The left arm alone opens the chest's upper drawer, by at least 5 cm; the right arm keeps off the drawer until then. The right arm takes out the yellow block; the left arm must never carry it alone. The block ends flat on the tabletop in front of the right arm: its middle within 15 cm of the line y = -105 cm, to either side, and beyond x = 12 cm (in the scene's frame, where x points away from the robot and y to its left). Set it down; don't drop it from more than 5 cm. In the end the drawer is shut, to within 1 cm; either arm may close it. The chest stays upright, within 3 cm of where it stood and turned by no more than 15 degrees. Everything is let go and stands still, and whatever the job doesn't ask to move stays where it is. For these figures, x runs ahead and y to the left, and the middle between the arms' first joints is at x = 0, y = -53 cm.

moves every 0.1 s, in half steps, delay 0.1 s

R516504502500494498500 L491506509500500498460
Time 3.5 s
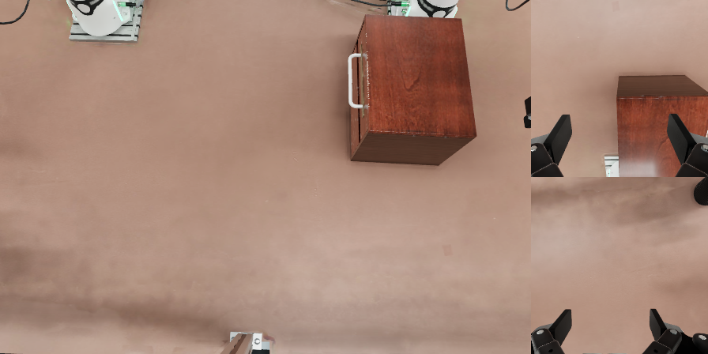C572 R366658322504600498402504520088e367594442 L621648318503600499400503509088e627594436

R534508504498488498500 L482510518498500498460
R578516508497472494500 L459524541497500494460
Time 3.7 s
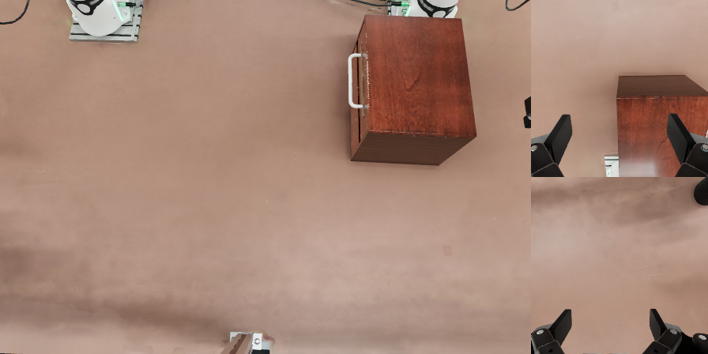C572 R366658322504600499402504518088e367594442 L621649318503600499401503509071e627594437

R615524512497460490500 L438534565493500489460
R655532517496448483500 L416546596492500483475
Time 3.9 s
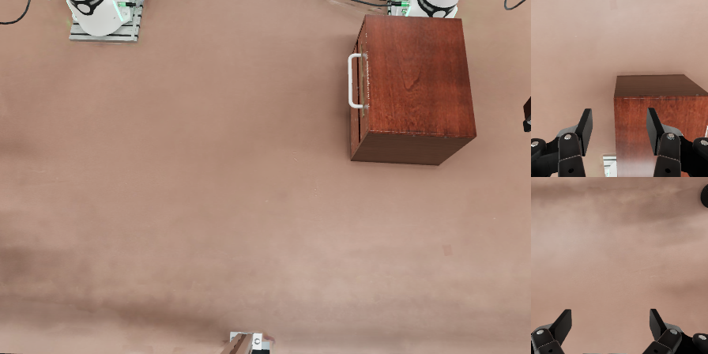C572 R373660322505600499401505510088e368594442 L617651320505600499401505509048e627593438

R677536522494440481500 L400552621490500481481
R686538525492436481500 L395556634488502480500
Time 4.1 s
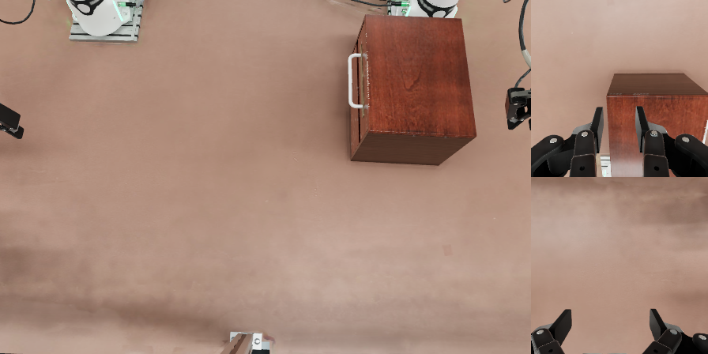C572 R386663323509600499401509495088e370594442 L609655326510600499401510509029e627592444

R686538527493434479500 L398558639486502480500
R684538529493432479500 L405560635484502480500
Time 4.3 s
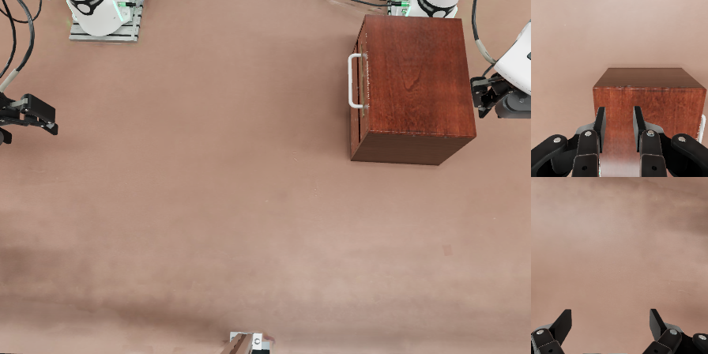C572 R400666325513599500403513478088e372594442 L599660335514599497402515510029e627590450

R682538525493432479500 L407560632484502480500
R681538520495434479500 L410562628484500480500
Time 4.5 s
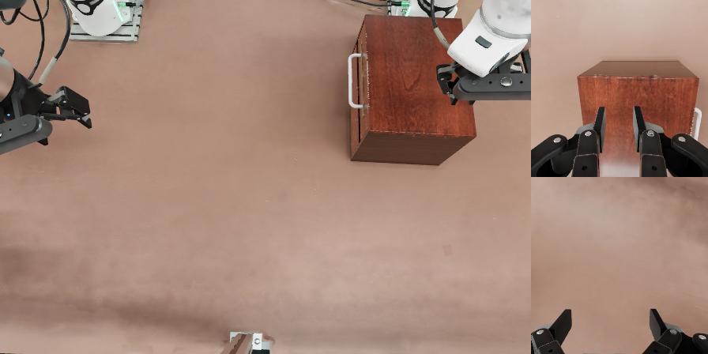C572 R414668327518598501409517461088e374594442 L591665344519598495402520510029e628590456

R683540517495434479500 L410560624484500480500
R686540515495434479500 L411562618484502480500
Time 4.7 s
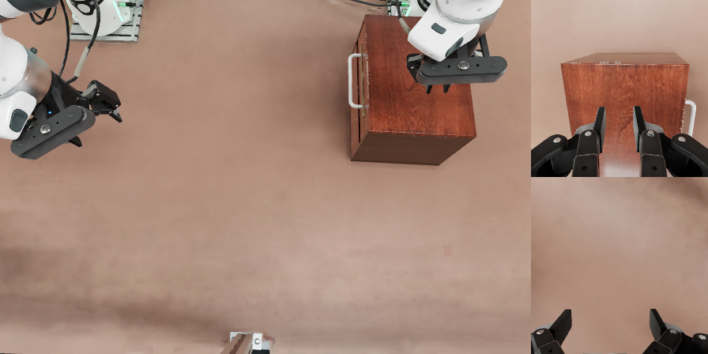C572 R427672330521598503418520446088e376595440 L582670354524597493404525509029e628590460

R688538509495434479500 L409560614484502480500
R691534505495434479500 L412568606484502480500
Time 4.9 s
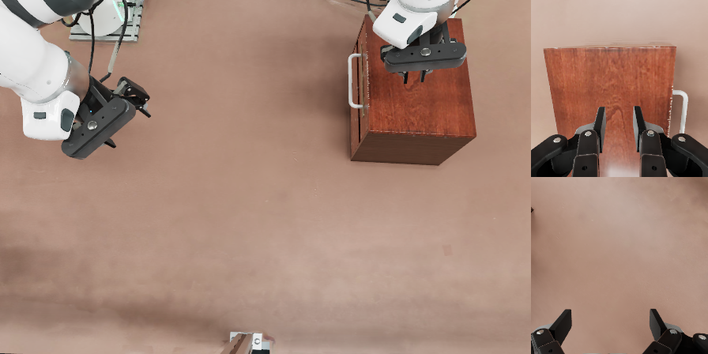C572 R441676332524597506429522433088e379597437 L574675363529595490405530509029e627590463

R693532502495432477500 L415576600484502480500
R695530500497432477500 L422592589484502480500
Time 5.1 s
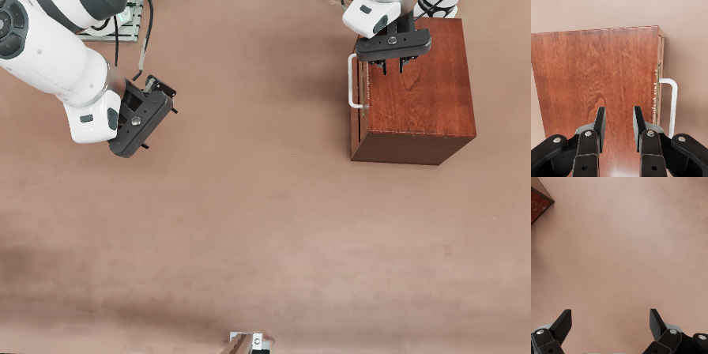C572 R454679334527596509443523421088e382599433 L567681372534593487407535508029e626590464

R696530498497432477500 L426608578487502478500
R694530498497434477500 L436624561488502480500
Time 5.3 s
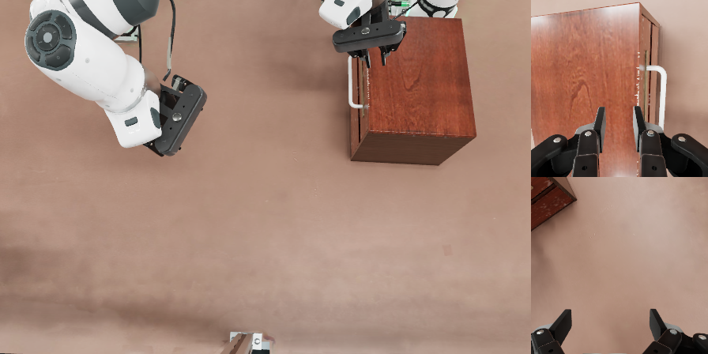C572 R468682335529595513459524412088e386604427 L561688379538591484409540508029e623590463

R688530499499436478500 L444632547492502481500
R661526498498444482500 L458622529494502483500
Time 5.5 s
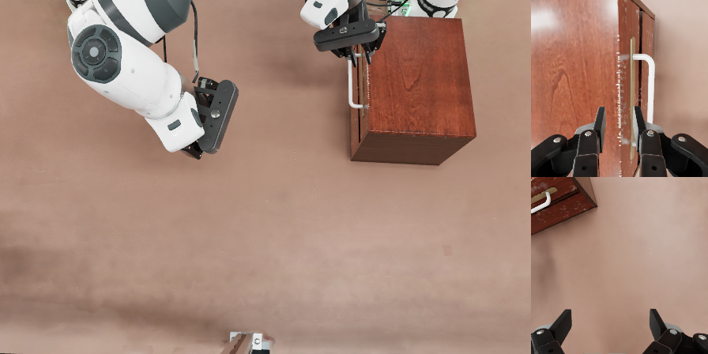C572 R483685337532593517475525406088e391609422 L556697384543589482411544507029e619590459

R638522495498450486500 L468608516494500487500
R598514488497462492500 L479578505495500491500
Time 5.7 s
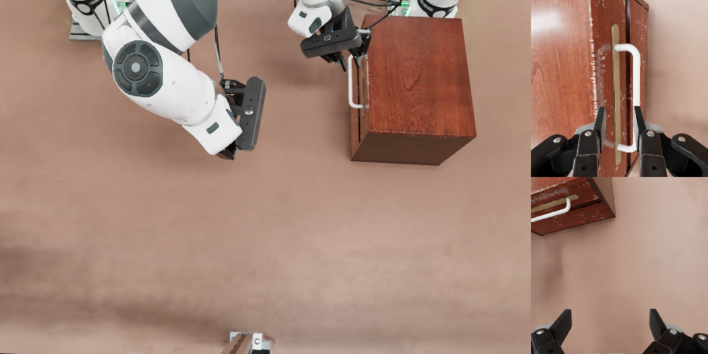C572 R494687338534592521489526404088e397616417 L554706387546587481413548507029e615591454

R568506486499472494500 L486552500495500493500
R538498485498482498500 L491524495495500495500
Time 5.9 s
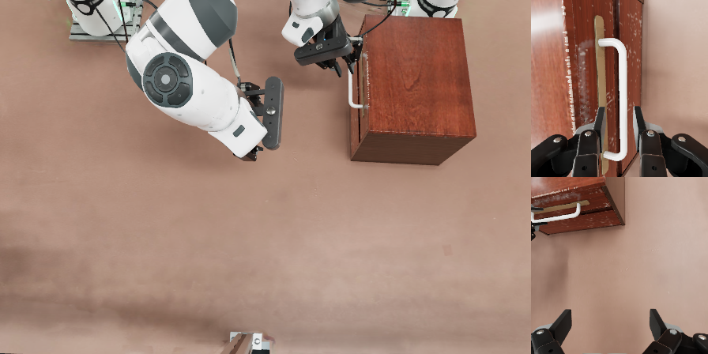C572 R501689338534591524497526404088e401622413 L553713388548586482414550507029e612592451

R516492484498490500500 L491502493494502499500
R504490486498494500500 L489492493494502499500
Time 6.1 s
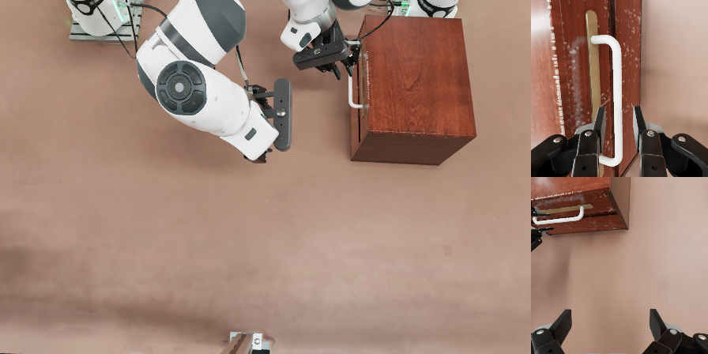C572 R503689337534591525500526404088e403625411 L553714388549585482414551507029e610593449

R499490492 L489488493494502501500
R499490496 L491490493494502499500
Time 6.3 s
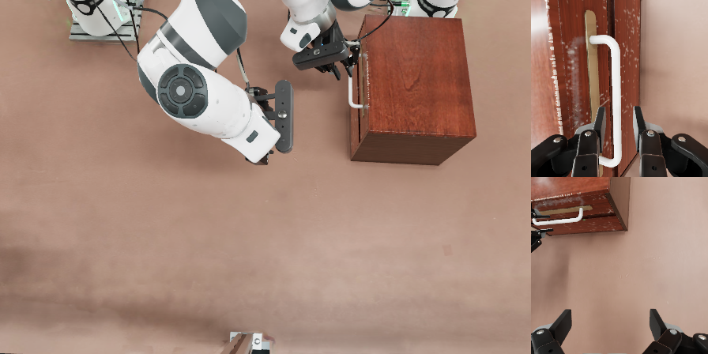C572 R503689336535591524500526403088e403626411 L553714388549585482414551507029e610593449

R498492498 L491490493494502499500
R498494498 L493492495
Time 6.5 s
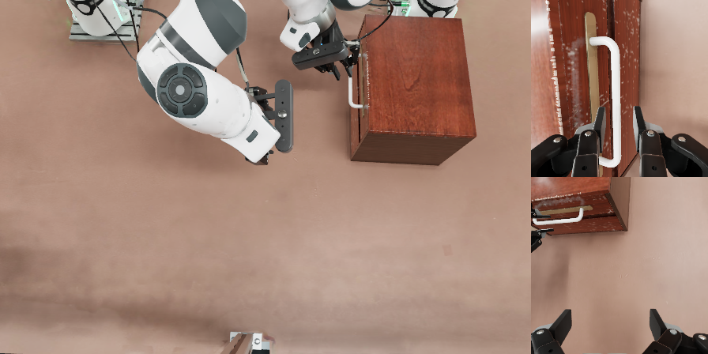C572 R503688337534591524501526403088e403626411 L553714387549585480414551507029e610593449

L496494498
L500496498
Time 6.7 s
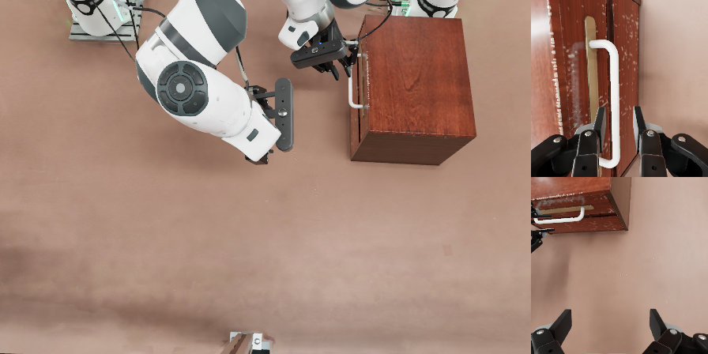C572 R503688336534591524501525403088e403627411 L552713387548585479414551507029e610593450

hold
L504498499
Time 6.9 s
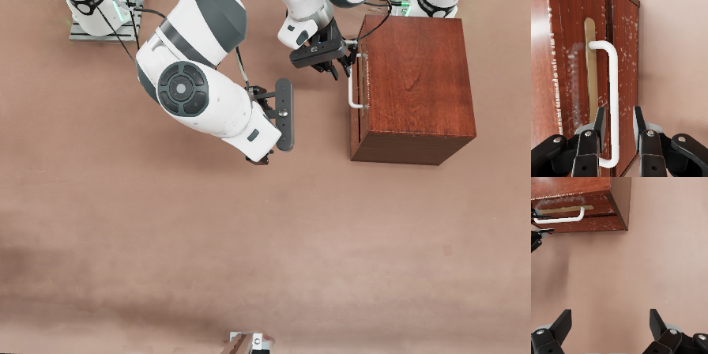C572 R503688336534591524501525403088e403627410 L552713387548585479414551507029e610593450

hold
hold
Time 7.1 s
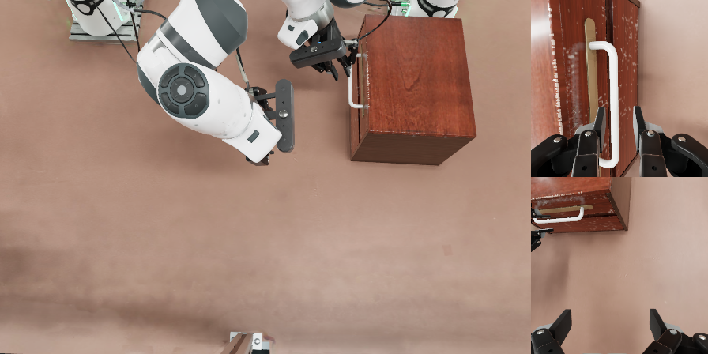C572 R503688336534591525501526403088e404627410 L552713387548585479414551507029e610593450

hold
hold
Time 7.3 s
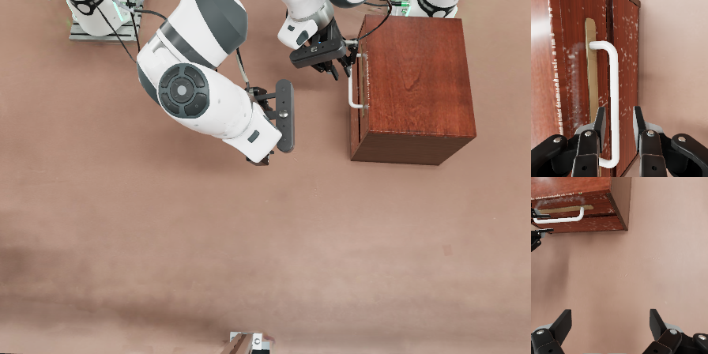C572 R503688336534591525502526403088e404627410 L552713387549585479414551507029e610593450

hold
hold
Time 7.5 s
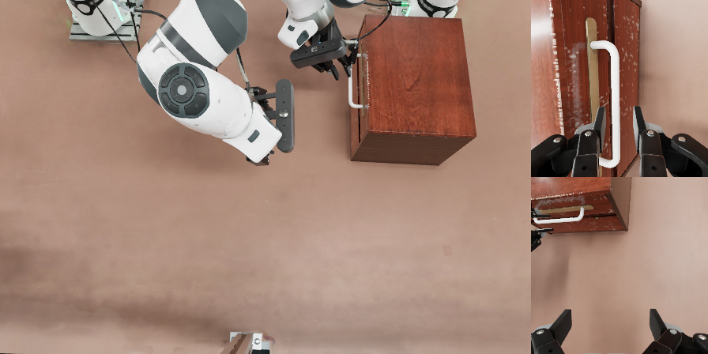C572 R503688336534591524502525403088e404627410 L552713387549585479414551507029e610593450

hold
L510514501
L520526504
L530544506
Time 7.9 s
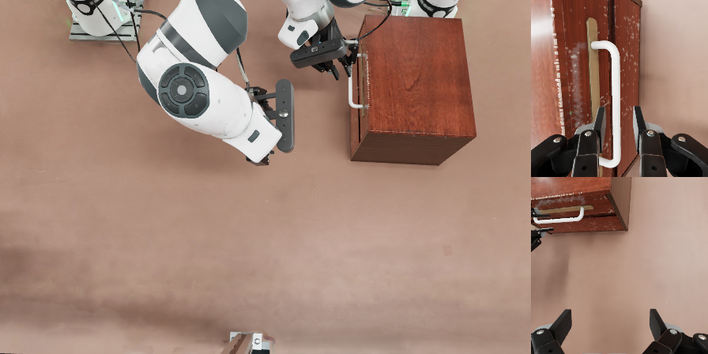C572 R503688336534591524502525403088e404627410 L552713387549585479414551507029e610593450

L539560507
L535564506
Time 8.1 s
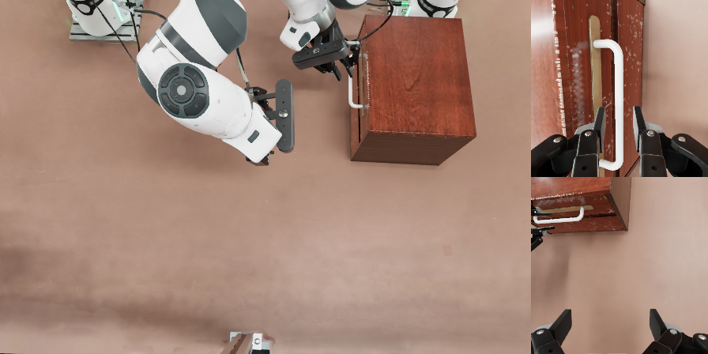C572 R503688336534591524501526403088e404627410 L555717387550584479415552506029e610593449

L532562504
L520546502
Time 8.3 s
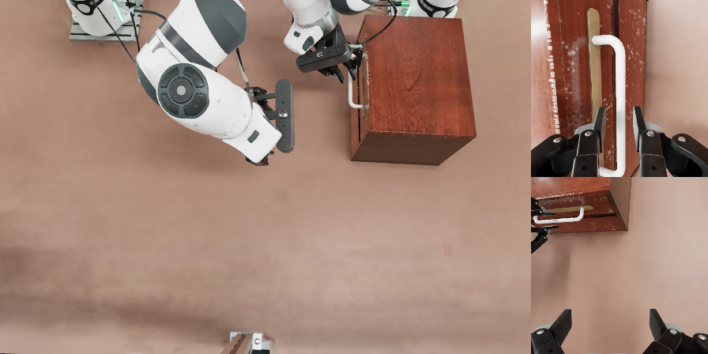C572 R503688336534591525501526403088e404627410 L557719388550584479415553506029e610593449

L512530501
L506520501
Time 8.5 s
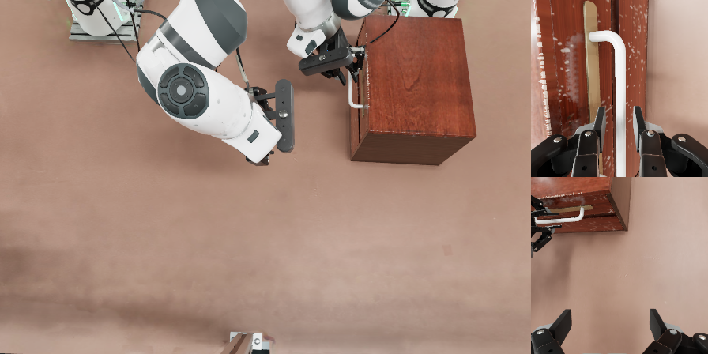C572 R503688336534591525501526403088e404627410 L558721388551584480415553506029e610593448

L502516498
L502514498
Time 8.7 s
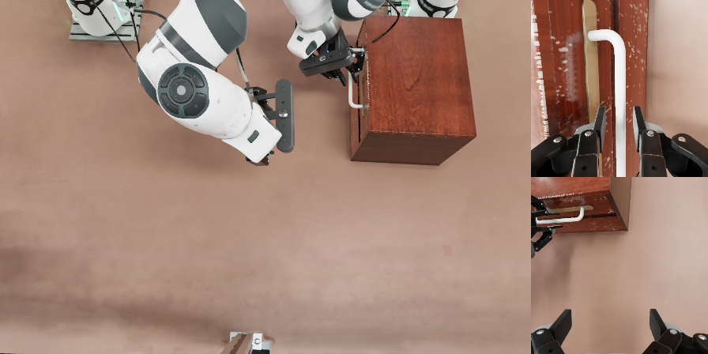C572 R503688336534591525501526403088e404627410 L558721388551584479415553506029e610593448

L502514500
L504512500
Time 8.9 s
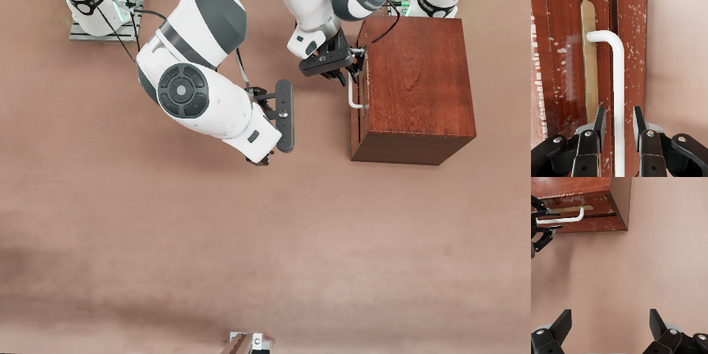C572 R503688336534591525501526403088e404627410 L558722387550584479415552507029e610593448

L506510501
L504504500
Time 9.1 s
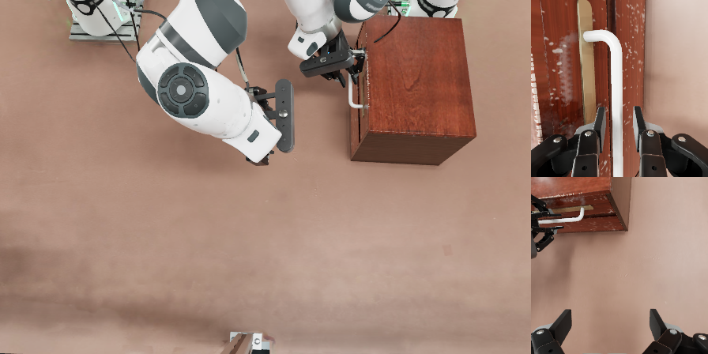C572 R503688336534591524502525403088e403627410 L559723387549585479414551507029e610593448

hold
L500496502
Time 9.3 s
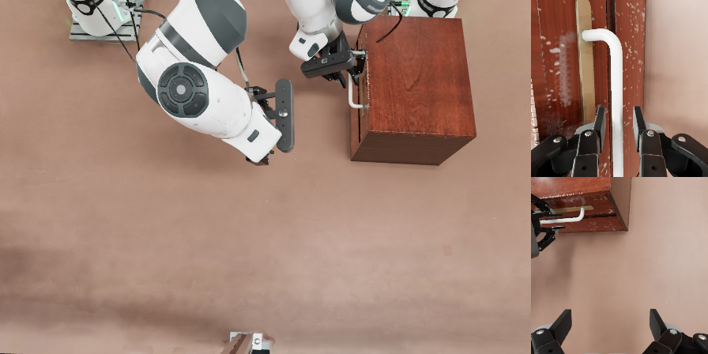C572 R503688336534591524502525403088e403627410 L559724387549585480414551507029e610593448

L498496502
L498496502
L498496502
L500496502
L500496500
L500496500
L500496500
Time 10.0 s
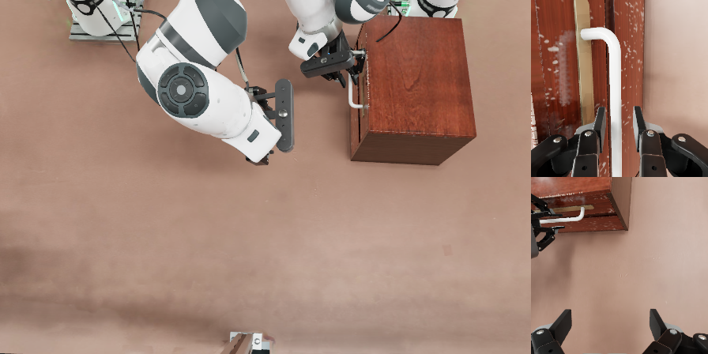C572 R503688336534591525502526403088e403627410 L559724388549585479414551507029e610593448

L500496500
L500496498
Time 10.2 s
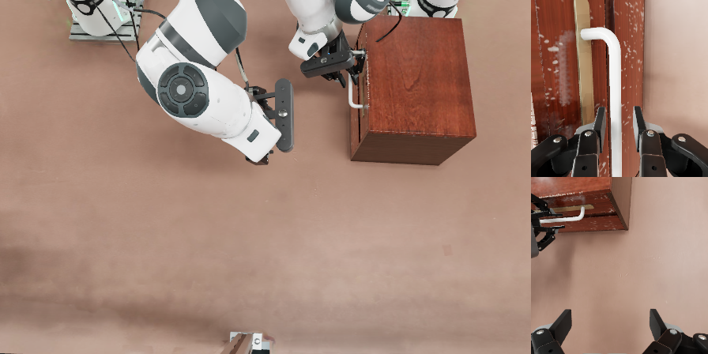C572 R503688336534591525502526403088e403627410 L559724388549585479414551507029e610593448

L502496498
L502496500
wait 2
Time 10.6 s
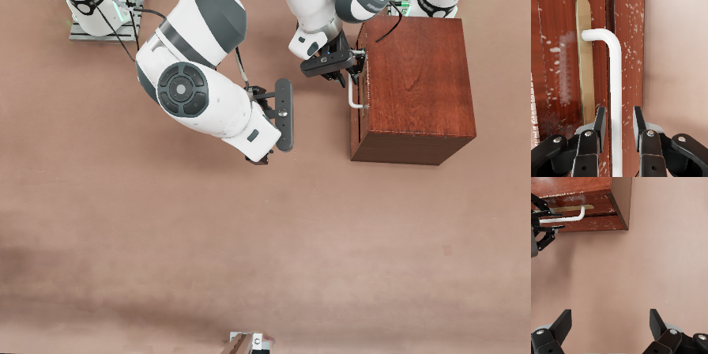C572 R503688336534591525502526403088e403627410 L558723388548585479414551507029e610593448

hold
hold
L504500500500500500471
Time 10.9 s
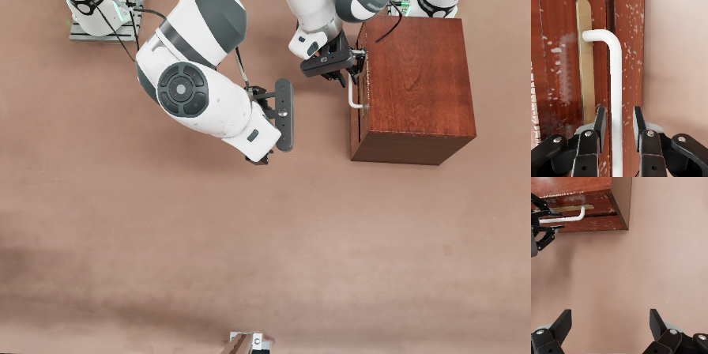C572 R503688336534591525502526403088e403627410 L558723388548585479414551507029e610593448

L504500500500500500471
L502500500500500500472
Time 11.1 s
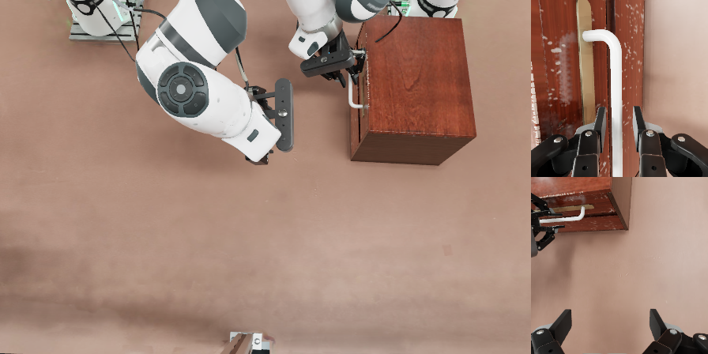C572 R503688336534591525502526403088e403627410 L559723387549585479414551506011e610593449

L502500502500500500489
L500502502500500500490
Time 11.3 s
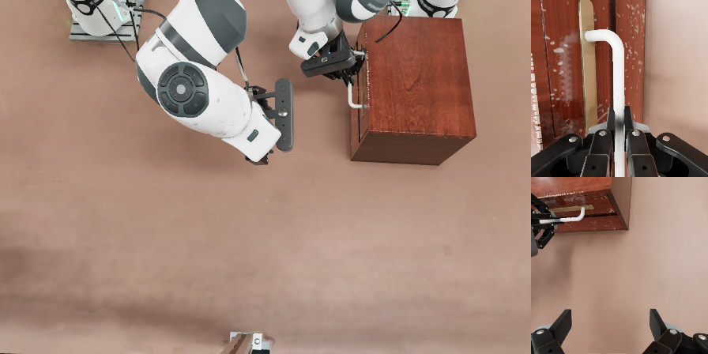C572 R503688336534591525502526403088e403627410 L559723387549585479414551506010e610593449

L500502502500500500490
L500502502500500500490
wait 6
L486502502502500502490
L469502504501500504490
L437504506501500510490
L406506511502500514490
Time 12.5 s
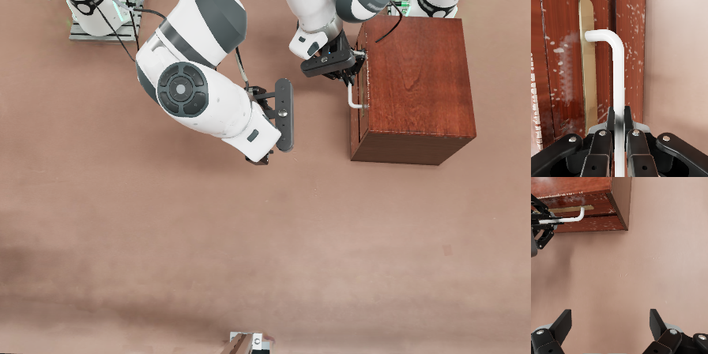C572 R503688336534591524501525403088e403627410 L557723388547585478413550506010e610593449

L377506513504500519490
L361508513506498519490
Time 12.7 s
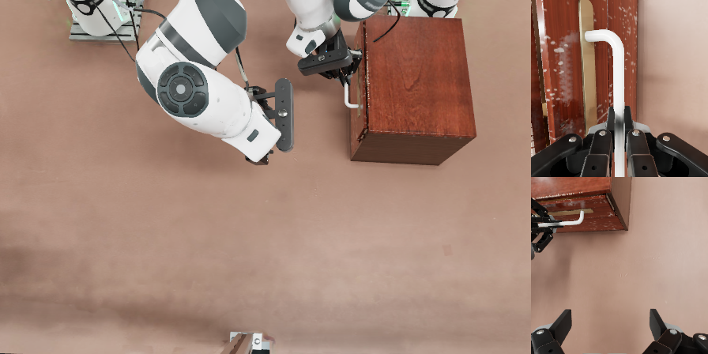C572 R503688336534591524501525403088e403627410 L552723388544587477412546507010e609594448

L355508514506498519490
L353508516508496519490
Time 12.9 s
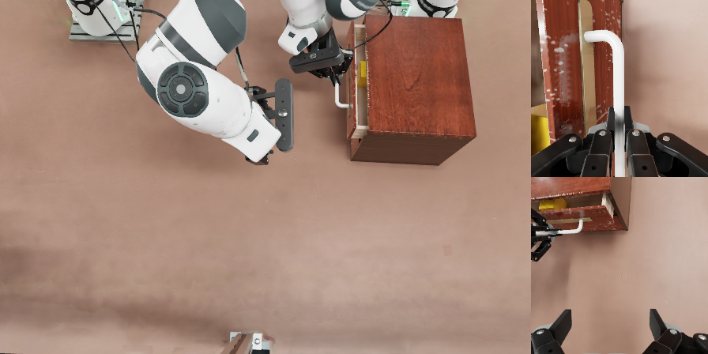C572 R503688336534591524501526403088e403627410 L546724388542588477411544507010e607594446

L371508514508496517490
L390508513508496513490
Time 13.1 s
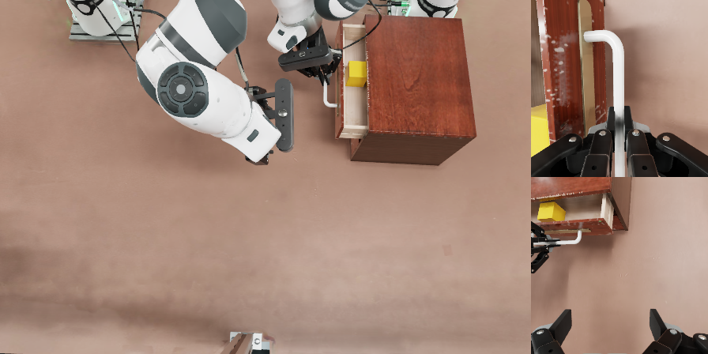C572 R503688336534591524501526403088e403627410 L539724389538589476409541507010e605596444

L418506510509496509490
L440506509509496507490
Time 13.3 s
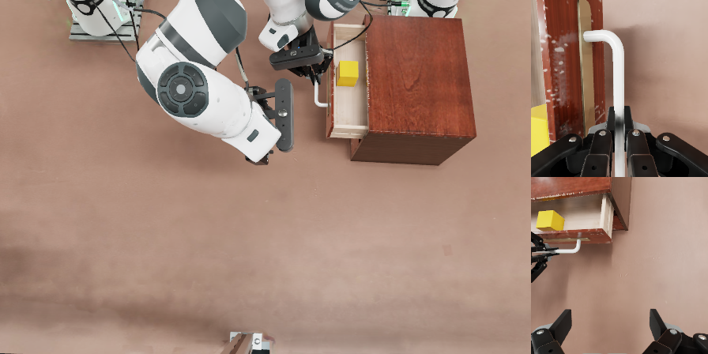C572 R503688336534591524501526403088e403627410 L534724389537590477408539507010e603596443

L455506508507496505490
L463504507507496505490
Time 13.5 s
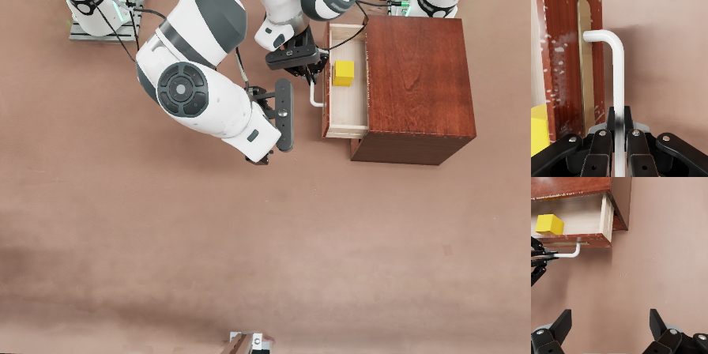C572 R503688336534591524501526403088e403627410 L533724389536590477408539507010e603597442

L463504507507496505490
L463504507507496505490
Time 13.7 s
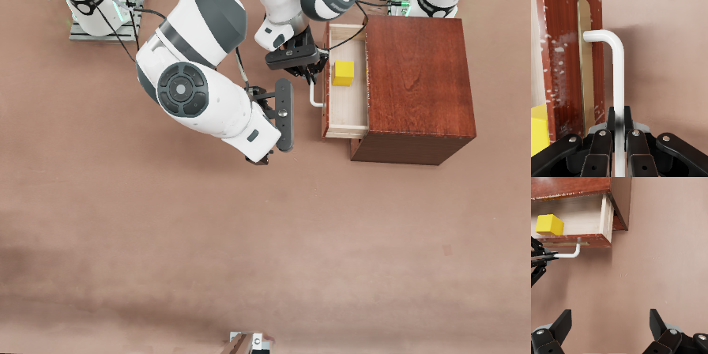C572 R503688336534591524501526403088e403627410 L533724389536590477408539507010e602597442

L465504508507496505490
L473504507506498503490
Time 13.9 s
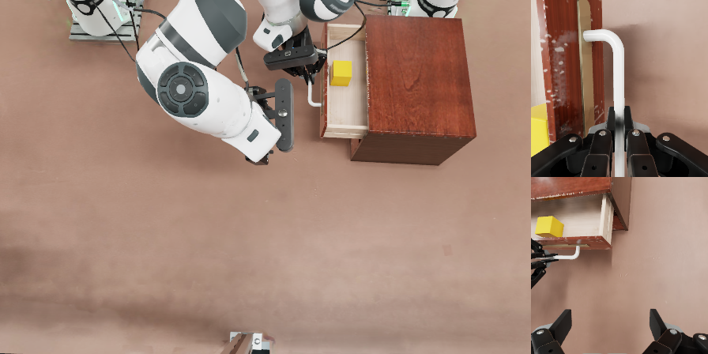C572 R503688336534591524501526403088e403627410 L530724390535591479407537507010e602597441

L485504504
L498504504
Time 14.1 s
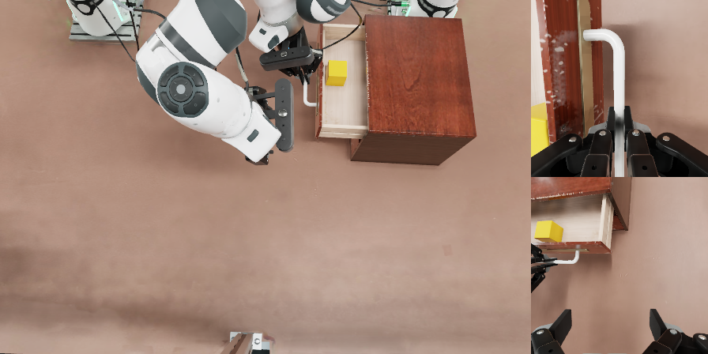C572 R503688336534591524501526403088e403627410 L528724390534592480407536506010e601598441

L508502503
L512502503
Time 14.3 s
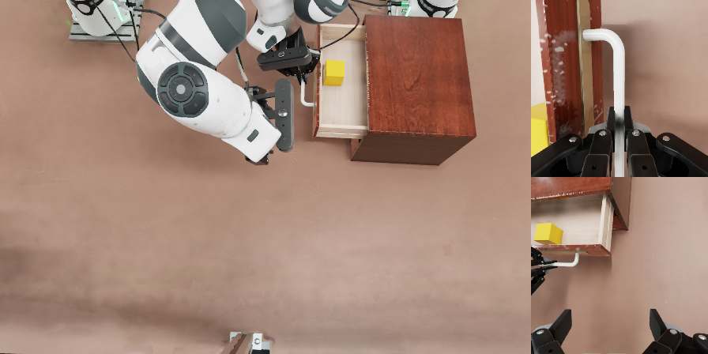C572 R503688336534591524501526403088e403627410 L527724390534592480407535506010e600598440

L512502503
L512502503
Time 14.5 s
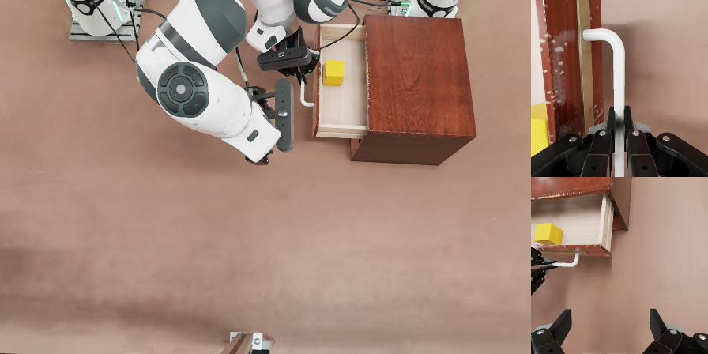C572 R503688336534591524501526403088e403627410 L527724390534592480407535506010e600598440

L508502503502500496514
L504502502500500496510
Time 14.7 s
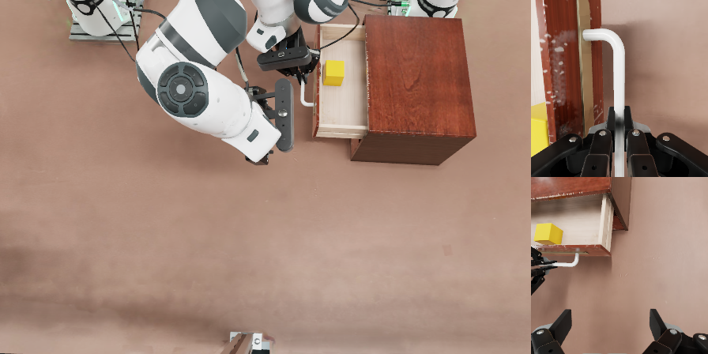C572 R503688336534591524501525403088e403627410 L527724390534592480407535506010e600598440

L501488504500500496510
L498472498
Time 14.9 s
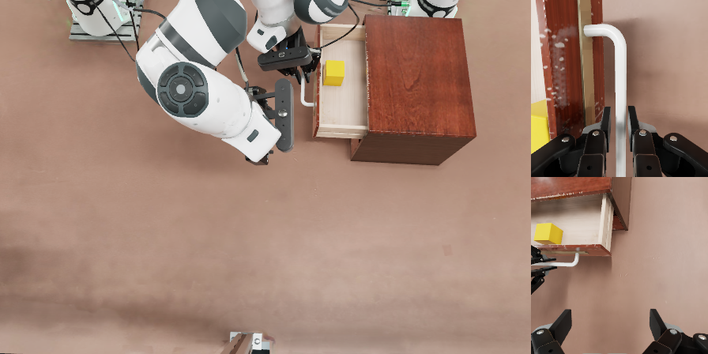C572 R503688336534591524501525403088e403627410 L528725392535592482407537507021e600598441

L494442487498502504500
L492418481497502506500
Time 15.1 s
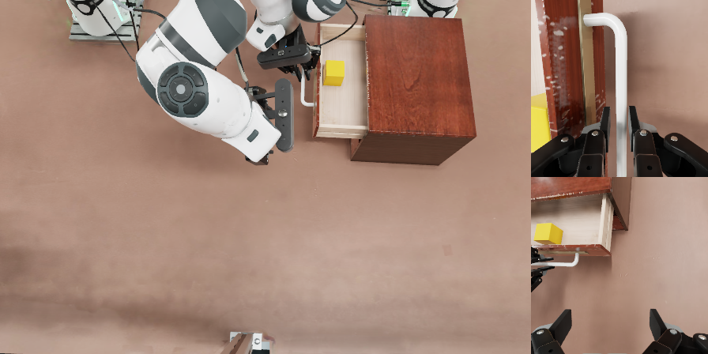C572 R503688336534591524501525403088e403627410 L527724393536592483408537507020e600598441

L501382476495502522500
L513352475496502536500
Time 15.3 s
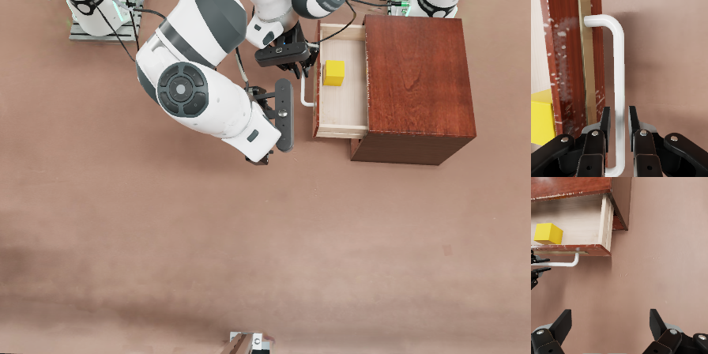C572 R503688336534591524501525403088e403627410 L525719394534593485407535508020e602597443

L559342463493500539500
L605344450489500539500
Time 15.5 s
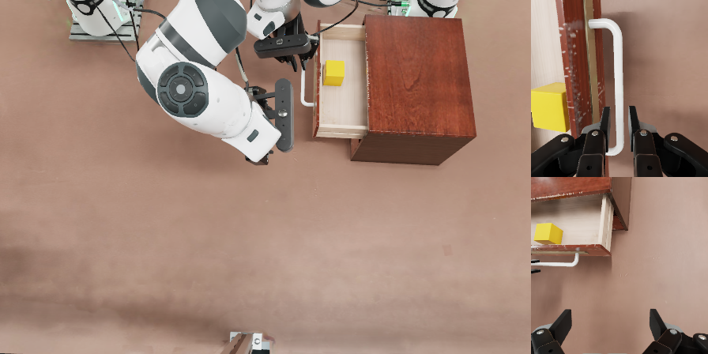C572 R503688336534591524501525403088e403627410 L524708393525596488404526509020e608594448

L656386441486500529500
L687428440486500518500
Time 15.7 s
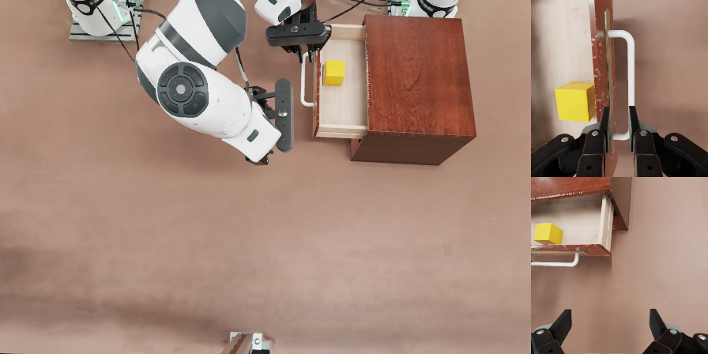C572 R503688336534591524501525403088e403627410 L531697390517598488402518509020e617591457

R511502511498500502500 L699466442487498510500
R519504523495500505500 L698486444487498506500
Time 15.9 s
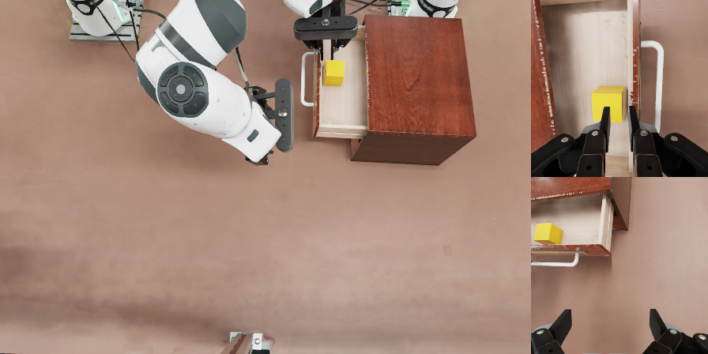C572 R503688336534591524502525403088e404627411 L549693385515598487402516509020e627590467

R540508551493500511500 L692492443487500504500
R557510578488502519500 L688490443487500504500
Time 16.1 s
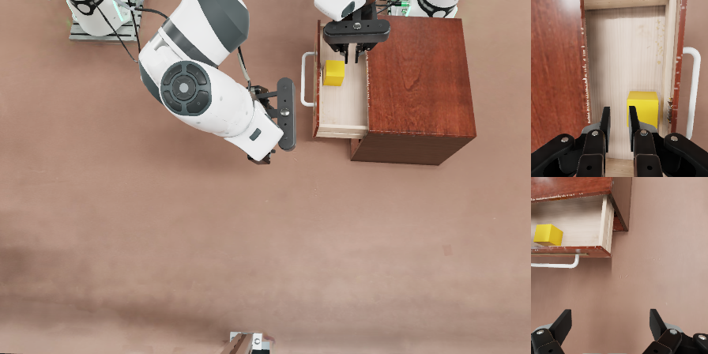C572 R506689338534591524502525403088e405627411 L558693383515598488402516508020e631590471

R573512608483502526500 L688484443488500502500
R583512627478502530500 L690482443486500502500
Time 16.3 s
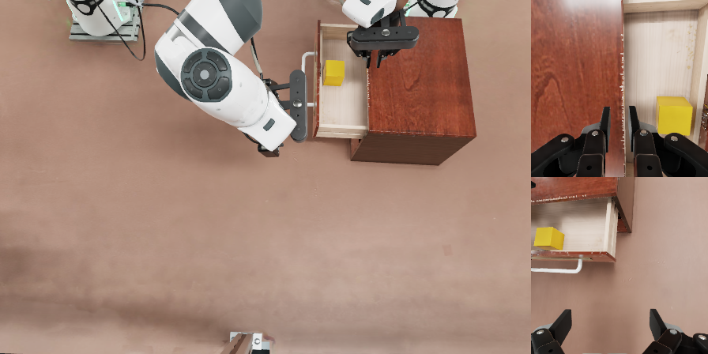C572 R512690345529593522500523403088e408626414 L571692379513599489401514508020e636591475

R586512636476502533500 L688480443484500500500
R584512633474504533500 L686480444482500498500
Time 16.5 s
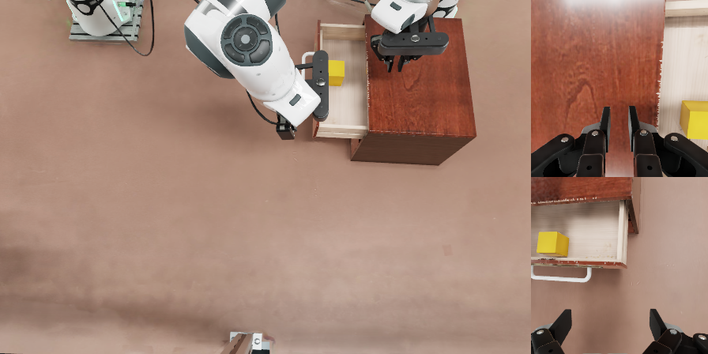C572 R520692356522596517499518402088e412624419 L583691376512599490401512508020e640592479

R583514627474504533500 L663482452482500496500
R584516621476504531500 L642484457482502496500
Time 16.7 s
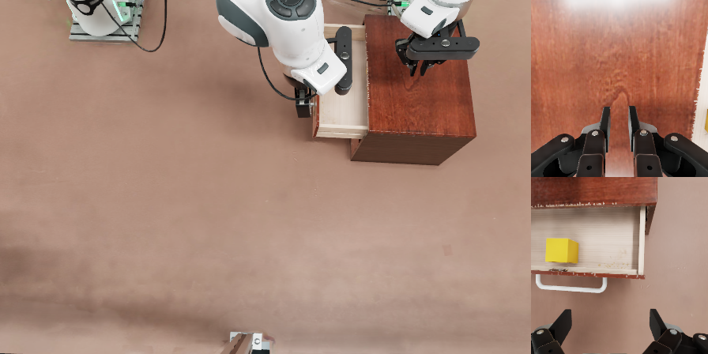C572 R527693367515598511497511401088e418624425 L595691373511599490401512508020e642593483

R581520611478504528500 L609486467483502494500
R584526601481504524500 L584488472483502494500
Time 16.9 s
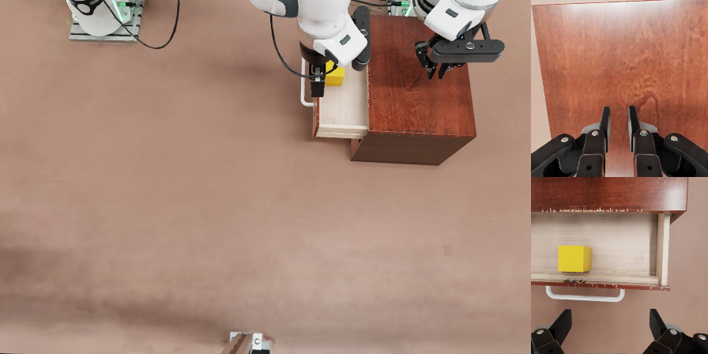C572 R533694379507600505496505400088e423626430 L602690371510599489401511508020e643594485

R577536576488504517500 L559490479483502492500
R567542559493504511500 L545492481485502492500
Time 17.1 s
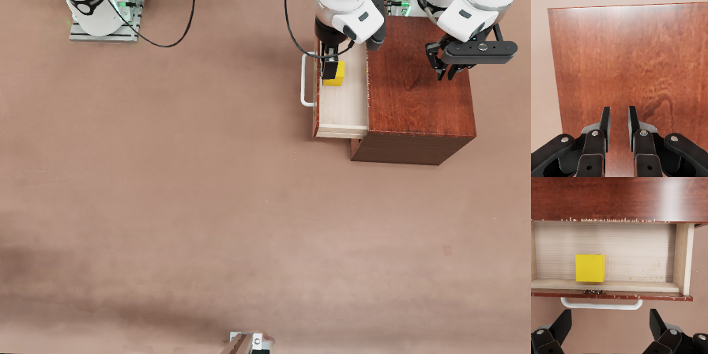C572 R539696388502600501496501400088e429630434 L605690370510599489401511508020e644595485

R551538530495504505500 L536492484485502492500
R533528512 L534492484485500492500
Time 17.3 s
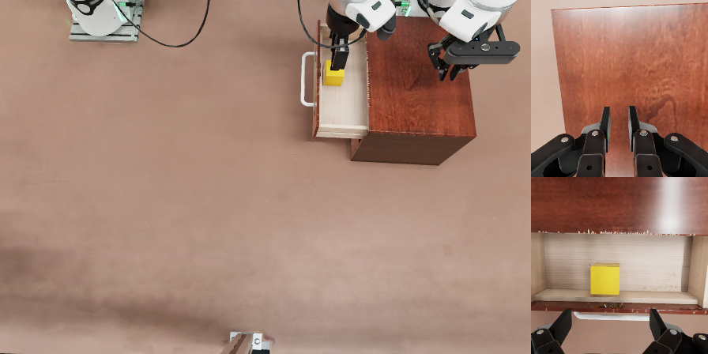C572 R544699393501600501496501400088e433635436 L605690370510599489401511508020e644595486

R516512498 L534492484485500492500
R505500493 L534492484485500492500
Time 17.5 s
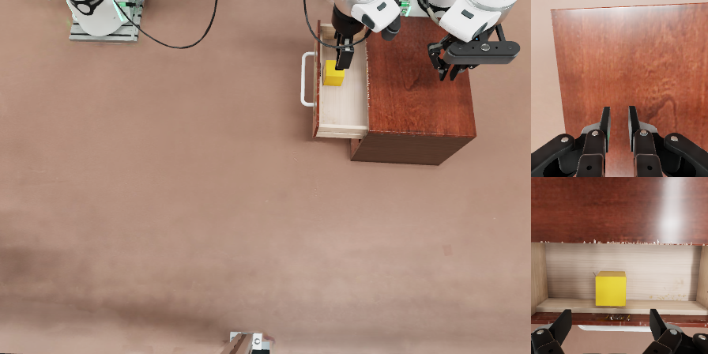C572 R546702394501600501495501400088e435639437 L606690370511599488401512508020e644595486

R499492490 L531492490487500494500
R497492492 L523492497490500497500
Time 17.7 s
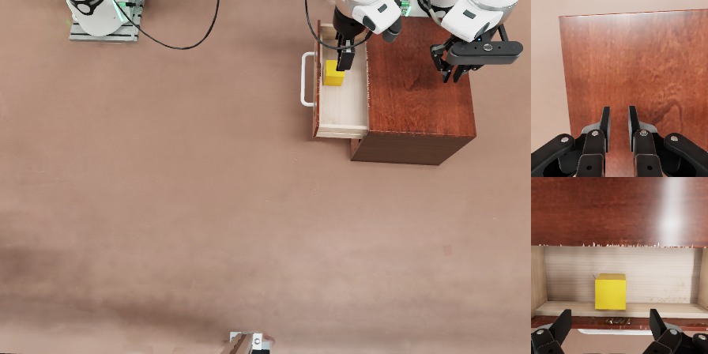C572 R547702393501600501495501400088e436640436 L608690368512598485401513508020e644595487

R497494494 L512494501494500497500
R497498496 L502496500
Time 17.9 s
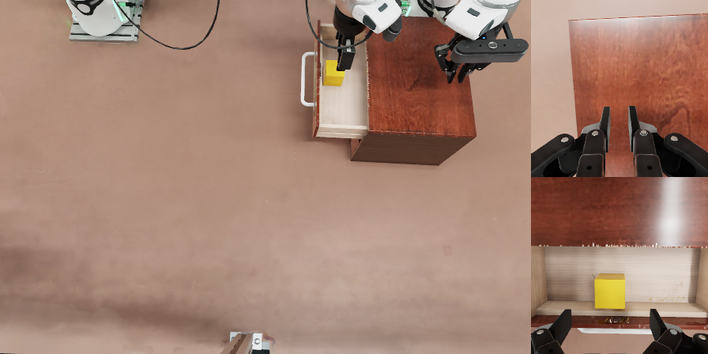C572 R546701393501600500495500400088e436640436 L610689368512598483401514508020e644596489

R500498496
R504496497 L496502498
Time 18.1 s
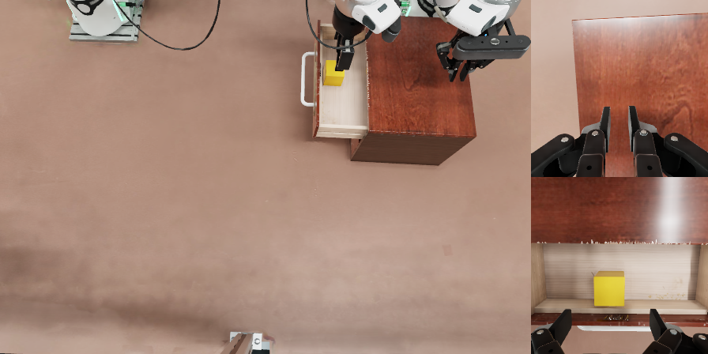C572 R546702393499600500494500400088e436641437 L610688369513597482401514508020e645596490

R504494497 L497504496
R502494496 L499504496
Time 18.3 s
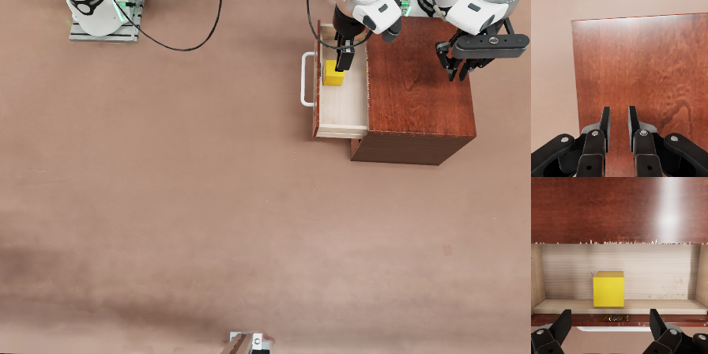C572 R546702393499600499494499400088e437642437 L610688369513597481401515508020e645596490

R500494498 L500504496
R498496498 L500504496
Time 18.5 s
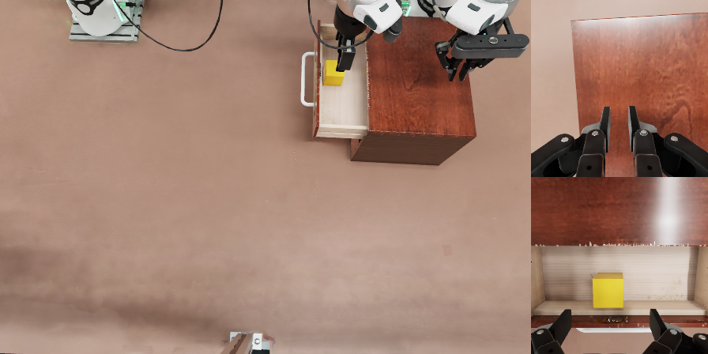C572 R546701393500600499494499400088e437643437 L610688369513597481401515508020e645596490

L499504496
L499504496
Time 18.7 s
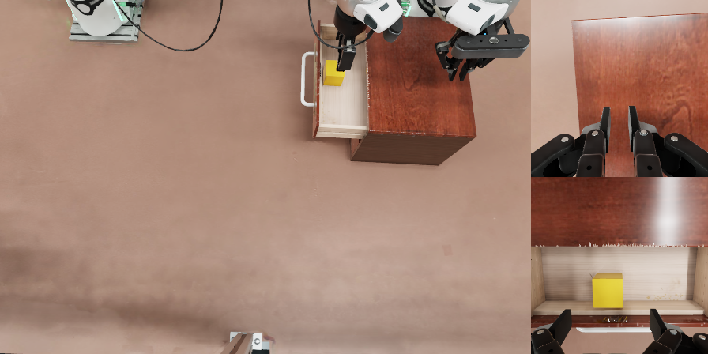C572 R546701393500600499494499400088e437643437 L610688369513597482401515508020e645596490

L499504496
L499502496
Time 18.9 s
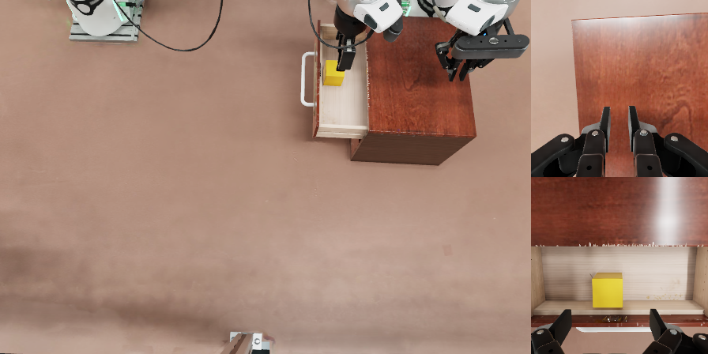C572 R546701393500600499494499400088e437643437 L610689369513597482401515508020e645596490

L499500496
L499496496
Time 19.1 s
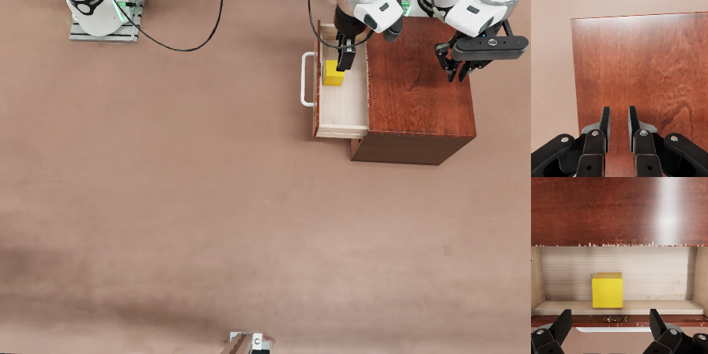C572 R546701393500600499494499400088e437643437 L610689369513598482401515508020e644596489

L499494496
L499494496
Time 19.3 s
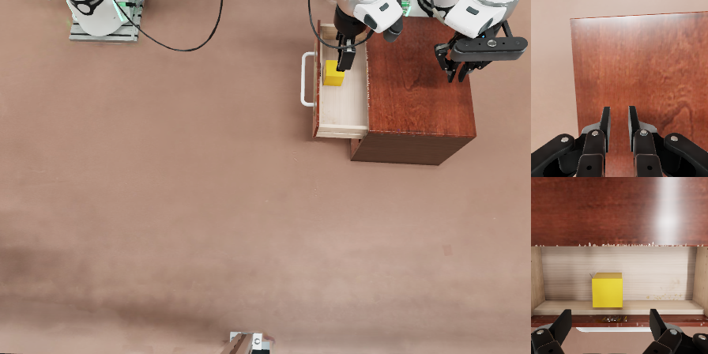C572 R546701392500600499494499400088e437643437 L610689369513598482401515508020e644596489

L499494496
hold
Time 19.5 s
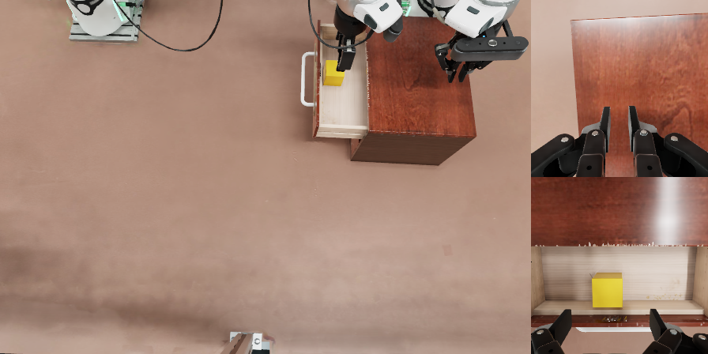C572 R546701392500600499494499400088e437643437 L609689368513597482401515508020e644596489

hold
hold
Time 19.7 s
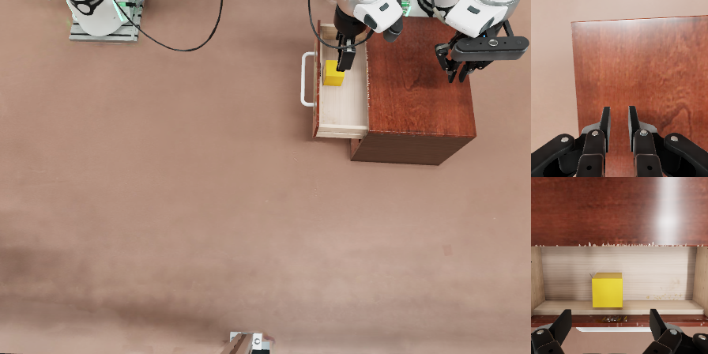C572 R546701392500600499494499400088e437643437 L609689368513597482401515508020e644596489

hold
hold
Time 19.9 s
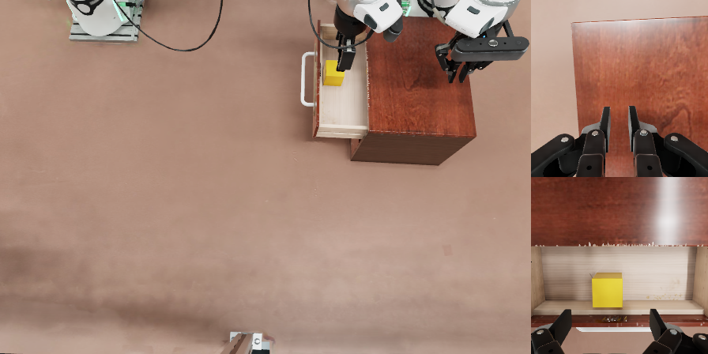C572 R546701392500600499494499400088e437643437 L609689368513597482401515508020e644596489

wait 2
R500512502
R500524504
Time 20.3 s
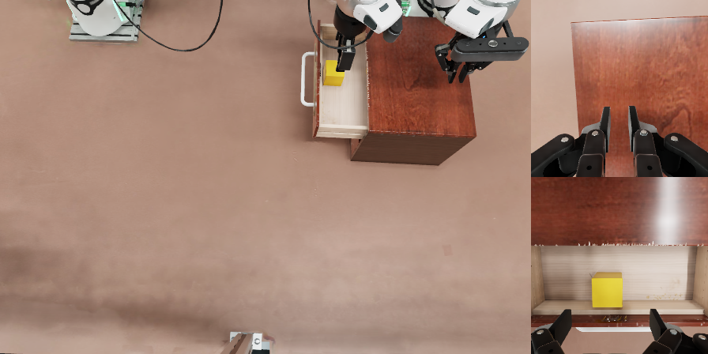C572 R546701392500600499494499400088e437643437 L609689368513597482401515508020e644596489

R501546506500498500500
R505564507500496498500
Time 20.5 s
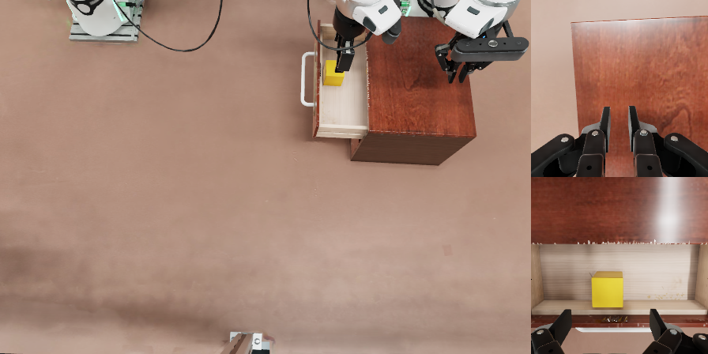C572 R546706393499600499494499400088e437643436 L609689368513597482401515508020e644596489

R503568504
R501566504
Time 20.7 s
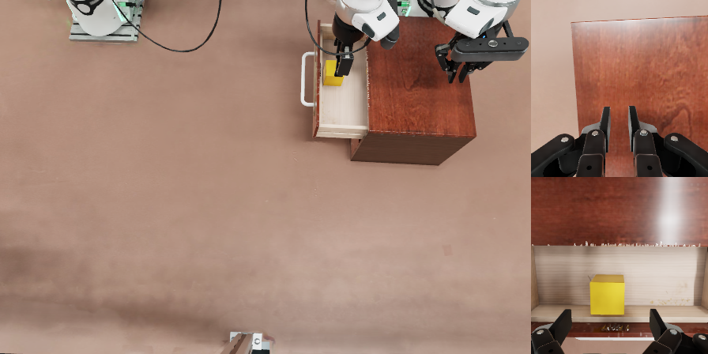C572 R547710393499600500495500400088e437643436 L609689368513597482401515508020e644596489

R500558504
R500552504
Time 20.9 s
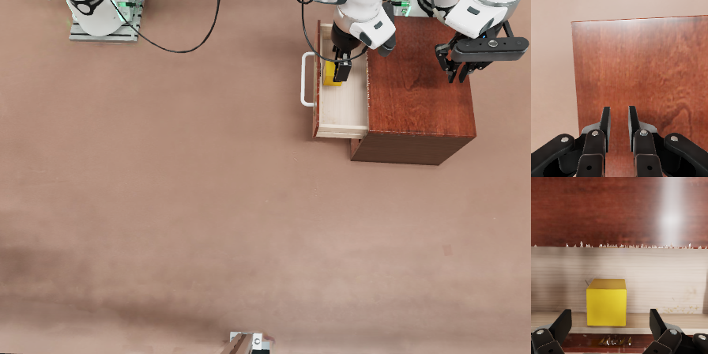C572 R546717393499600500495500400088e436643436 L610689368513598482401515508020e644596489

R502540502
R502530502
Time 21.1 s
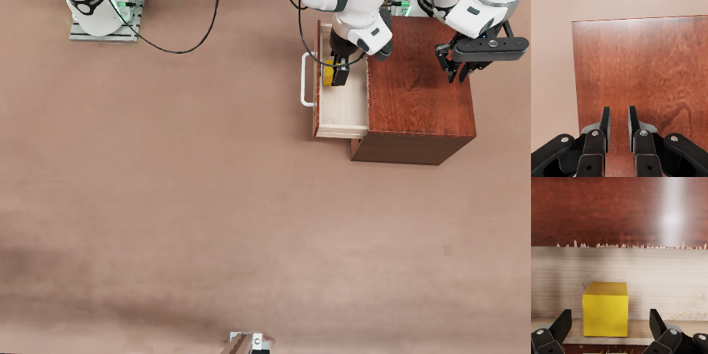C572 R546721394498600500496500400088e436643435 L610689368513598482401515508020e644596489

R502512500
R504502499
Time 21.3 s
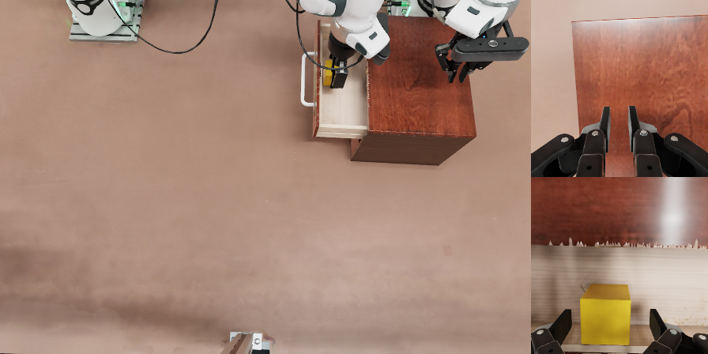C572 R546723394498600500496500400088e436643435 L610689368513598482401515508020e644596489

R504494497
R504492497
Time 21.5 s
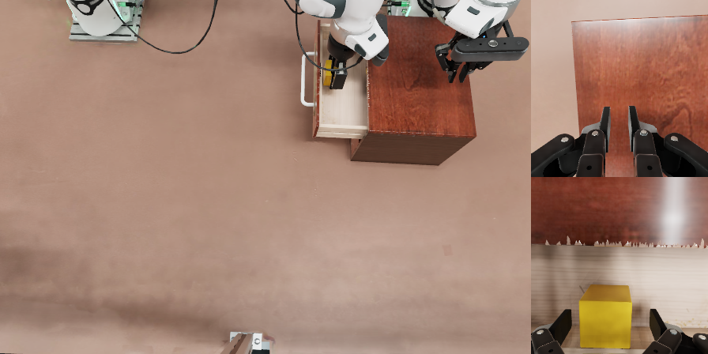C572 R546723394498600500496500400088e436643435 L610689368513598482401515508020e644596489

R504490497
R506492499
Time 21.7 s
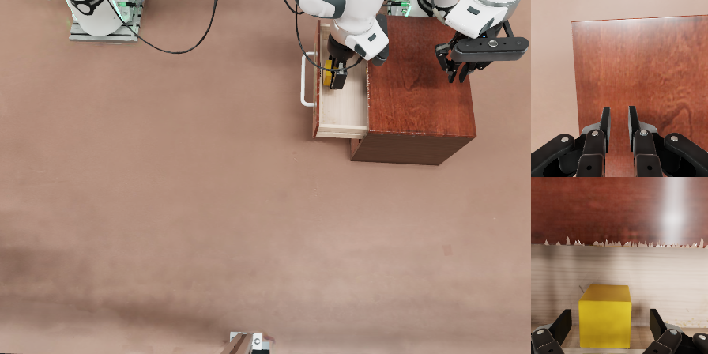C572 R546723394499600500496500400088e436642435 L610689368513598482401515508020e644596489

R504492499
R502494500
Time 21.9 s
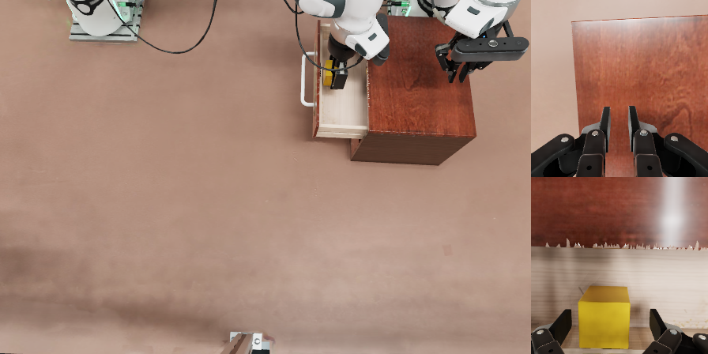C572 R547722393500600500496500400088e436642435 L610689368513598482401515508020e644596489

hold
hold
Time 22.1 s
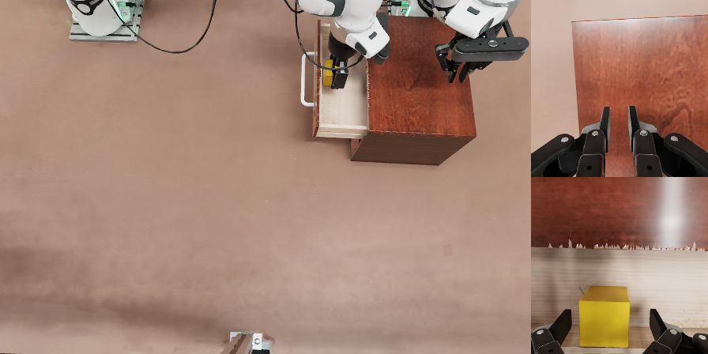C572 R547722393500600499496499400088e436641435 L610689368513598482401515508020e644596489

hold
hold
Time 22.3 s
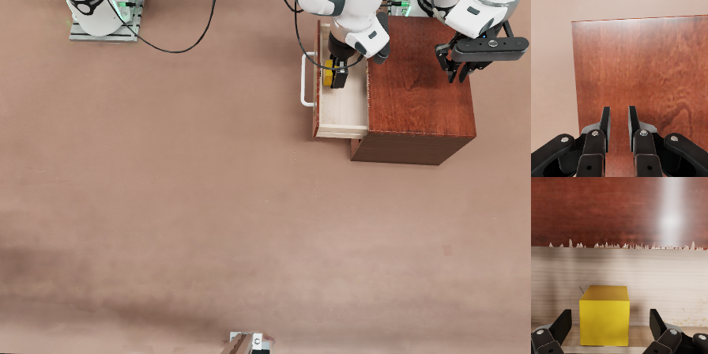C572 R546722393500600499496499400088e436641435 L610689368513598482401515508020e644596489

hold
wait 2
R500502500500500500460
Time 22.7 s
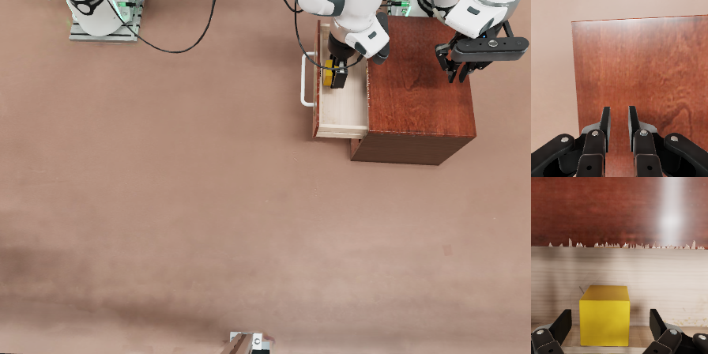C572 R546722394500600499496499400088e436641435 L610689368513598482401515508020e644596489

R500502500500500500460
R500502500500500500460
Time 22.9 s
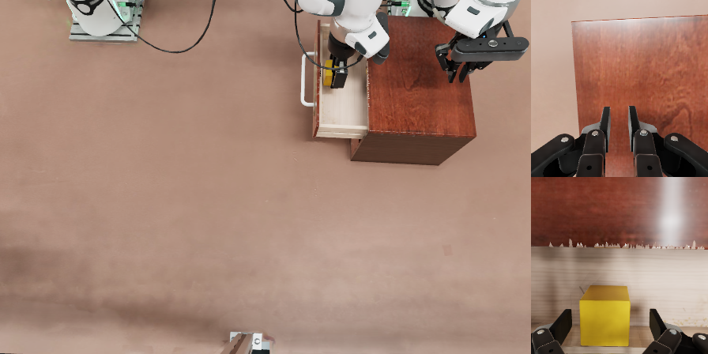C572 R546722394500600499496499400072e436641435 L610689368513598482401515508020e644596489

R500502500500500500460
R500500500500500500460
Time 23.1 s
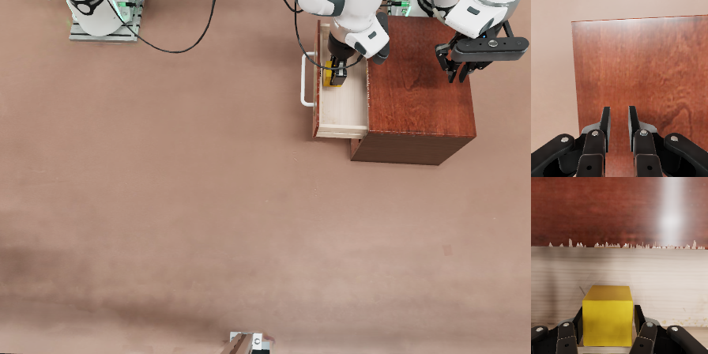C572 R547722394500600499496499400050e436641435 L610689368513598482401515508020e644596489

R500502500500500500460
R500502500500500500460
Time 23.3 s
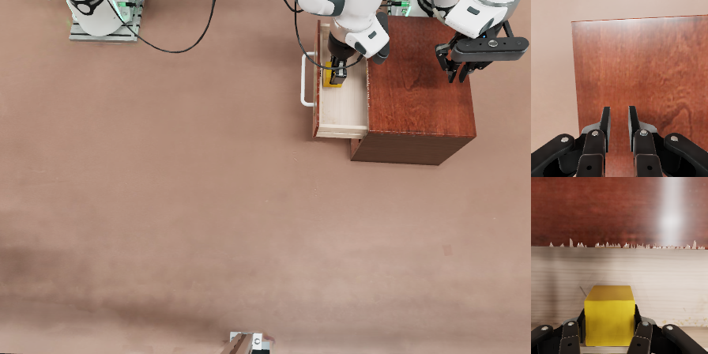C572 R546722394500600499496499400050e436641435 L609689368513598482401515508020e644596489

R500502500500500500460
hold
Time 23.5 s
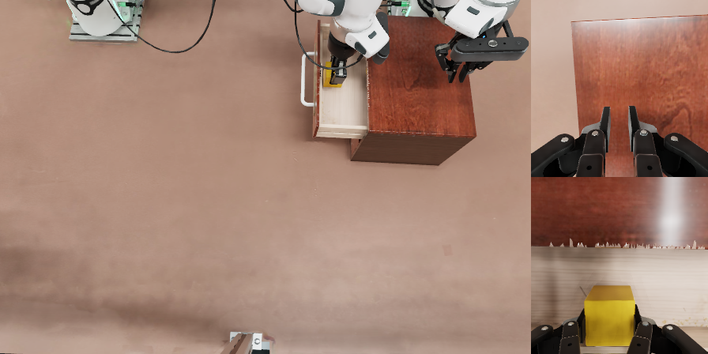C572 R546722394500600499496499400050e435641435 L609689368513598482401515508020e644596489

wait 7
R500486500
R500470500
R498432500
R496394500
R492372501
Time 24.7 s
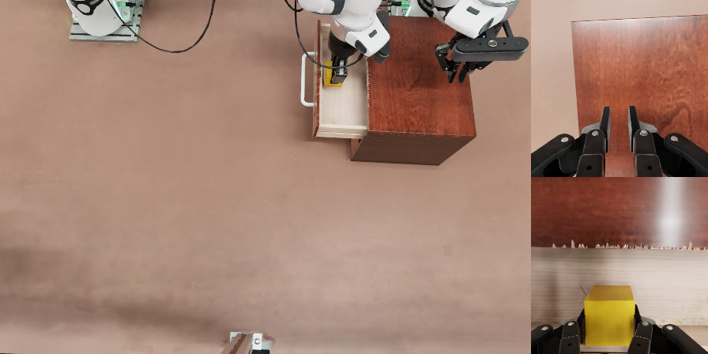C572 R547718393500600499495499400050e435640435 L609689368513598482401515508020e644596489

R488366502
R489392505
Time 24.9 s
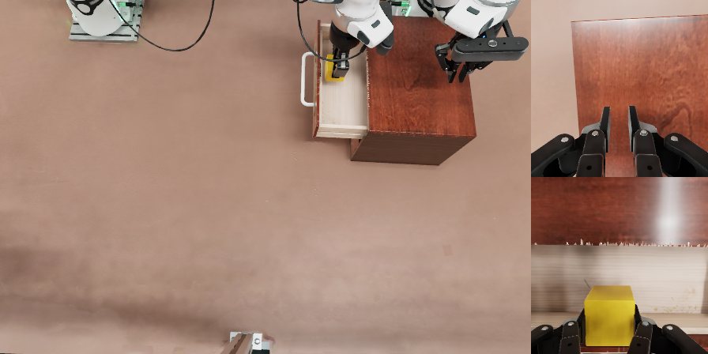C572 R546709393500600498495498400050e434638436 L609689368513598482401515508020e644596489

R491420507
R495454507
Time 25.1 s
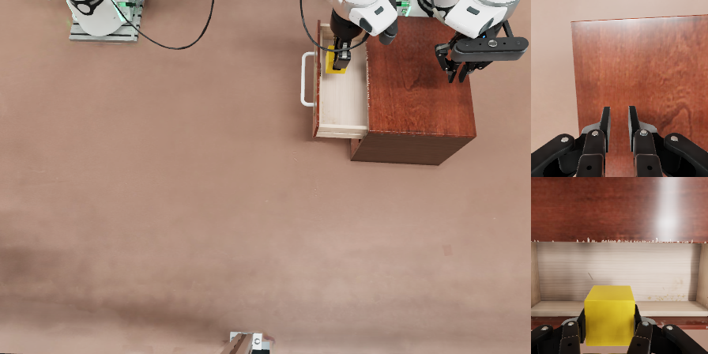C572 R545701393501600498494498400050e434636436 L609689368513598482401515508020e644596489

R497476508
R499486508
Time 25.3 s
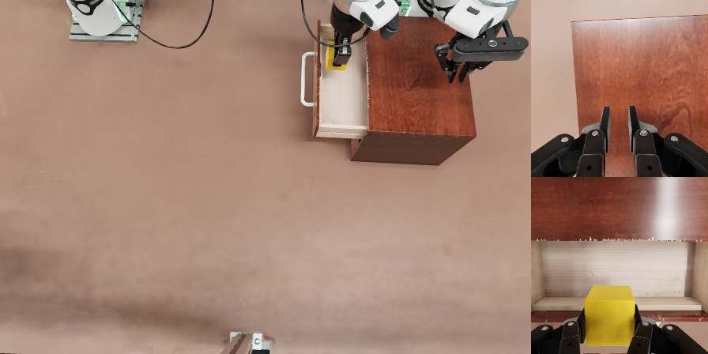C572 R545700393501600498494498400050e434636436 L609689368513598482401515508020e644596489

R499488508
R501488508
R501488508
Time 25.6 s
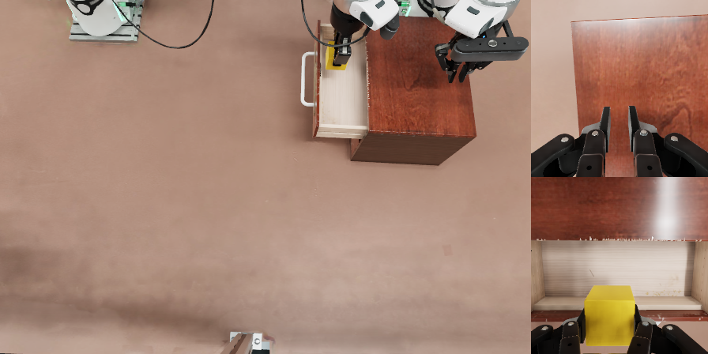C572 R544700393500600498494498400050e434636437 L609689368513598482401515508020e644596489

R503488506
R509490505
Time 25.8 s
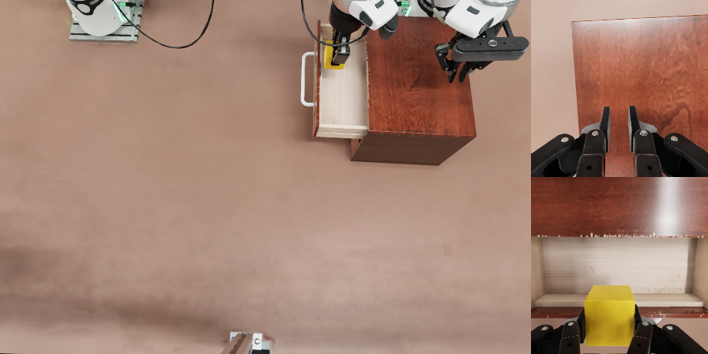C572 R543699393499600499495499400050e434636437 L609689368513598482401515508020e644596489

R512494501
R510496499
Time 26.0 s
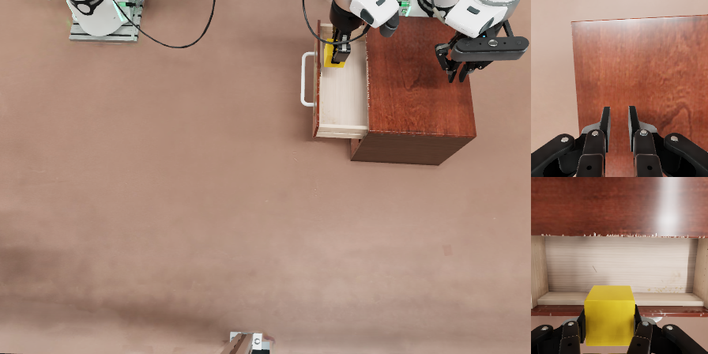C572 R544699394499600499496499400050e434637437 L609689368513598482401515508020e644596489

R506500499
hold
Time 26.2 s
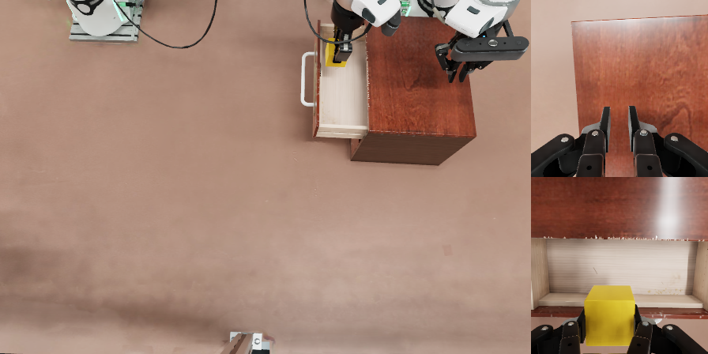C572 R545699394500600499496499400050e435637437 L609689368513598482401515508020e644596489

hold
hold
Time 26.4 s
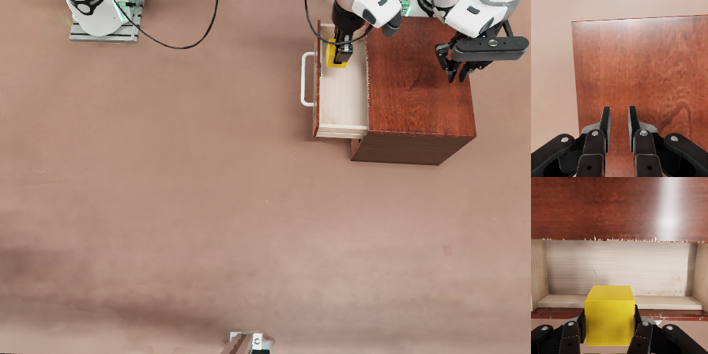C572 R545699394500600499496499400050e435638437 L609689368513598482401515508020e644596489

hold
hold
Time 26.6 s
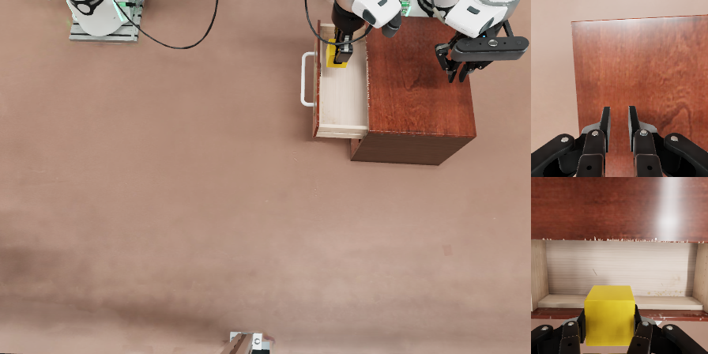C572 R545699394500600499496499400050e435638437 L609689368513598482401515508020e644596489

hold
hold
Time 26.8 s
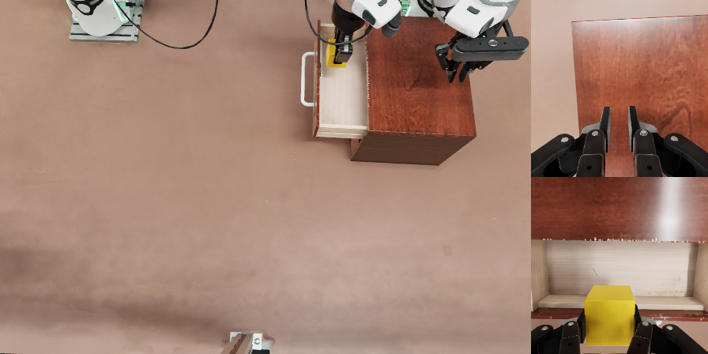C572 R545699394500600500496500400050e435638437 L609689368513598482401515508020e644596489

hold
hold
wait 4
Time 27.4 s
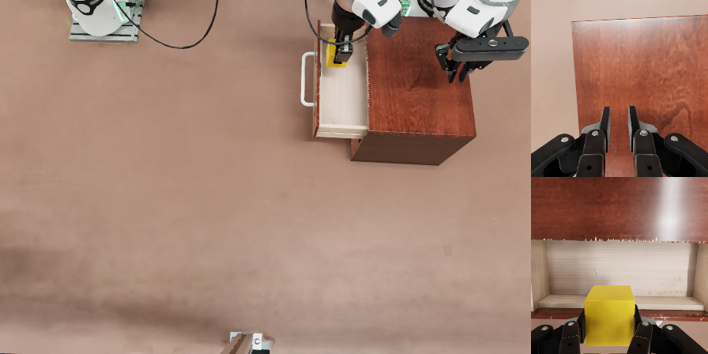C572 R545699394500600499496499400050e435638437 L609689368513598482401515508020e644596489

hold
hold
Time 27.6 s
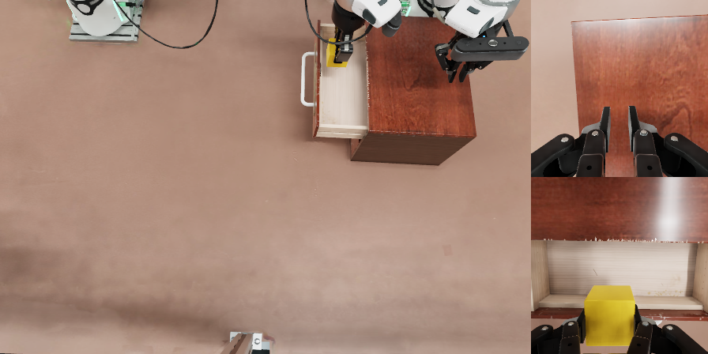C572 R545698394500600499496499400050e435638437 L609689368513598482401515508020e644596489

hold
hold
R482502500 L500502502500500500480
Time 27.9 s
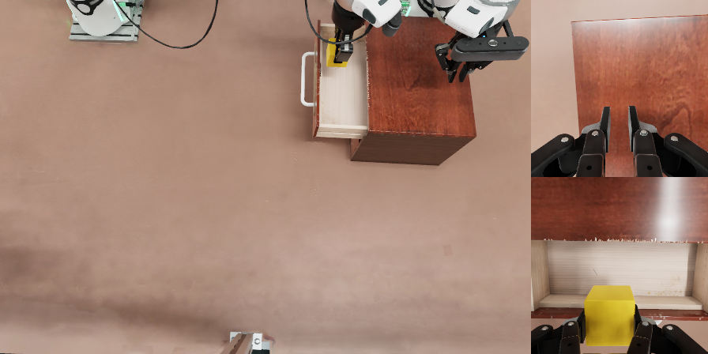C572 R545698394500600499496499400050e435638437 L609689368513598482401515508020e644596489

R466502498 L500502502500500500480
R424500493 L485502504500500500480
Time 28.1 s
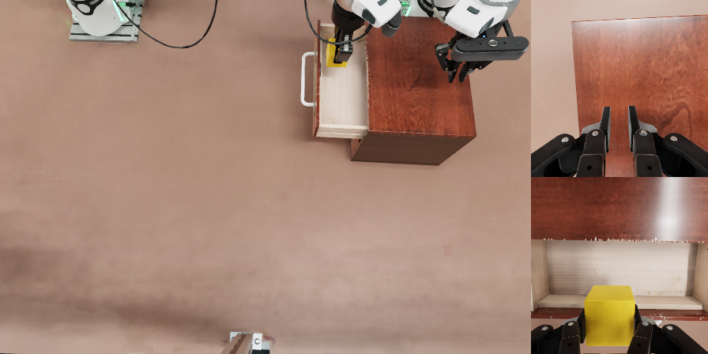C572 R544699394500600499496499400050e434635437 L609689368513598482401515508003e644596489

R424496493 L485502504
R388494492 L473502509
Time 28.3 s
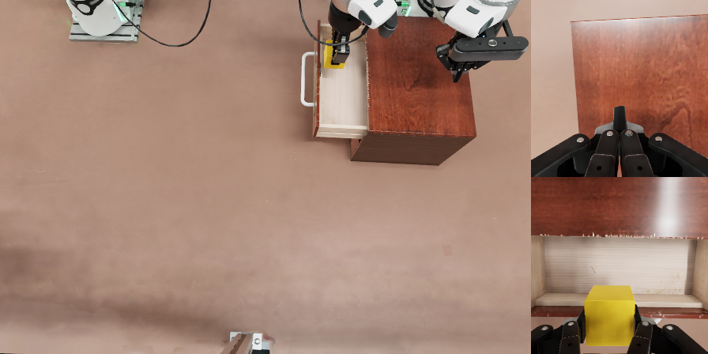C572 R541699392500600499495499400050e430629436 L609689368513598482401515509000e644596489

R354494494 L438506516
R323496494 L402508526
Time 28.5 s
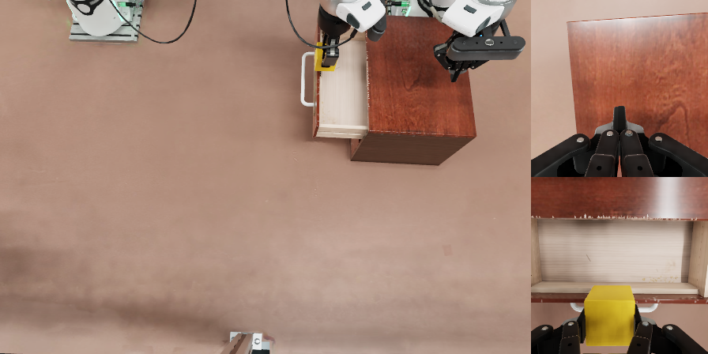C572 R533699390500600499495499400050e423621436 L607689369513598482402515509000e645596489

R299498497 L361512535
R288496502 L338516540
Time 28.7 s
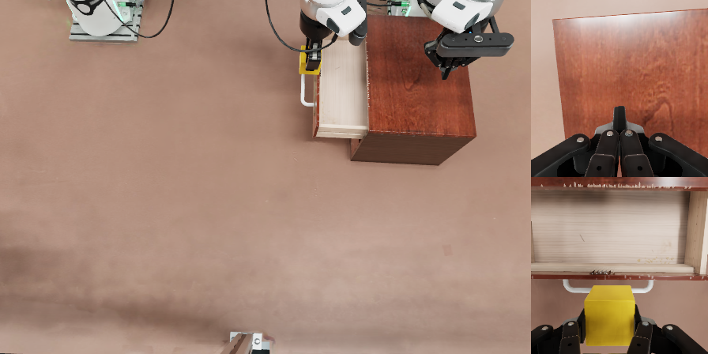C572 R520699388500600500495500400050e414612438 L598689372512597481401514509000e644596488

R290496506 L324520539
R298496507 L319520532502494498500
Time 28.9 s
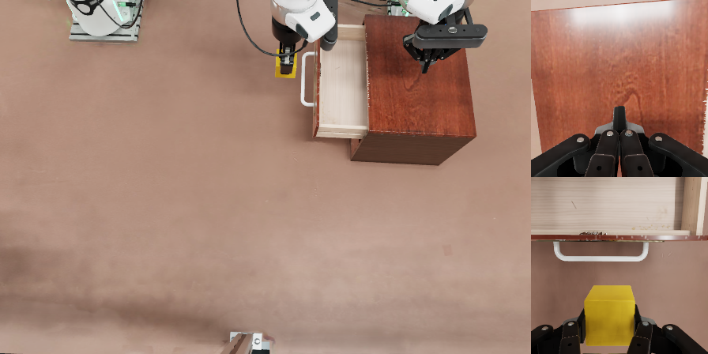C572 R505699386499600500494500400050e404604442 L586689377512597480401514510000e643595487

R304496506 L313520525504494499500
R310494503 L310524521506494499500
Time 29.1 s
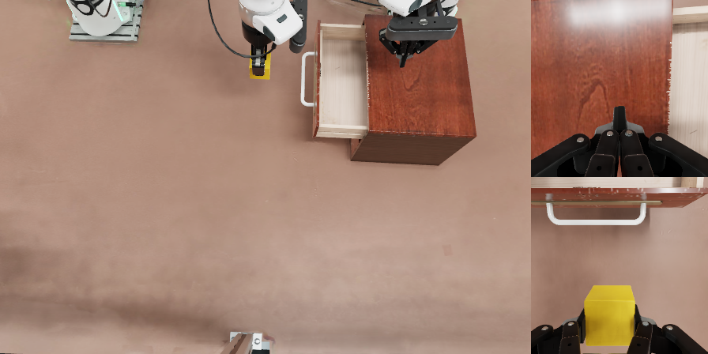C572 R489699386499600501494501400050e394597447 L574689380513597479402515509000e640594484

R315492497497496496490 L308526523506496499500
R319490494497496496490 L306528524508496499500
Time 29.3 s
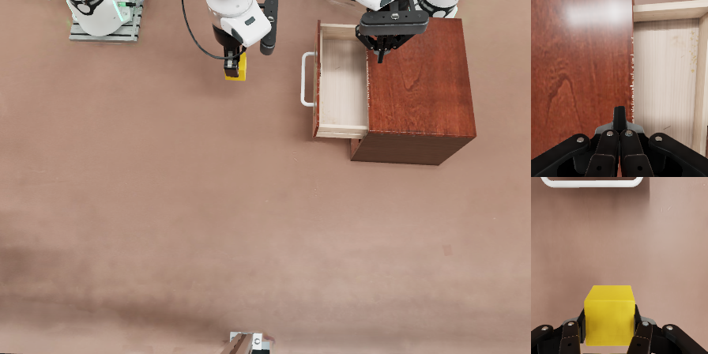C572 R471700384498600501494501400050e384593454 L558690384513597478402515509000e635591477

R322490492495496495490 L303532526508496499500
R324490490494496497490 L303536528508494499500
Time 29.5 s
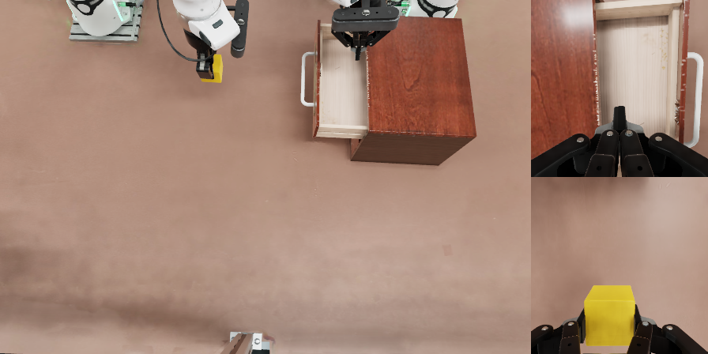C572 R460700383499600502494502400050e379591459 L548691386512597478402515509000e630591473

R328500491494496497490 L317560526508494499500
R332506489494496497490 L332584520506494499500
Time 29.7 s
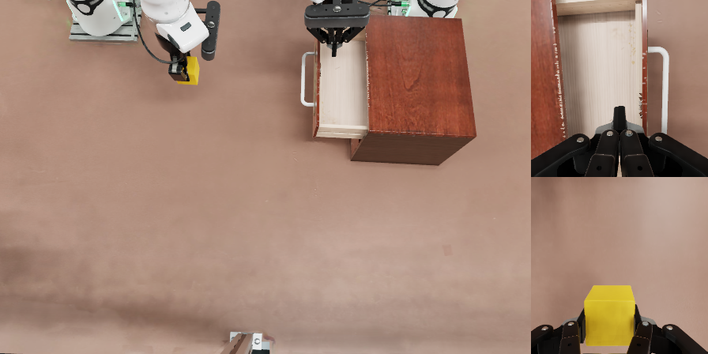C572 R442701382499600502493502400050e371590466 L533693391512597480401514509000e622590465

R336524488495494495490 L370620508504496497500
R339536484494494497490 L398648497
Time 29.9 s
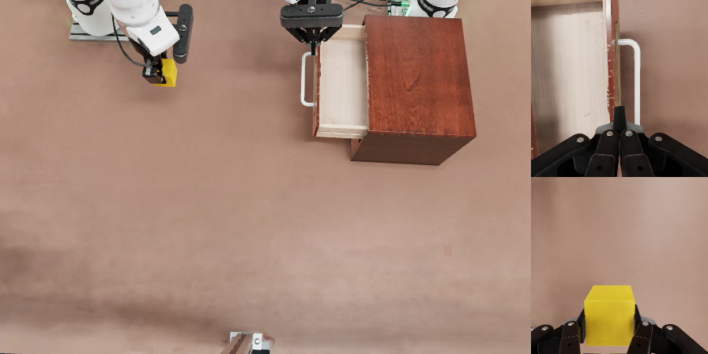C572 R431702382499600502493502400050e368590470 L526698392513597480401515508000e617591459

R345556481494494497490 L431656491
R350568477494494499490 L453654488
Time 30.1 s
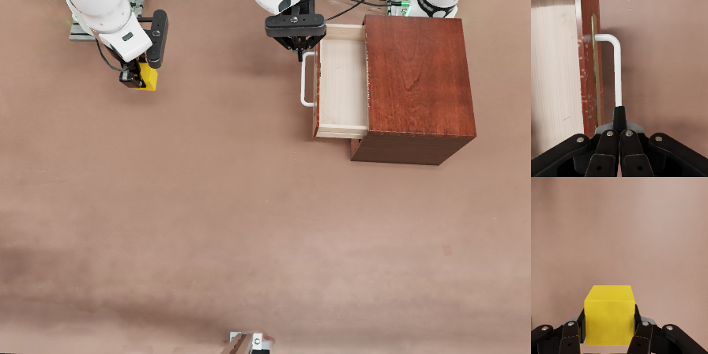C572 R419707382501600503493503400050e364590473 L521708393514597481402516508000e612592453

R358586474492494503490 L473628489
R363598471491494505490 L487604488
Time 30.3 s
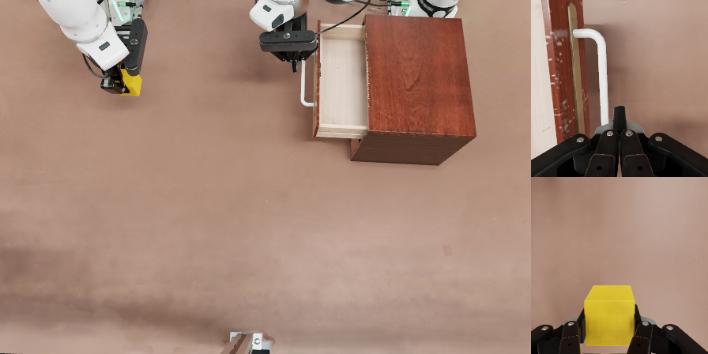C572 R405716381503600503492503400050e362590474 L520720392515597482402516508000e606595446

R367608469491492507490 L507570489
R371616466493492507490 L524546489
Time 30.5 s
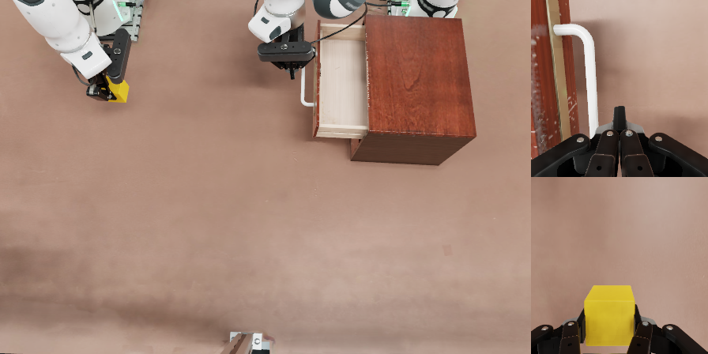C572 R397722381504600501492502400050e362590473 L520724392515597483402516508000e605596444

R388622462495492507490 L540526489
R404628460497490510490 L552516490
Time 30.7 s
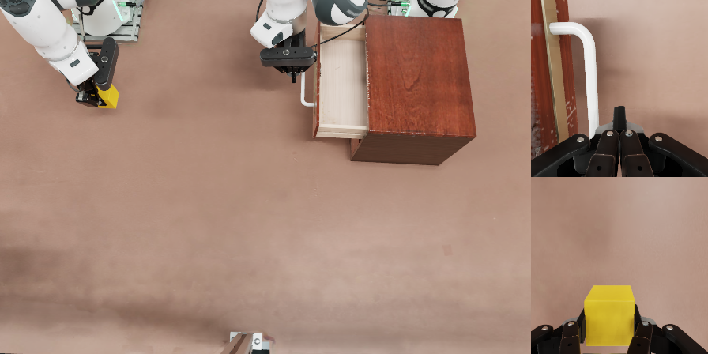C572 R388731381505600500491500400050e363590469 L522726392515597483402516508000e605596444

R434620460499490510490 L574508489
R460612463499490510490 L596502488
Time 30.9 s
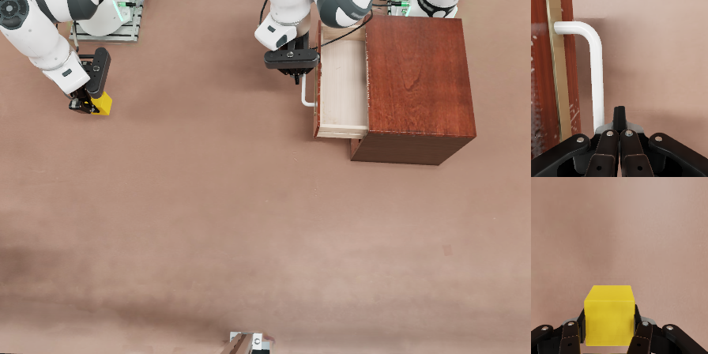C572 R381740380504600499492500400050e365590461 L524726391515597483402516507000e606595445

R482588464499490508490 L615500486
R498566466499492506490 L625500487
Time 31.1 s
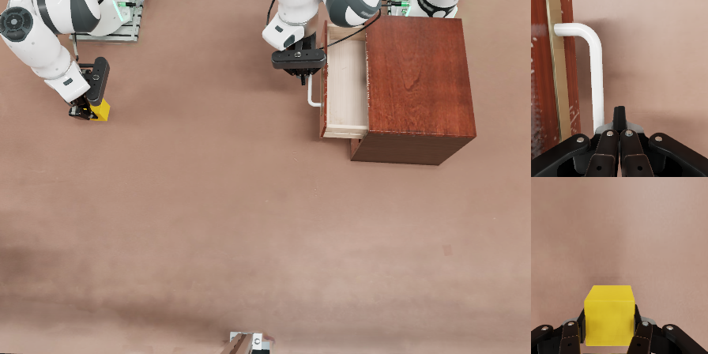C572 R378747380502600500492500400050e368591453 L531726390515597482402516508000e609594447

R504546464500492504490 L622498489
R511532461498492504490 L618498492
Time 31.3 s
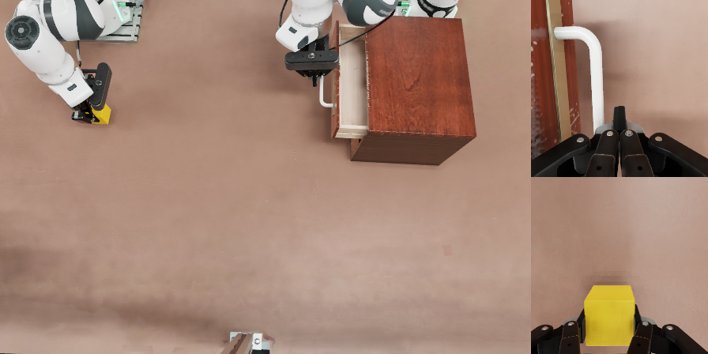C572 R377752381501600500492500400050e370592448 L539726389515597482402517508000e613592451

R515520460498492502490 L597500494
R519512460498492502490 L579500496
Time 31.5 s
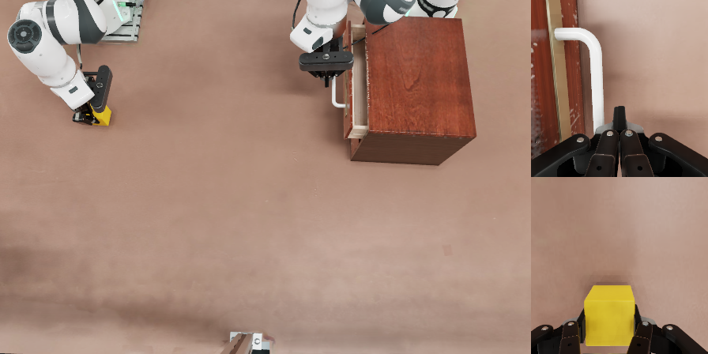C572 R377753381501600500492500400050e371593446 L547726388515597482402517508000e617591455

R519506462498492502490 L559500497
R519504462498492502490 L544502499
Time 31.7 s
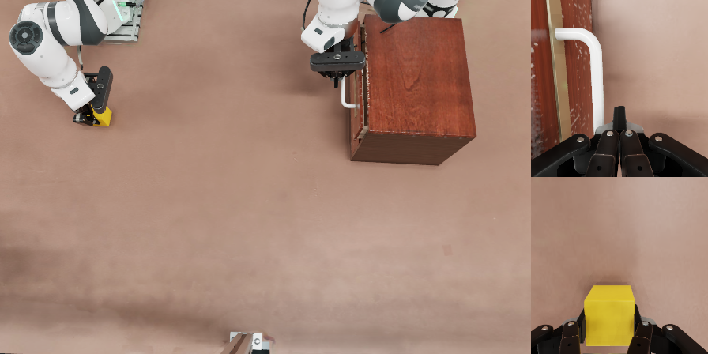C572 R377754381501600500492500400050e371593445 L551725388515597482402517507000e619591457

R517504462498492502490 L530504500
R517504464498492502490 L520504500
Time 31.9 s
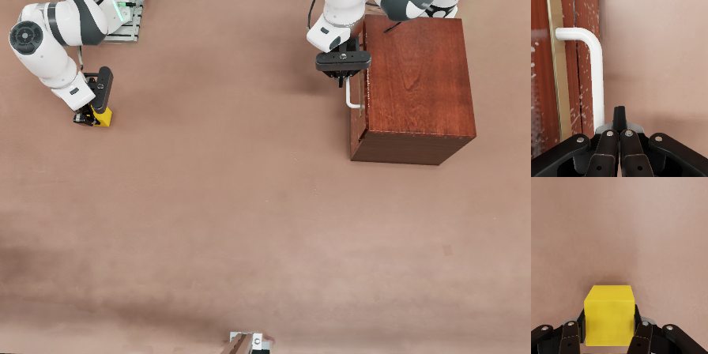C572 R377754380501600500493500400050e371593445 L553725388515597481402517507000e620590459

R514506467500494502490 L514506500
R509506477 L512506501
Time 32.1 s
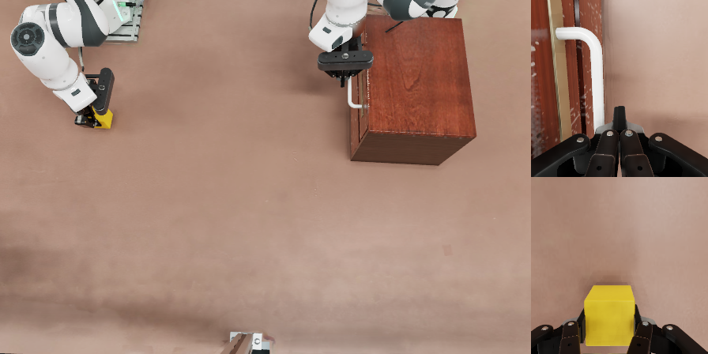C572 R379753377501600499495499400050e372594443 L553725388515597481402517507000e620590459

R501506488 L510506499
R498504498 L510506499
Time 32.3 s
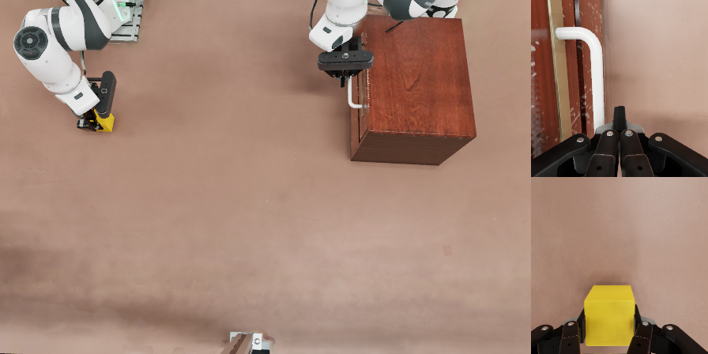C572 R379754375500600499496499400050e373594442 L554725388515597481402516508000e621590459

R498498504 L510506499
R497498506 L508504501
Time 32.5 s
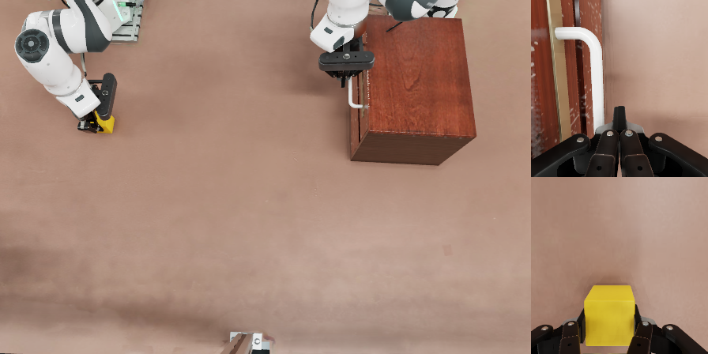C572 R379754375500600499496499400050e373595441 L554725388513597482401515507000e621590459

R497498506 L508502501
R497498506 L508502501
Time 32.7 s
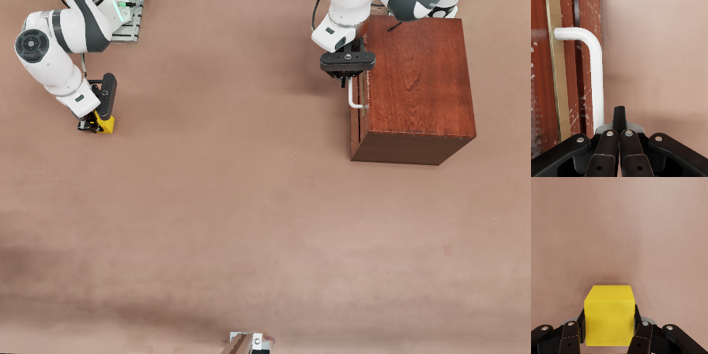C572 R379754375500600499496499400050e373595441 L554725388512597482401514508000e621590460

R497498506 L508502501
R497498506 L508502501
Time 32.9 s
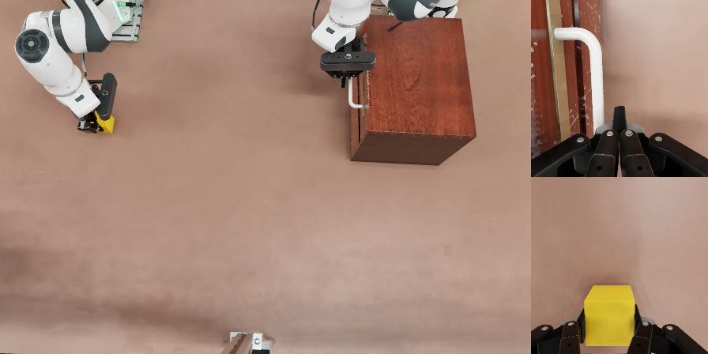C572 R379754375500600499496499400050e373595441 L554725388512597481401514508000e621590460

R497498506 L508502501
R497498506 L508502501
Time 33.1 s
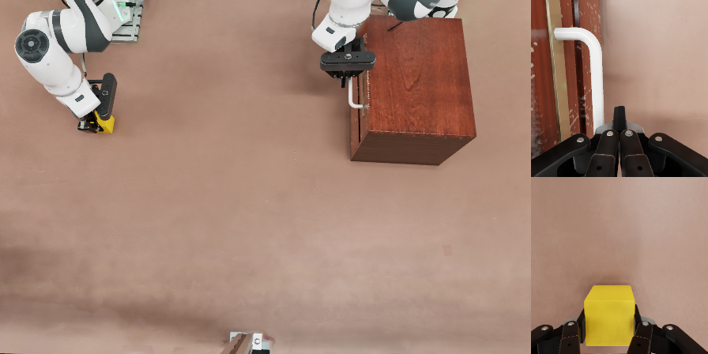C572 R379754375500600499496499400050e373595441 L554725388512597481401514508000e621590460

R497498506 L508502501
R497498506 L508502501
R497498506500500500538 L494496503
R497498506500500500538 L479490504
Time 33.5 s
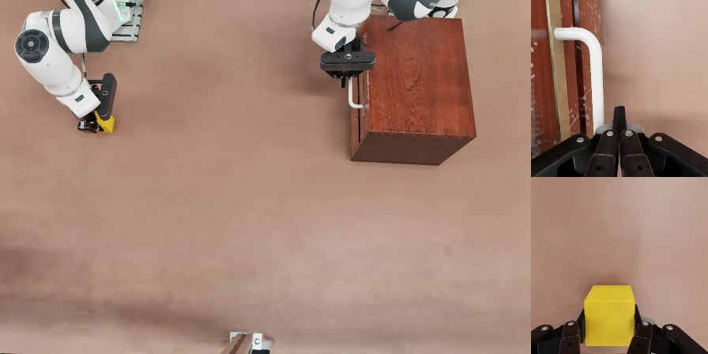C572 R379754375500600499496499400050e373595441 L554725388512597481401514508000e621590460

R497498506500500500538 L465458506
R498498504498500500532 L451428506
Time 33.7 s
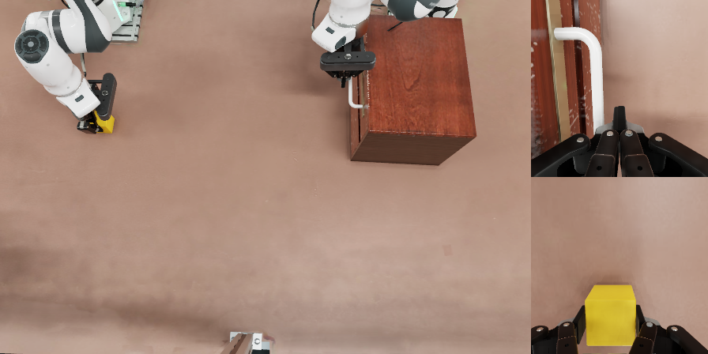C572 R379755376500600500495500400069e373595441 L554725388513597482401514508000e621590460

R502484500498498500519 L447398504
R504472500498498500507 L447382502
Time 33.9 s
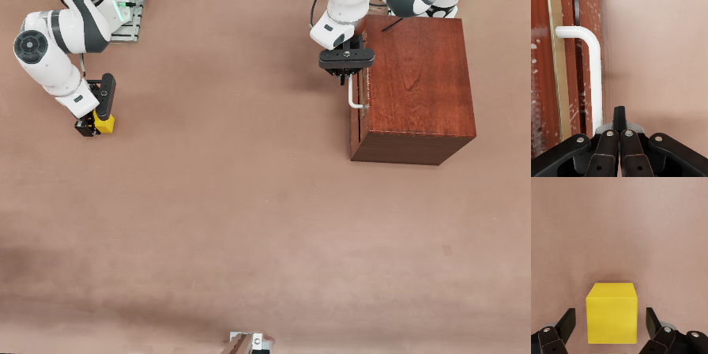C572 R378755376500600500495500400088e373594441 L552720388514597482401515507000e622590462

R504438499 L457396503
R504408499 L463418507
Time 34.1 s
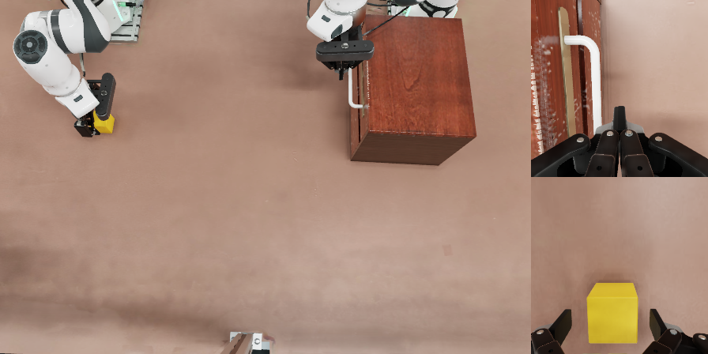C572 R379754376500600501495501400088e372594443 L550712388514597481401515507000e624590466

R502388496 L469452508
R501382494 L473476509
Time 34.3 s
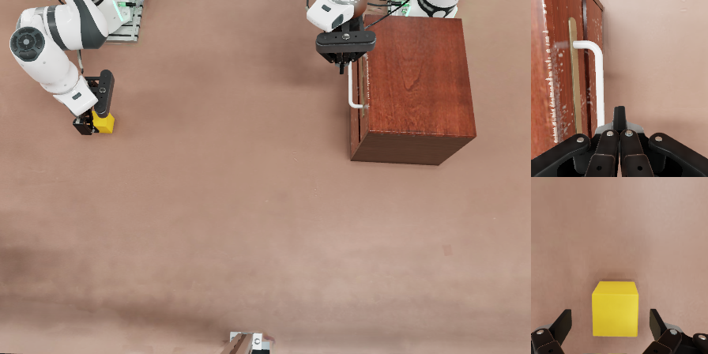C572 R379748377500600502496502400088e370592449 L550707388513597480401515507000e626590468

R499400496494502499500 L473488509
R497424496494502501500 L473492509
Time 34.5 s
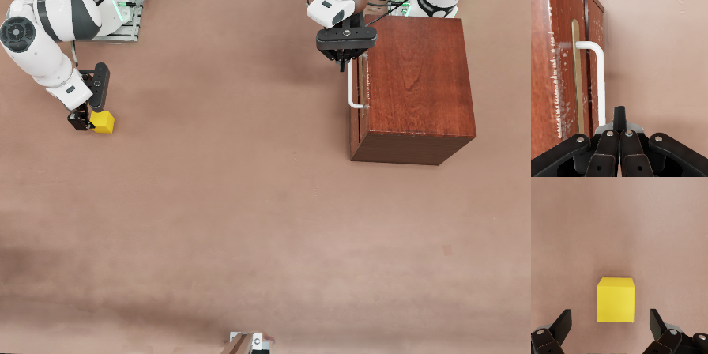C572 R380740376501600502496502400088e367591456 L550707388513597480401515507000e626590469

R496456498 L473492507
R494478499 L471492506
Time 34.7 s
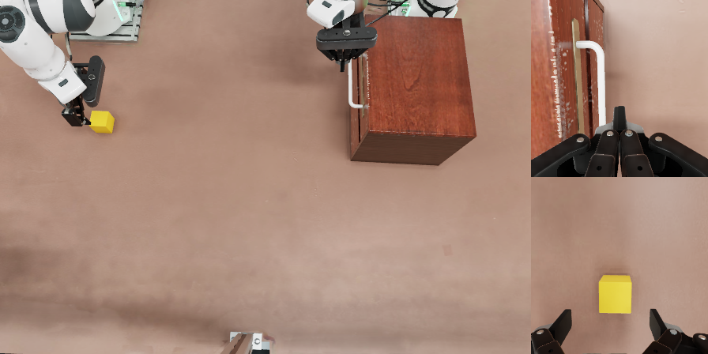C572 R380735376502600501496501400088e365590461 L549707388513597480401515507000e626590469

R494492501 L473494505
R494496501 L480498502
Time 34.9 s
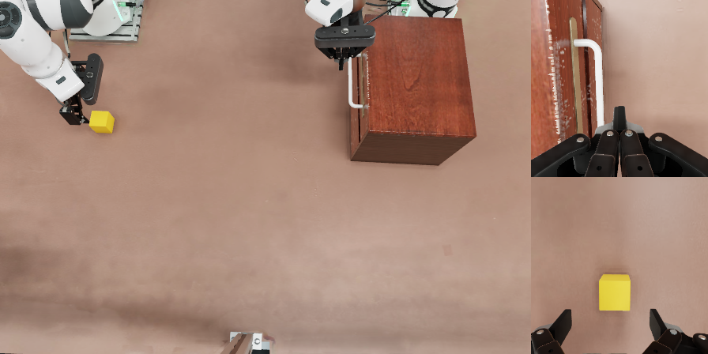C572 R380735376502600501496501400088e365590462 L548705389513597480401515508000e626590468

R494496501 L486504498
R496494500 L493508495
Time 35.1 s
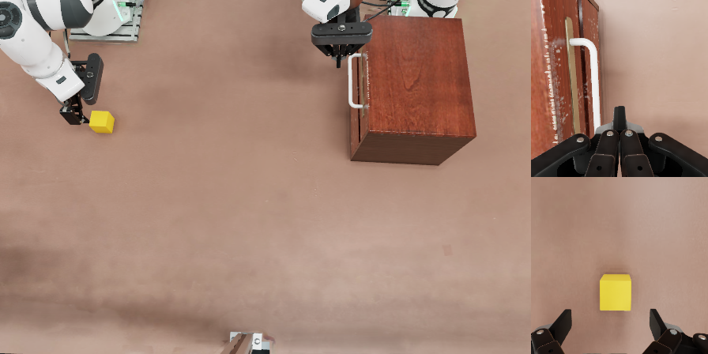C572 R379735376501600501496501400088e365590462 L546704389513597481402515509000e626590468

R496494500 L497510496
R500494498 L499506496
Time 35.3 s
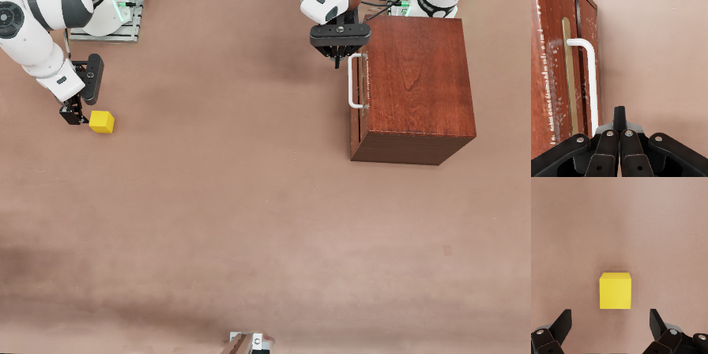C572 R379735376500600500496500400088e365590462 L546705389513597482401515508000e625590467

R500494500 L500502498
R502496500
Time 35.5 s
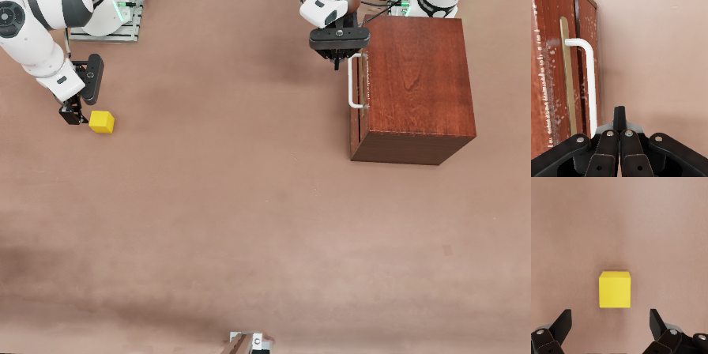C572 R379734376500600500495500400088e365590462 L546706389514598483401515508000e624590466

L502496500
L502496500
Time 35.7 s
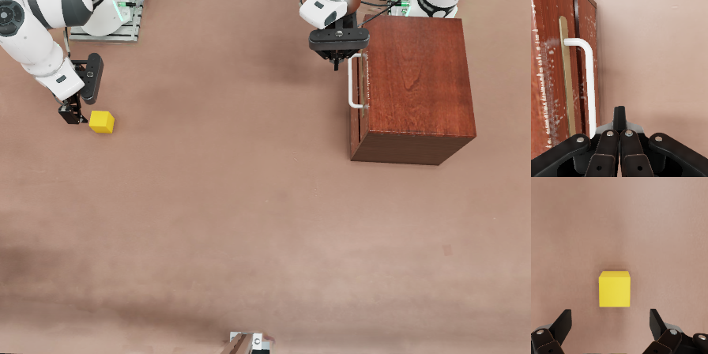C572 R379734376500600499495499400088e364590463 L546706389514598483401515507000e624590465

L502496500
L504496500
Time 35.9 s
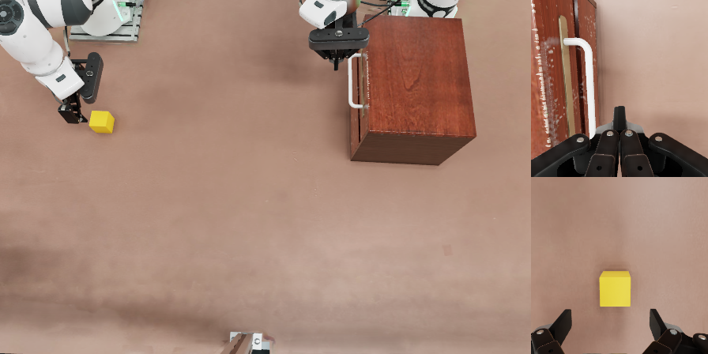C572 R379734376500600499495499400088e364590463 L546706389514598483401515507000e624590465

L504496499
L504496499
L504496499
L504496499
L504496499
L504496499
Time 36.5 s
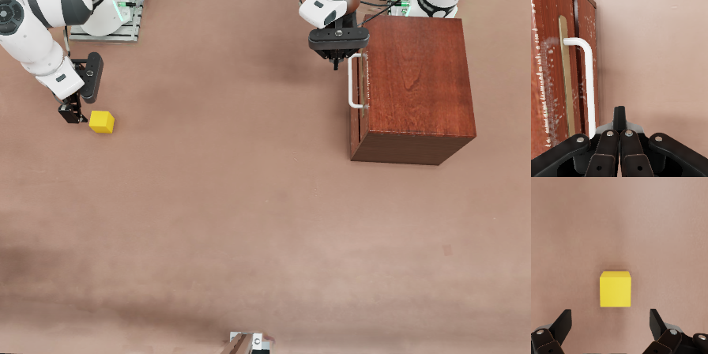C572 R379734376500600499495499400088e364590463 L546706389513598483401515507000e624590466

L504498500
L504500500
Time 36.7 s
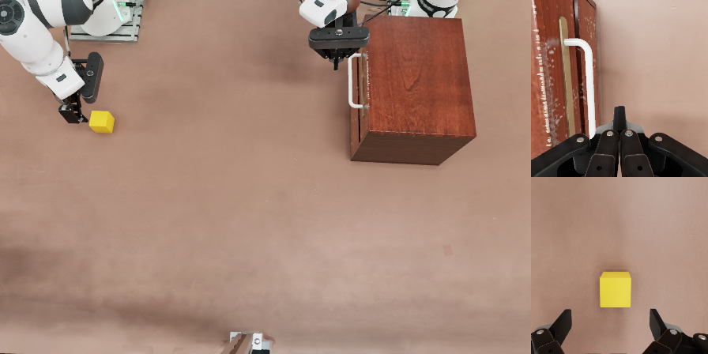C572 R379734376500600499496499400088e364590463 L545705389513598482401515507000e625590466

L506502501
L506504501
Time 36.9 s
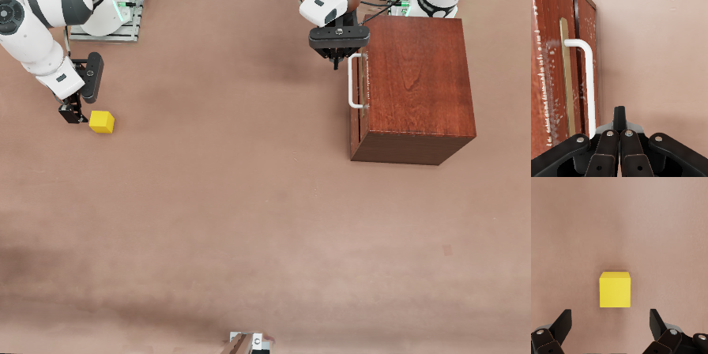C572 R379734376500600499496499400088e364590463 L546706389513598482401515507000e625590466

L506504501
L504502500
hold
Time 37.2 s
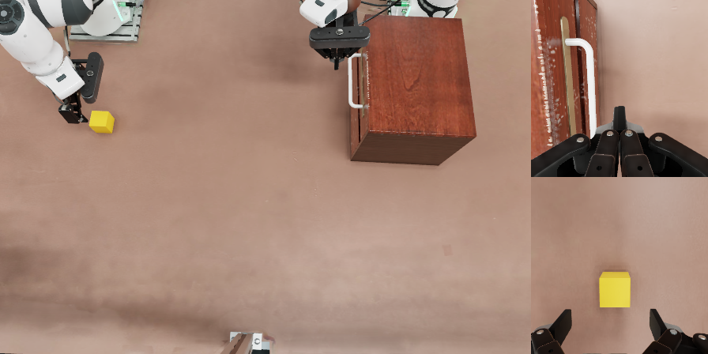C572 R379734376500600499496499400088e364590463 L546706389514597482401515507000e625590466

hold
hold
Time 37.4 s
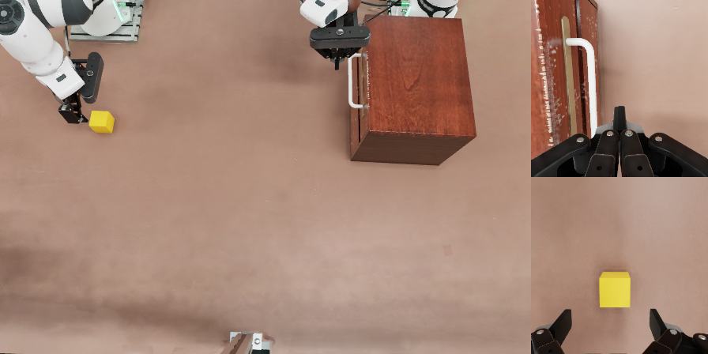C572 R379734376500600499496499400088e364590463 L546706389514597482401515507000e625590466

hold
hold
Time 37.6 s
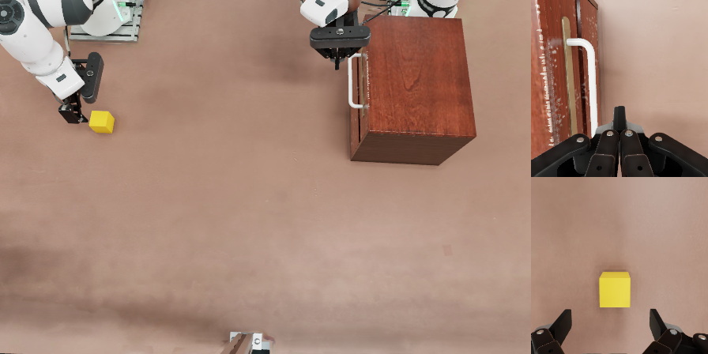C572 R379734376500600499496499400088e364590463 L546706389514597482401515507000e625590466

hold
hold
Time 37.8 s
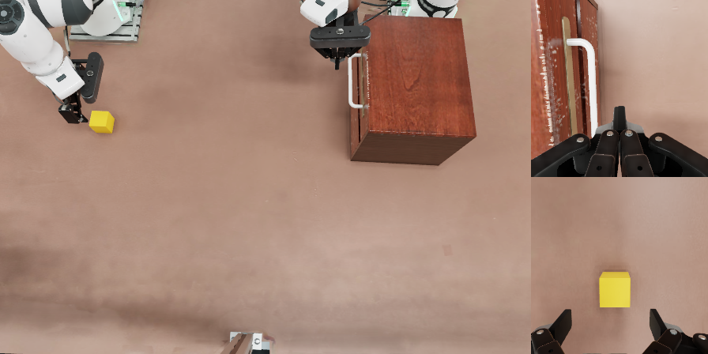C572 R379734376500600499496499400088e364590463 L546706389514597482401515507000e625590466

hold
hold
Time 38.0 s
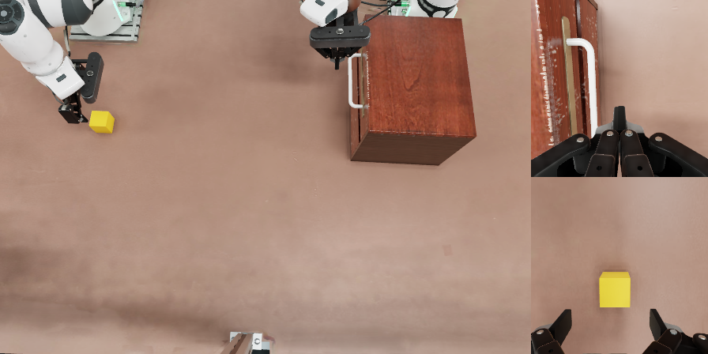C572 R379734376500600499496499400088e364590463 L546706389514597482401515508000e625590466

hold
hold
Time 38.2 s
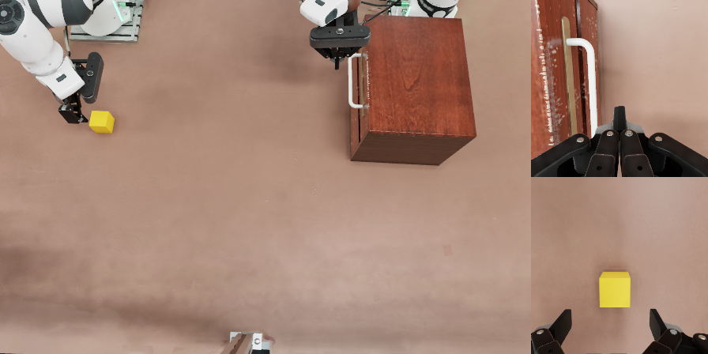C572 R379734376500600499496499400088e364590463 L546706389514597482401515508000e625590466

hold
hold
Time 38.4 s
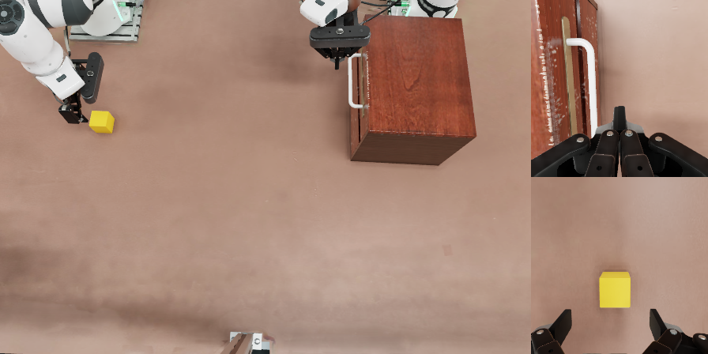C572 R379734376500600499496499400088e364590463 L546706389514597482401515508000e625590466

done
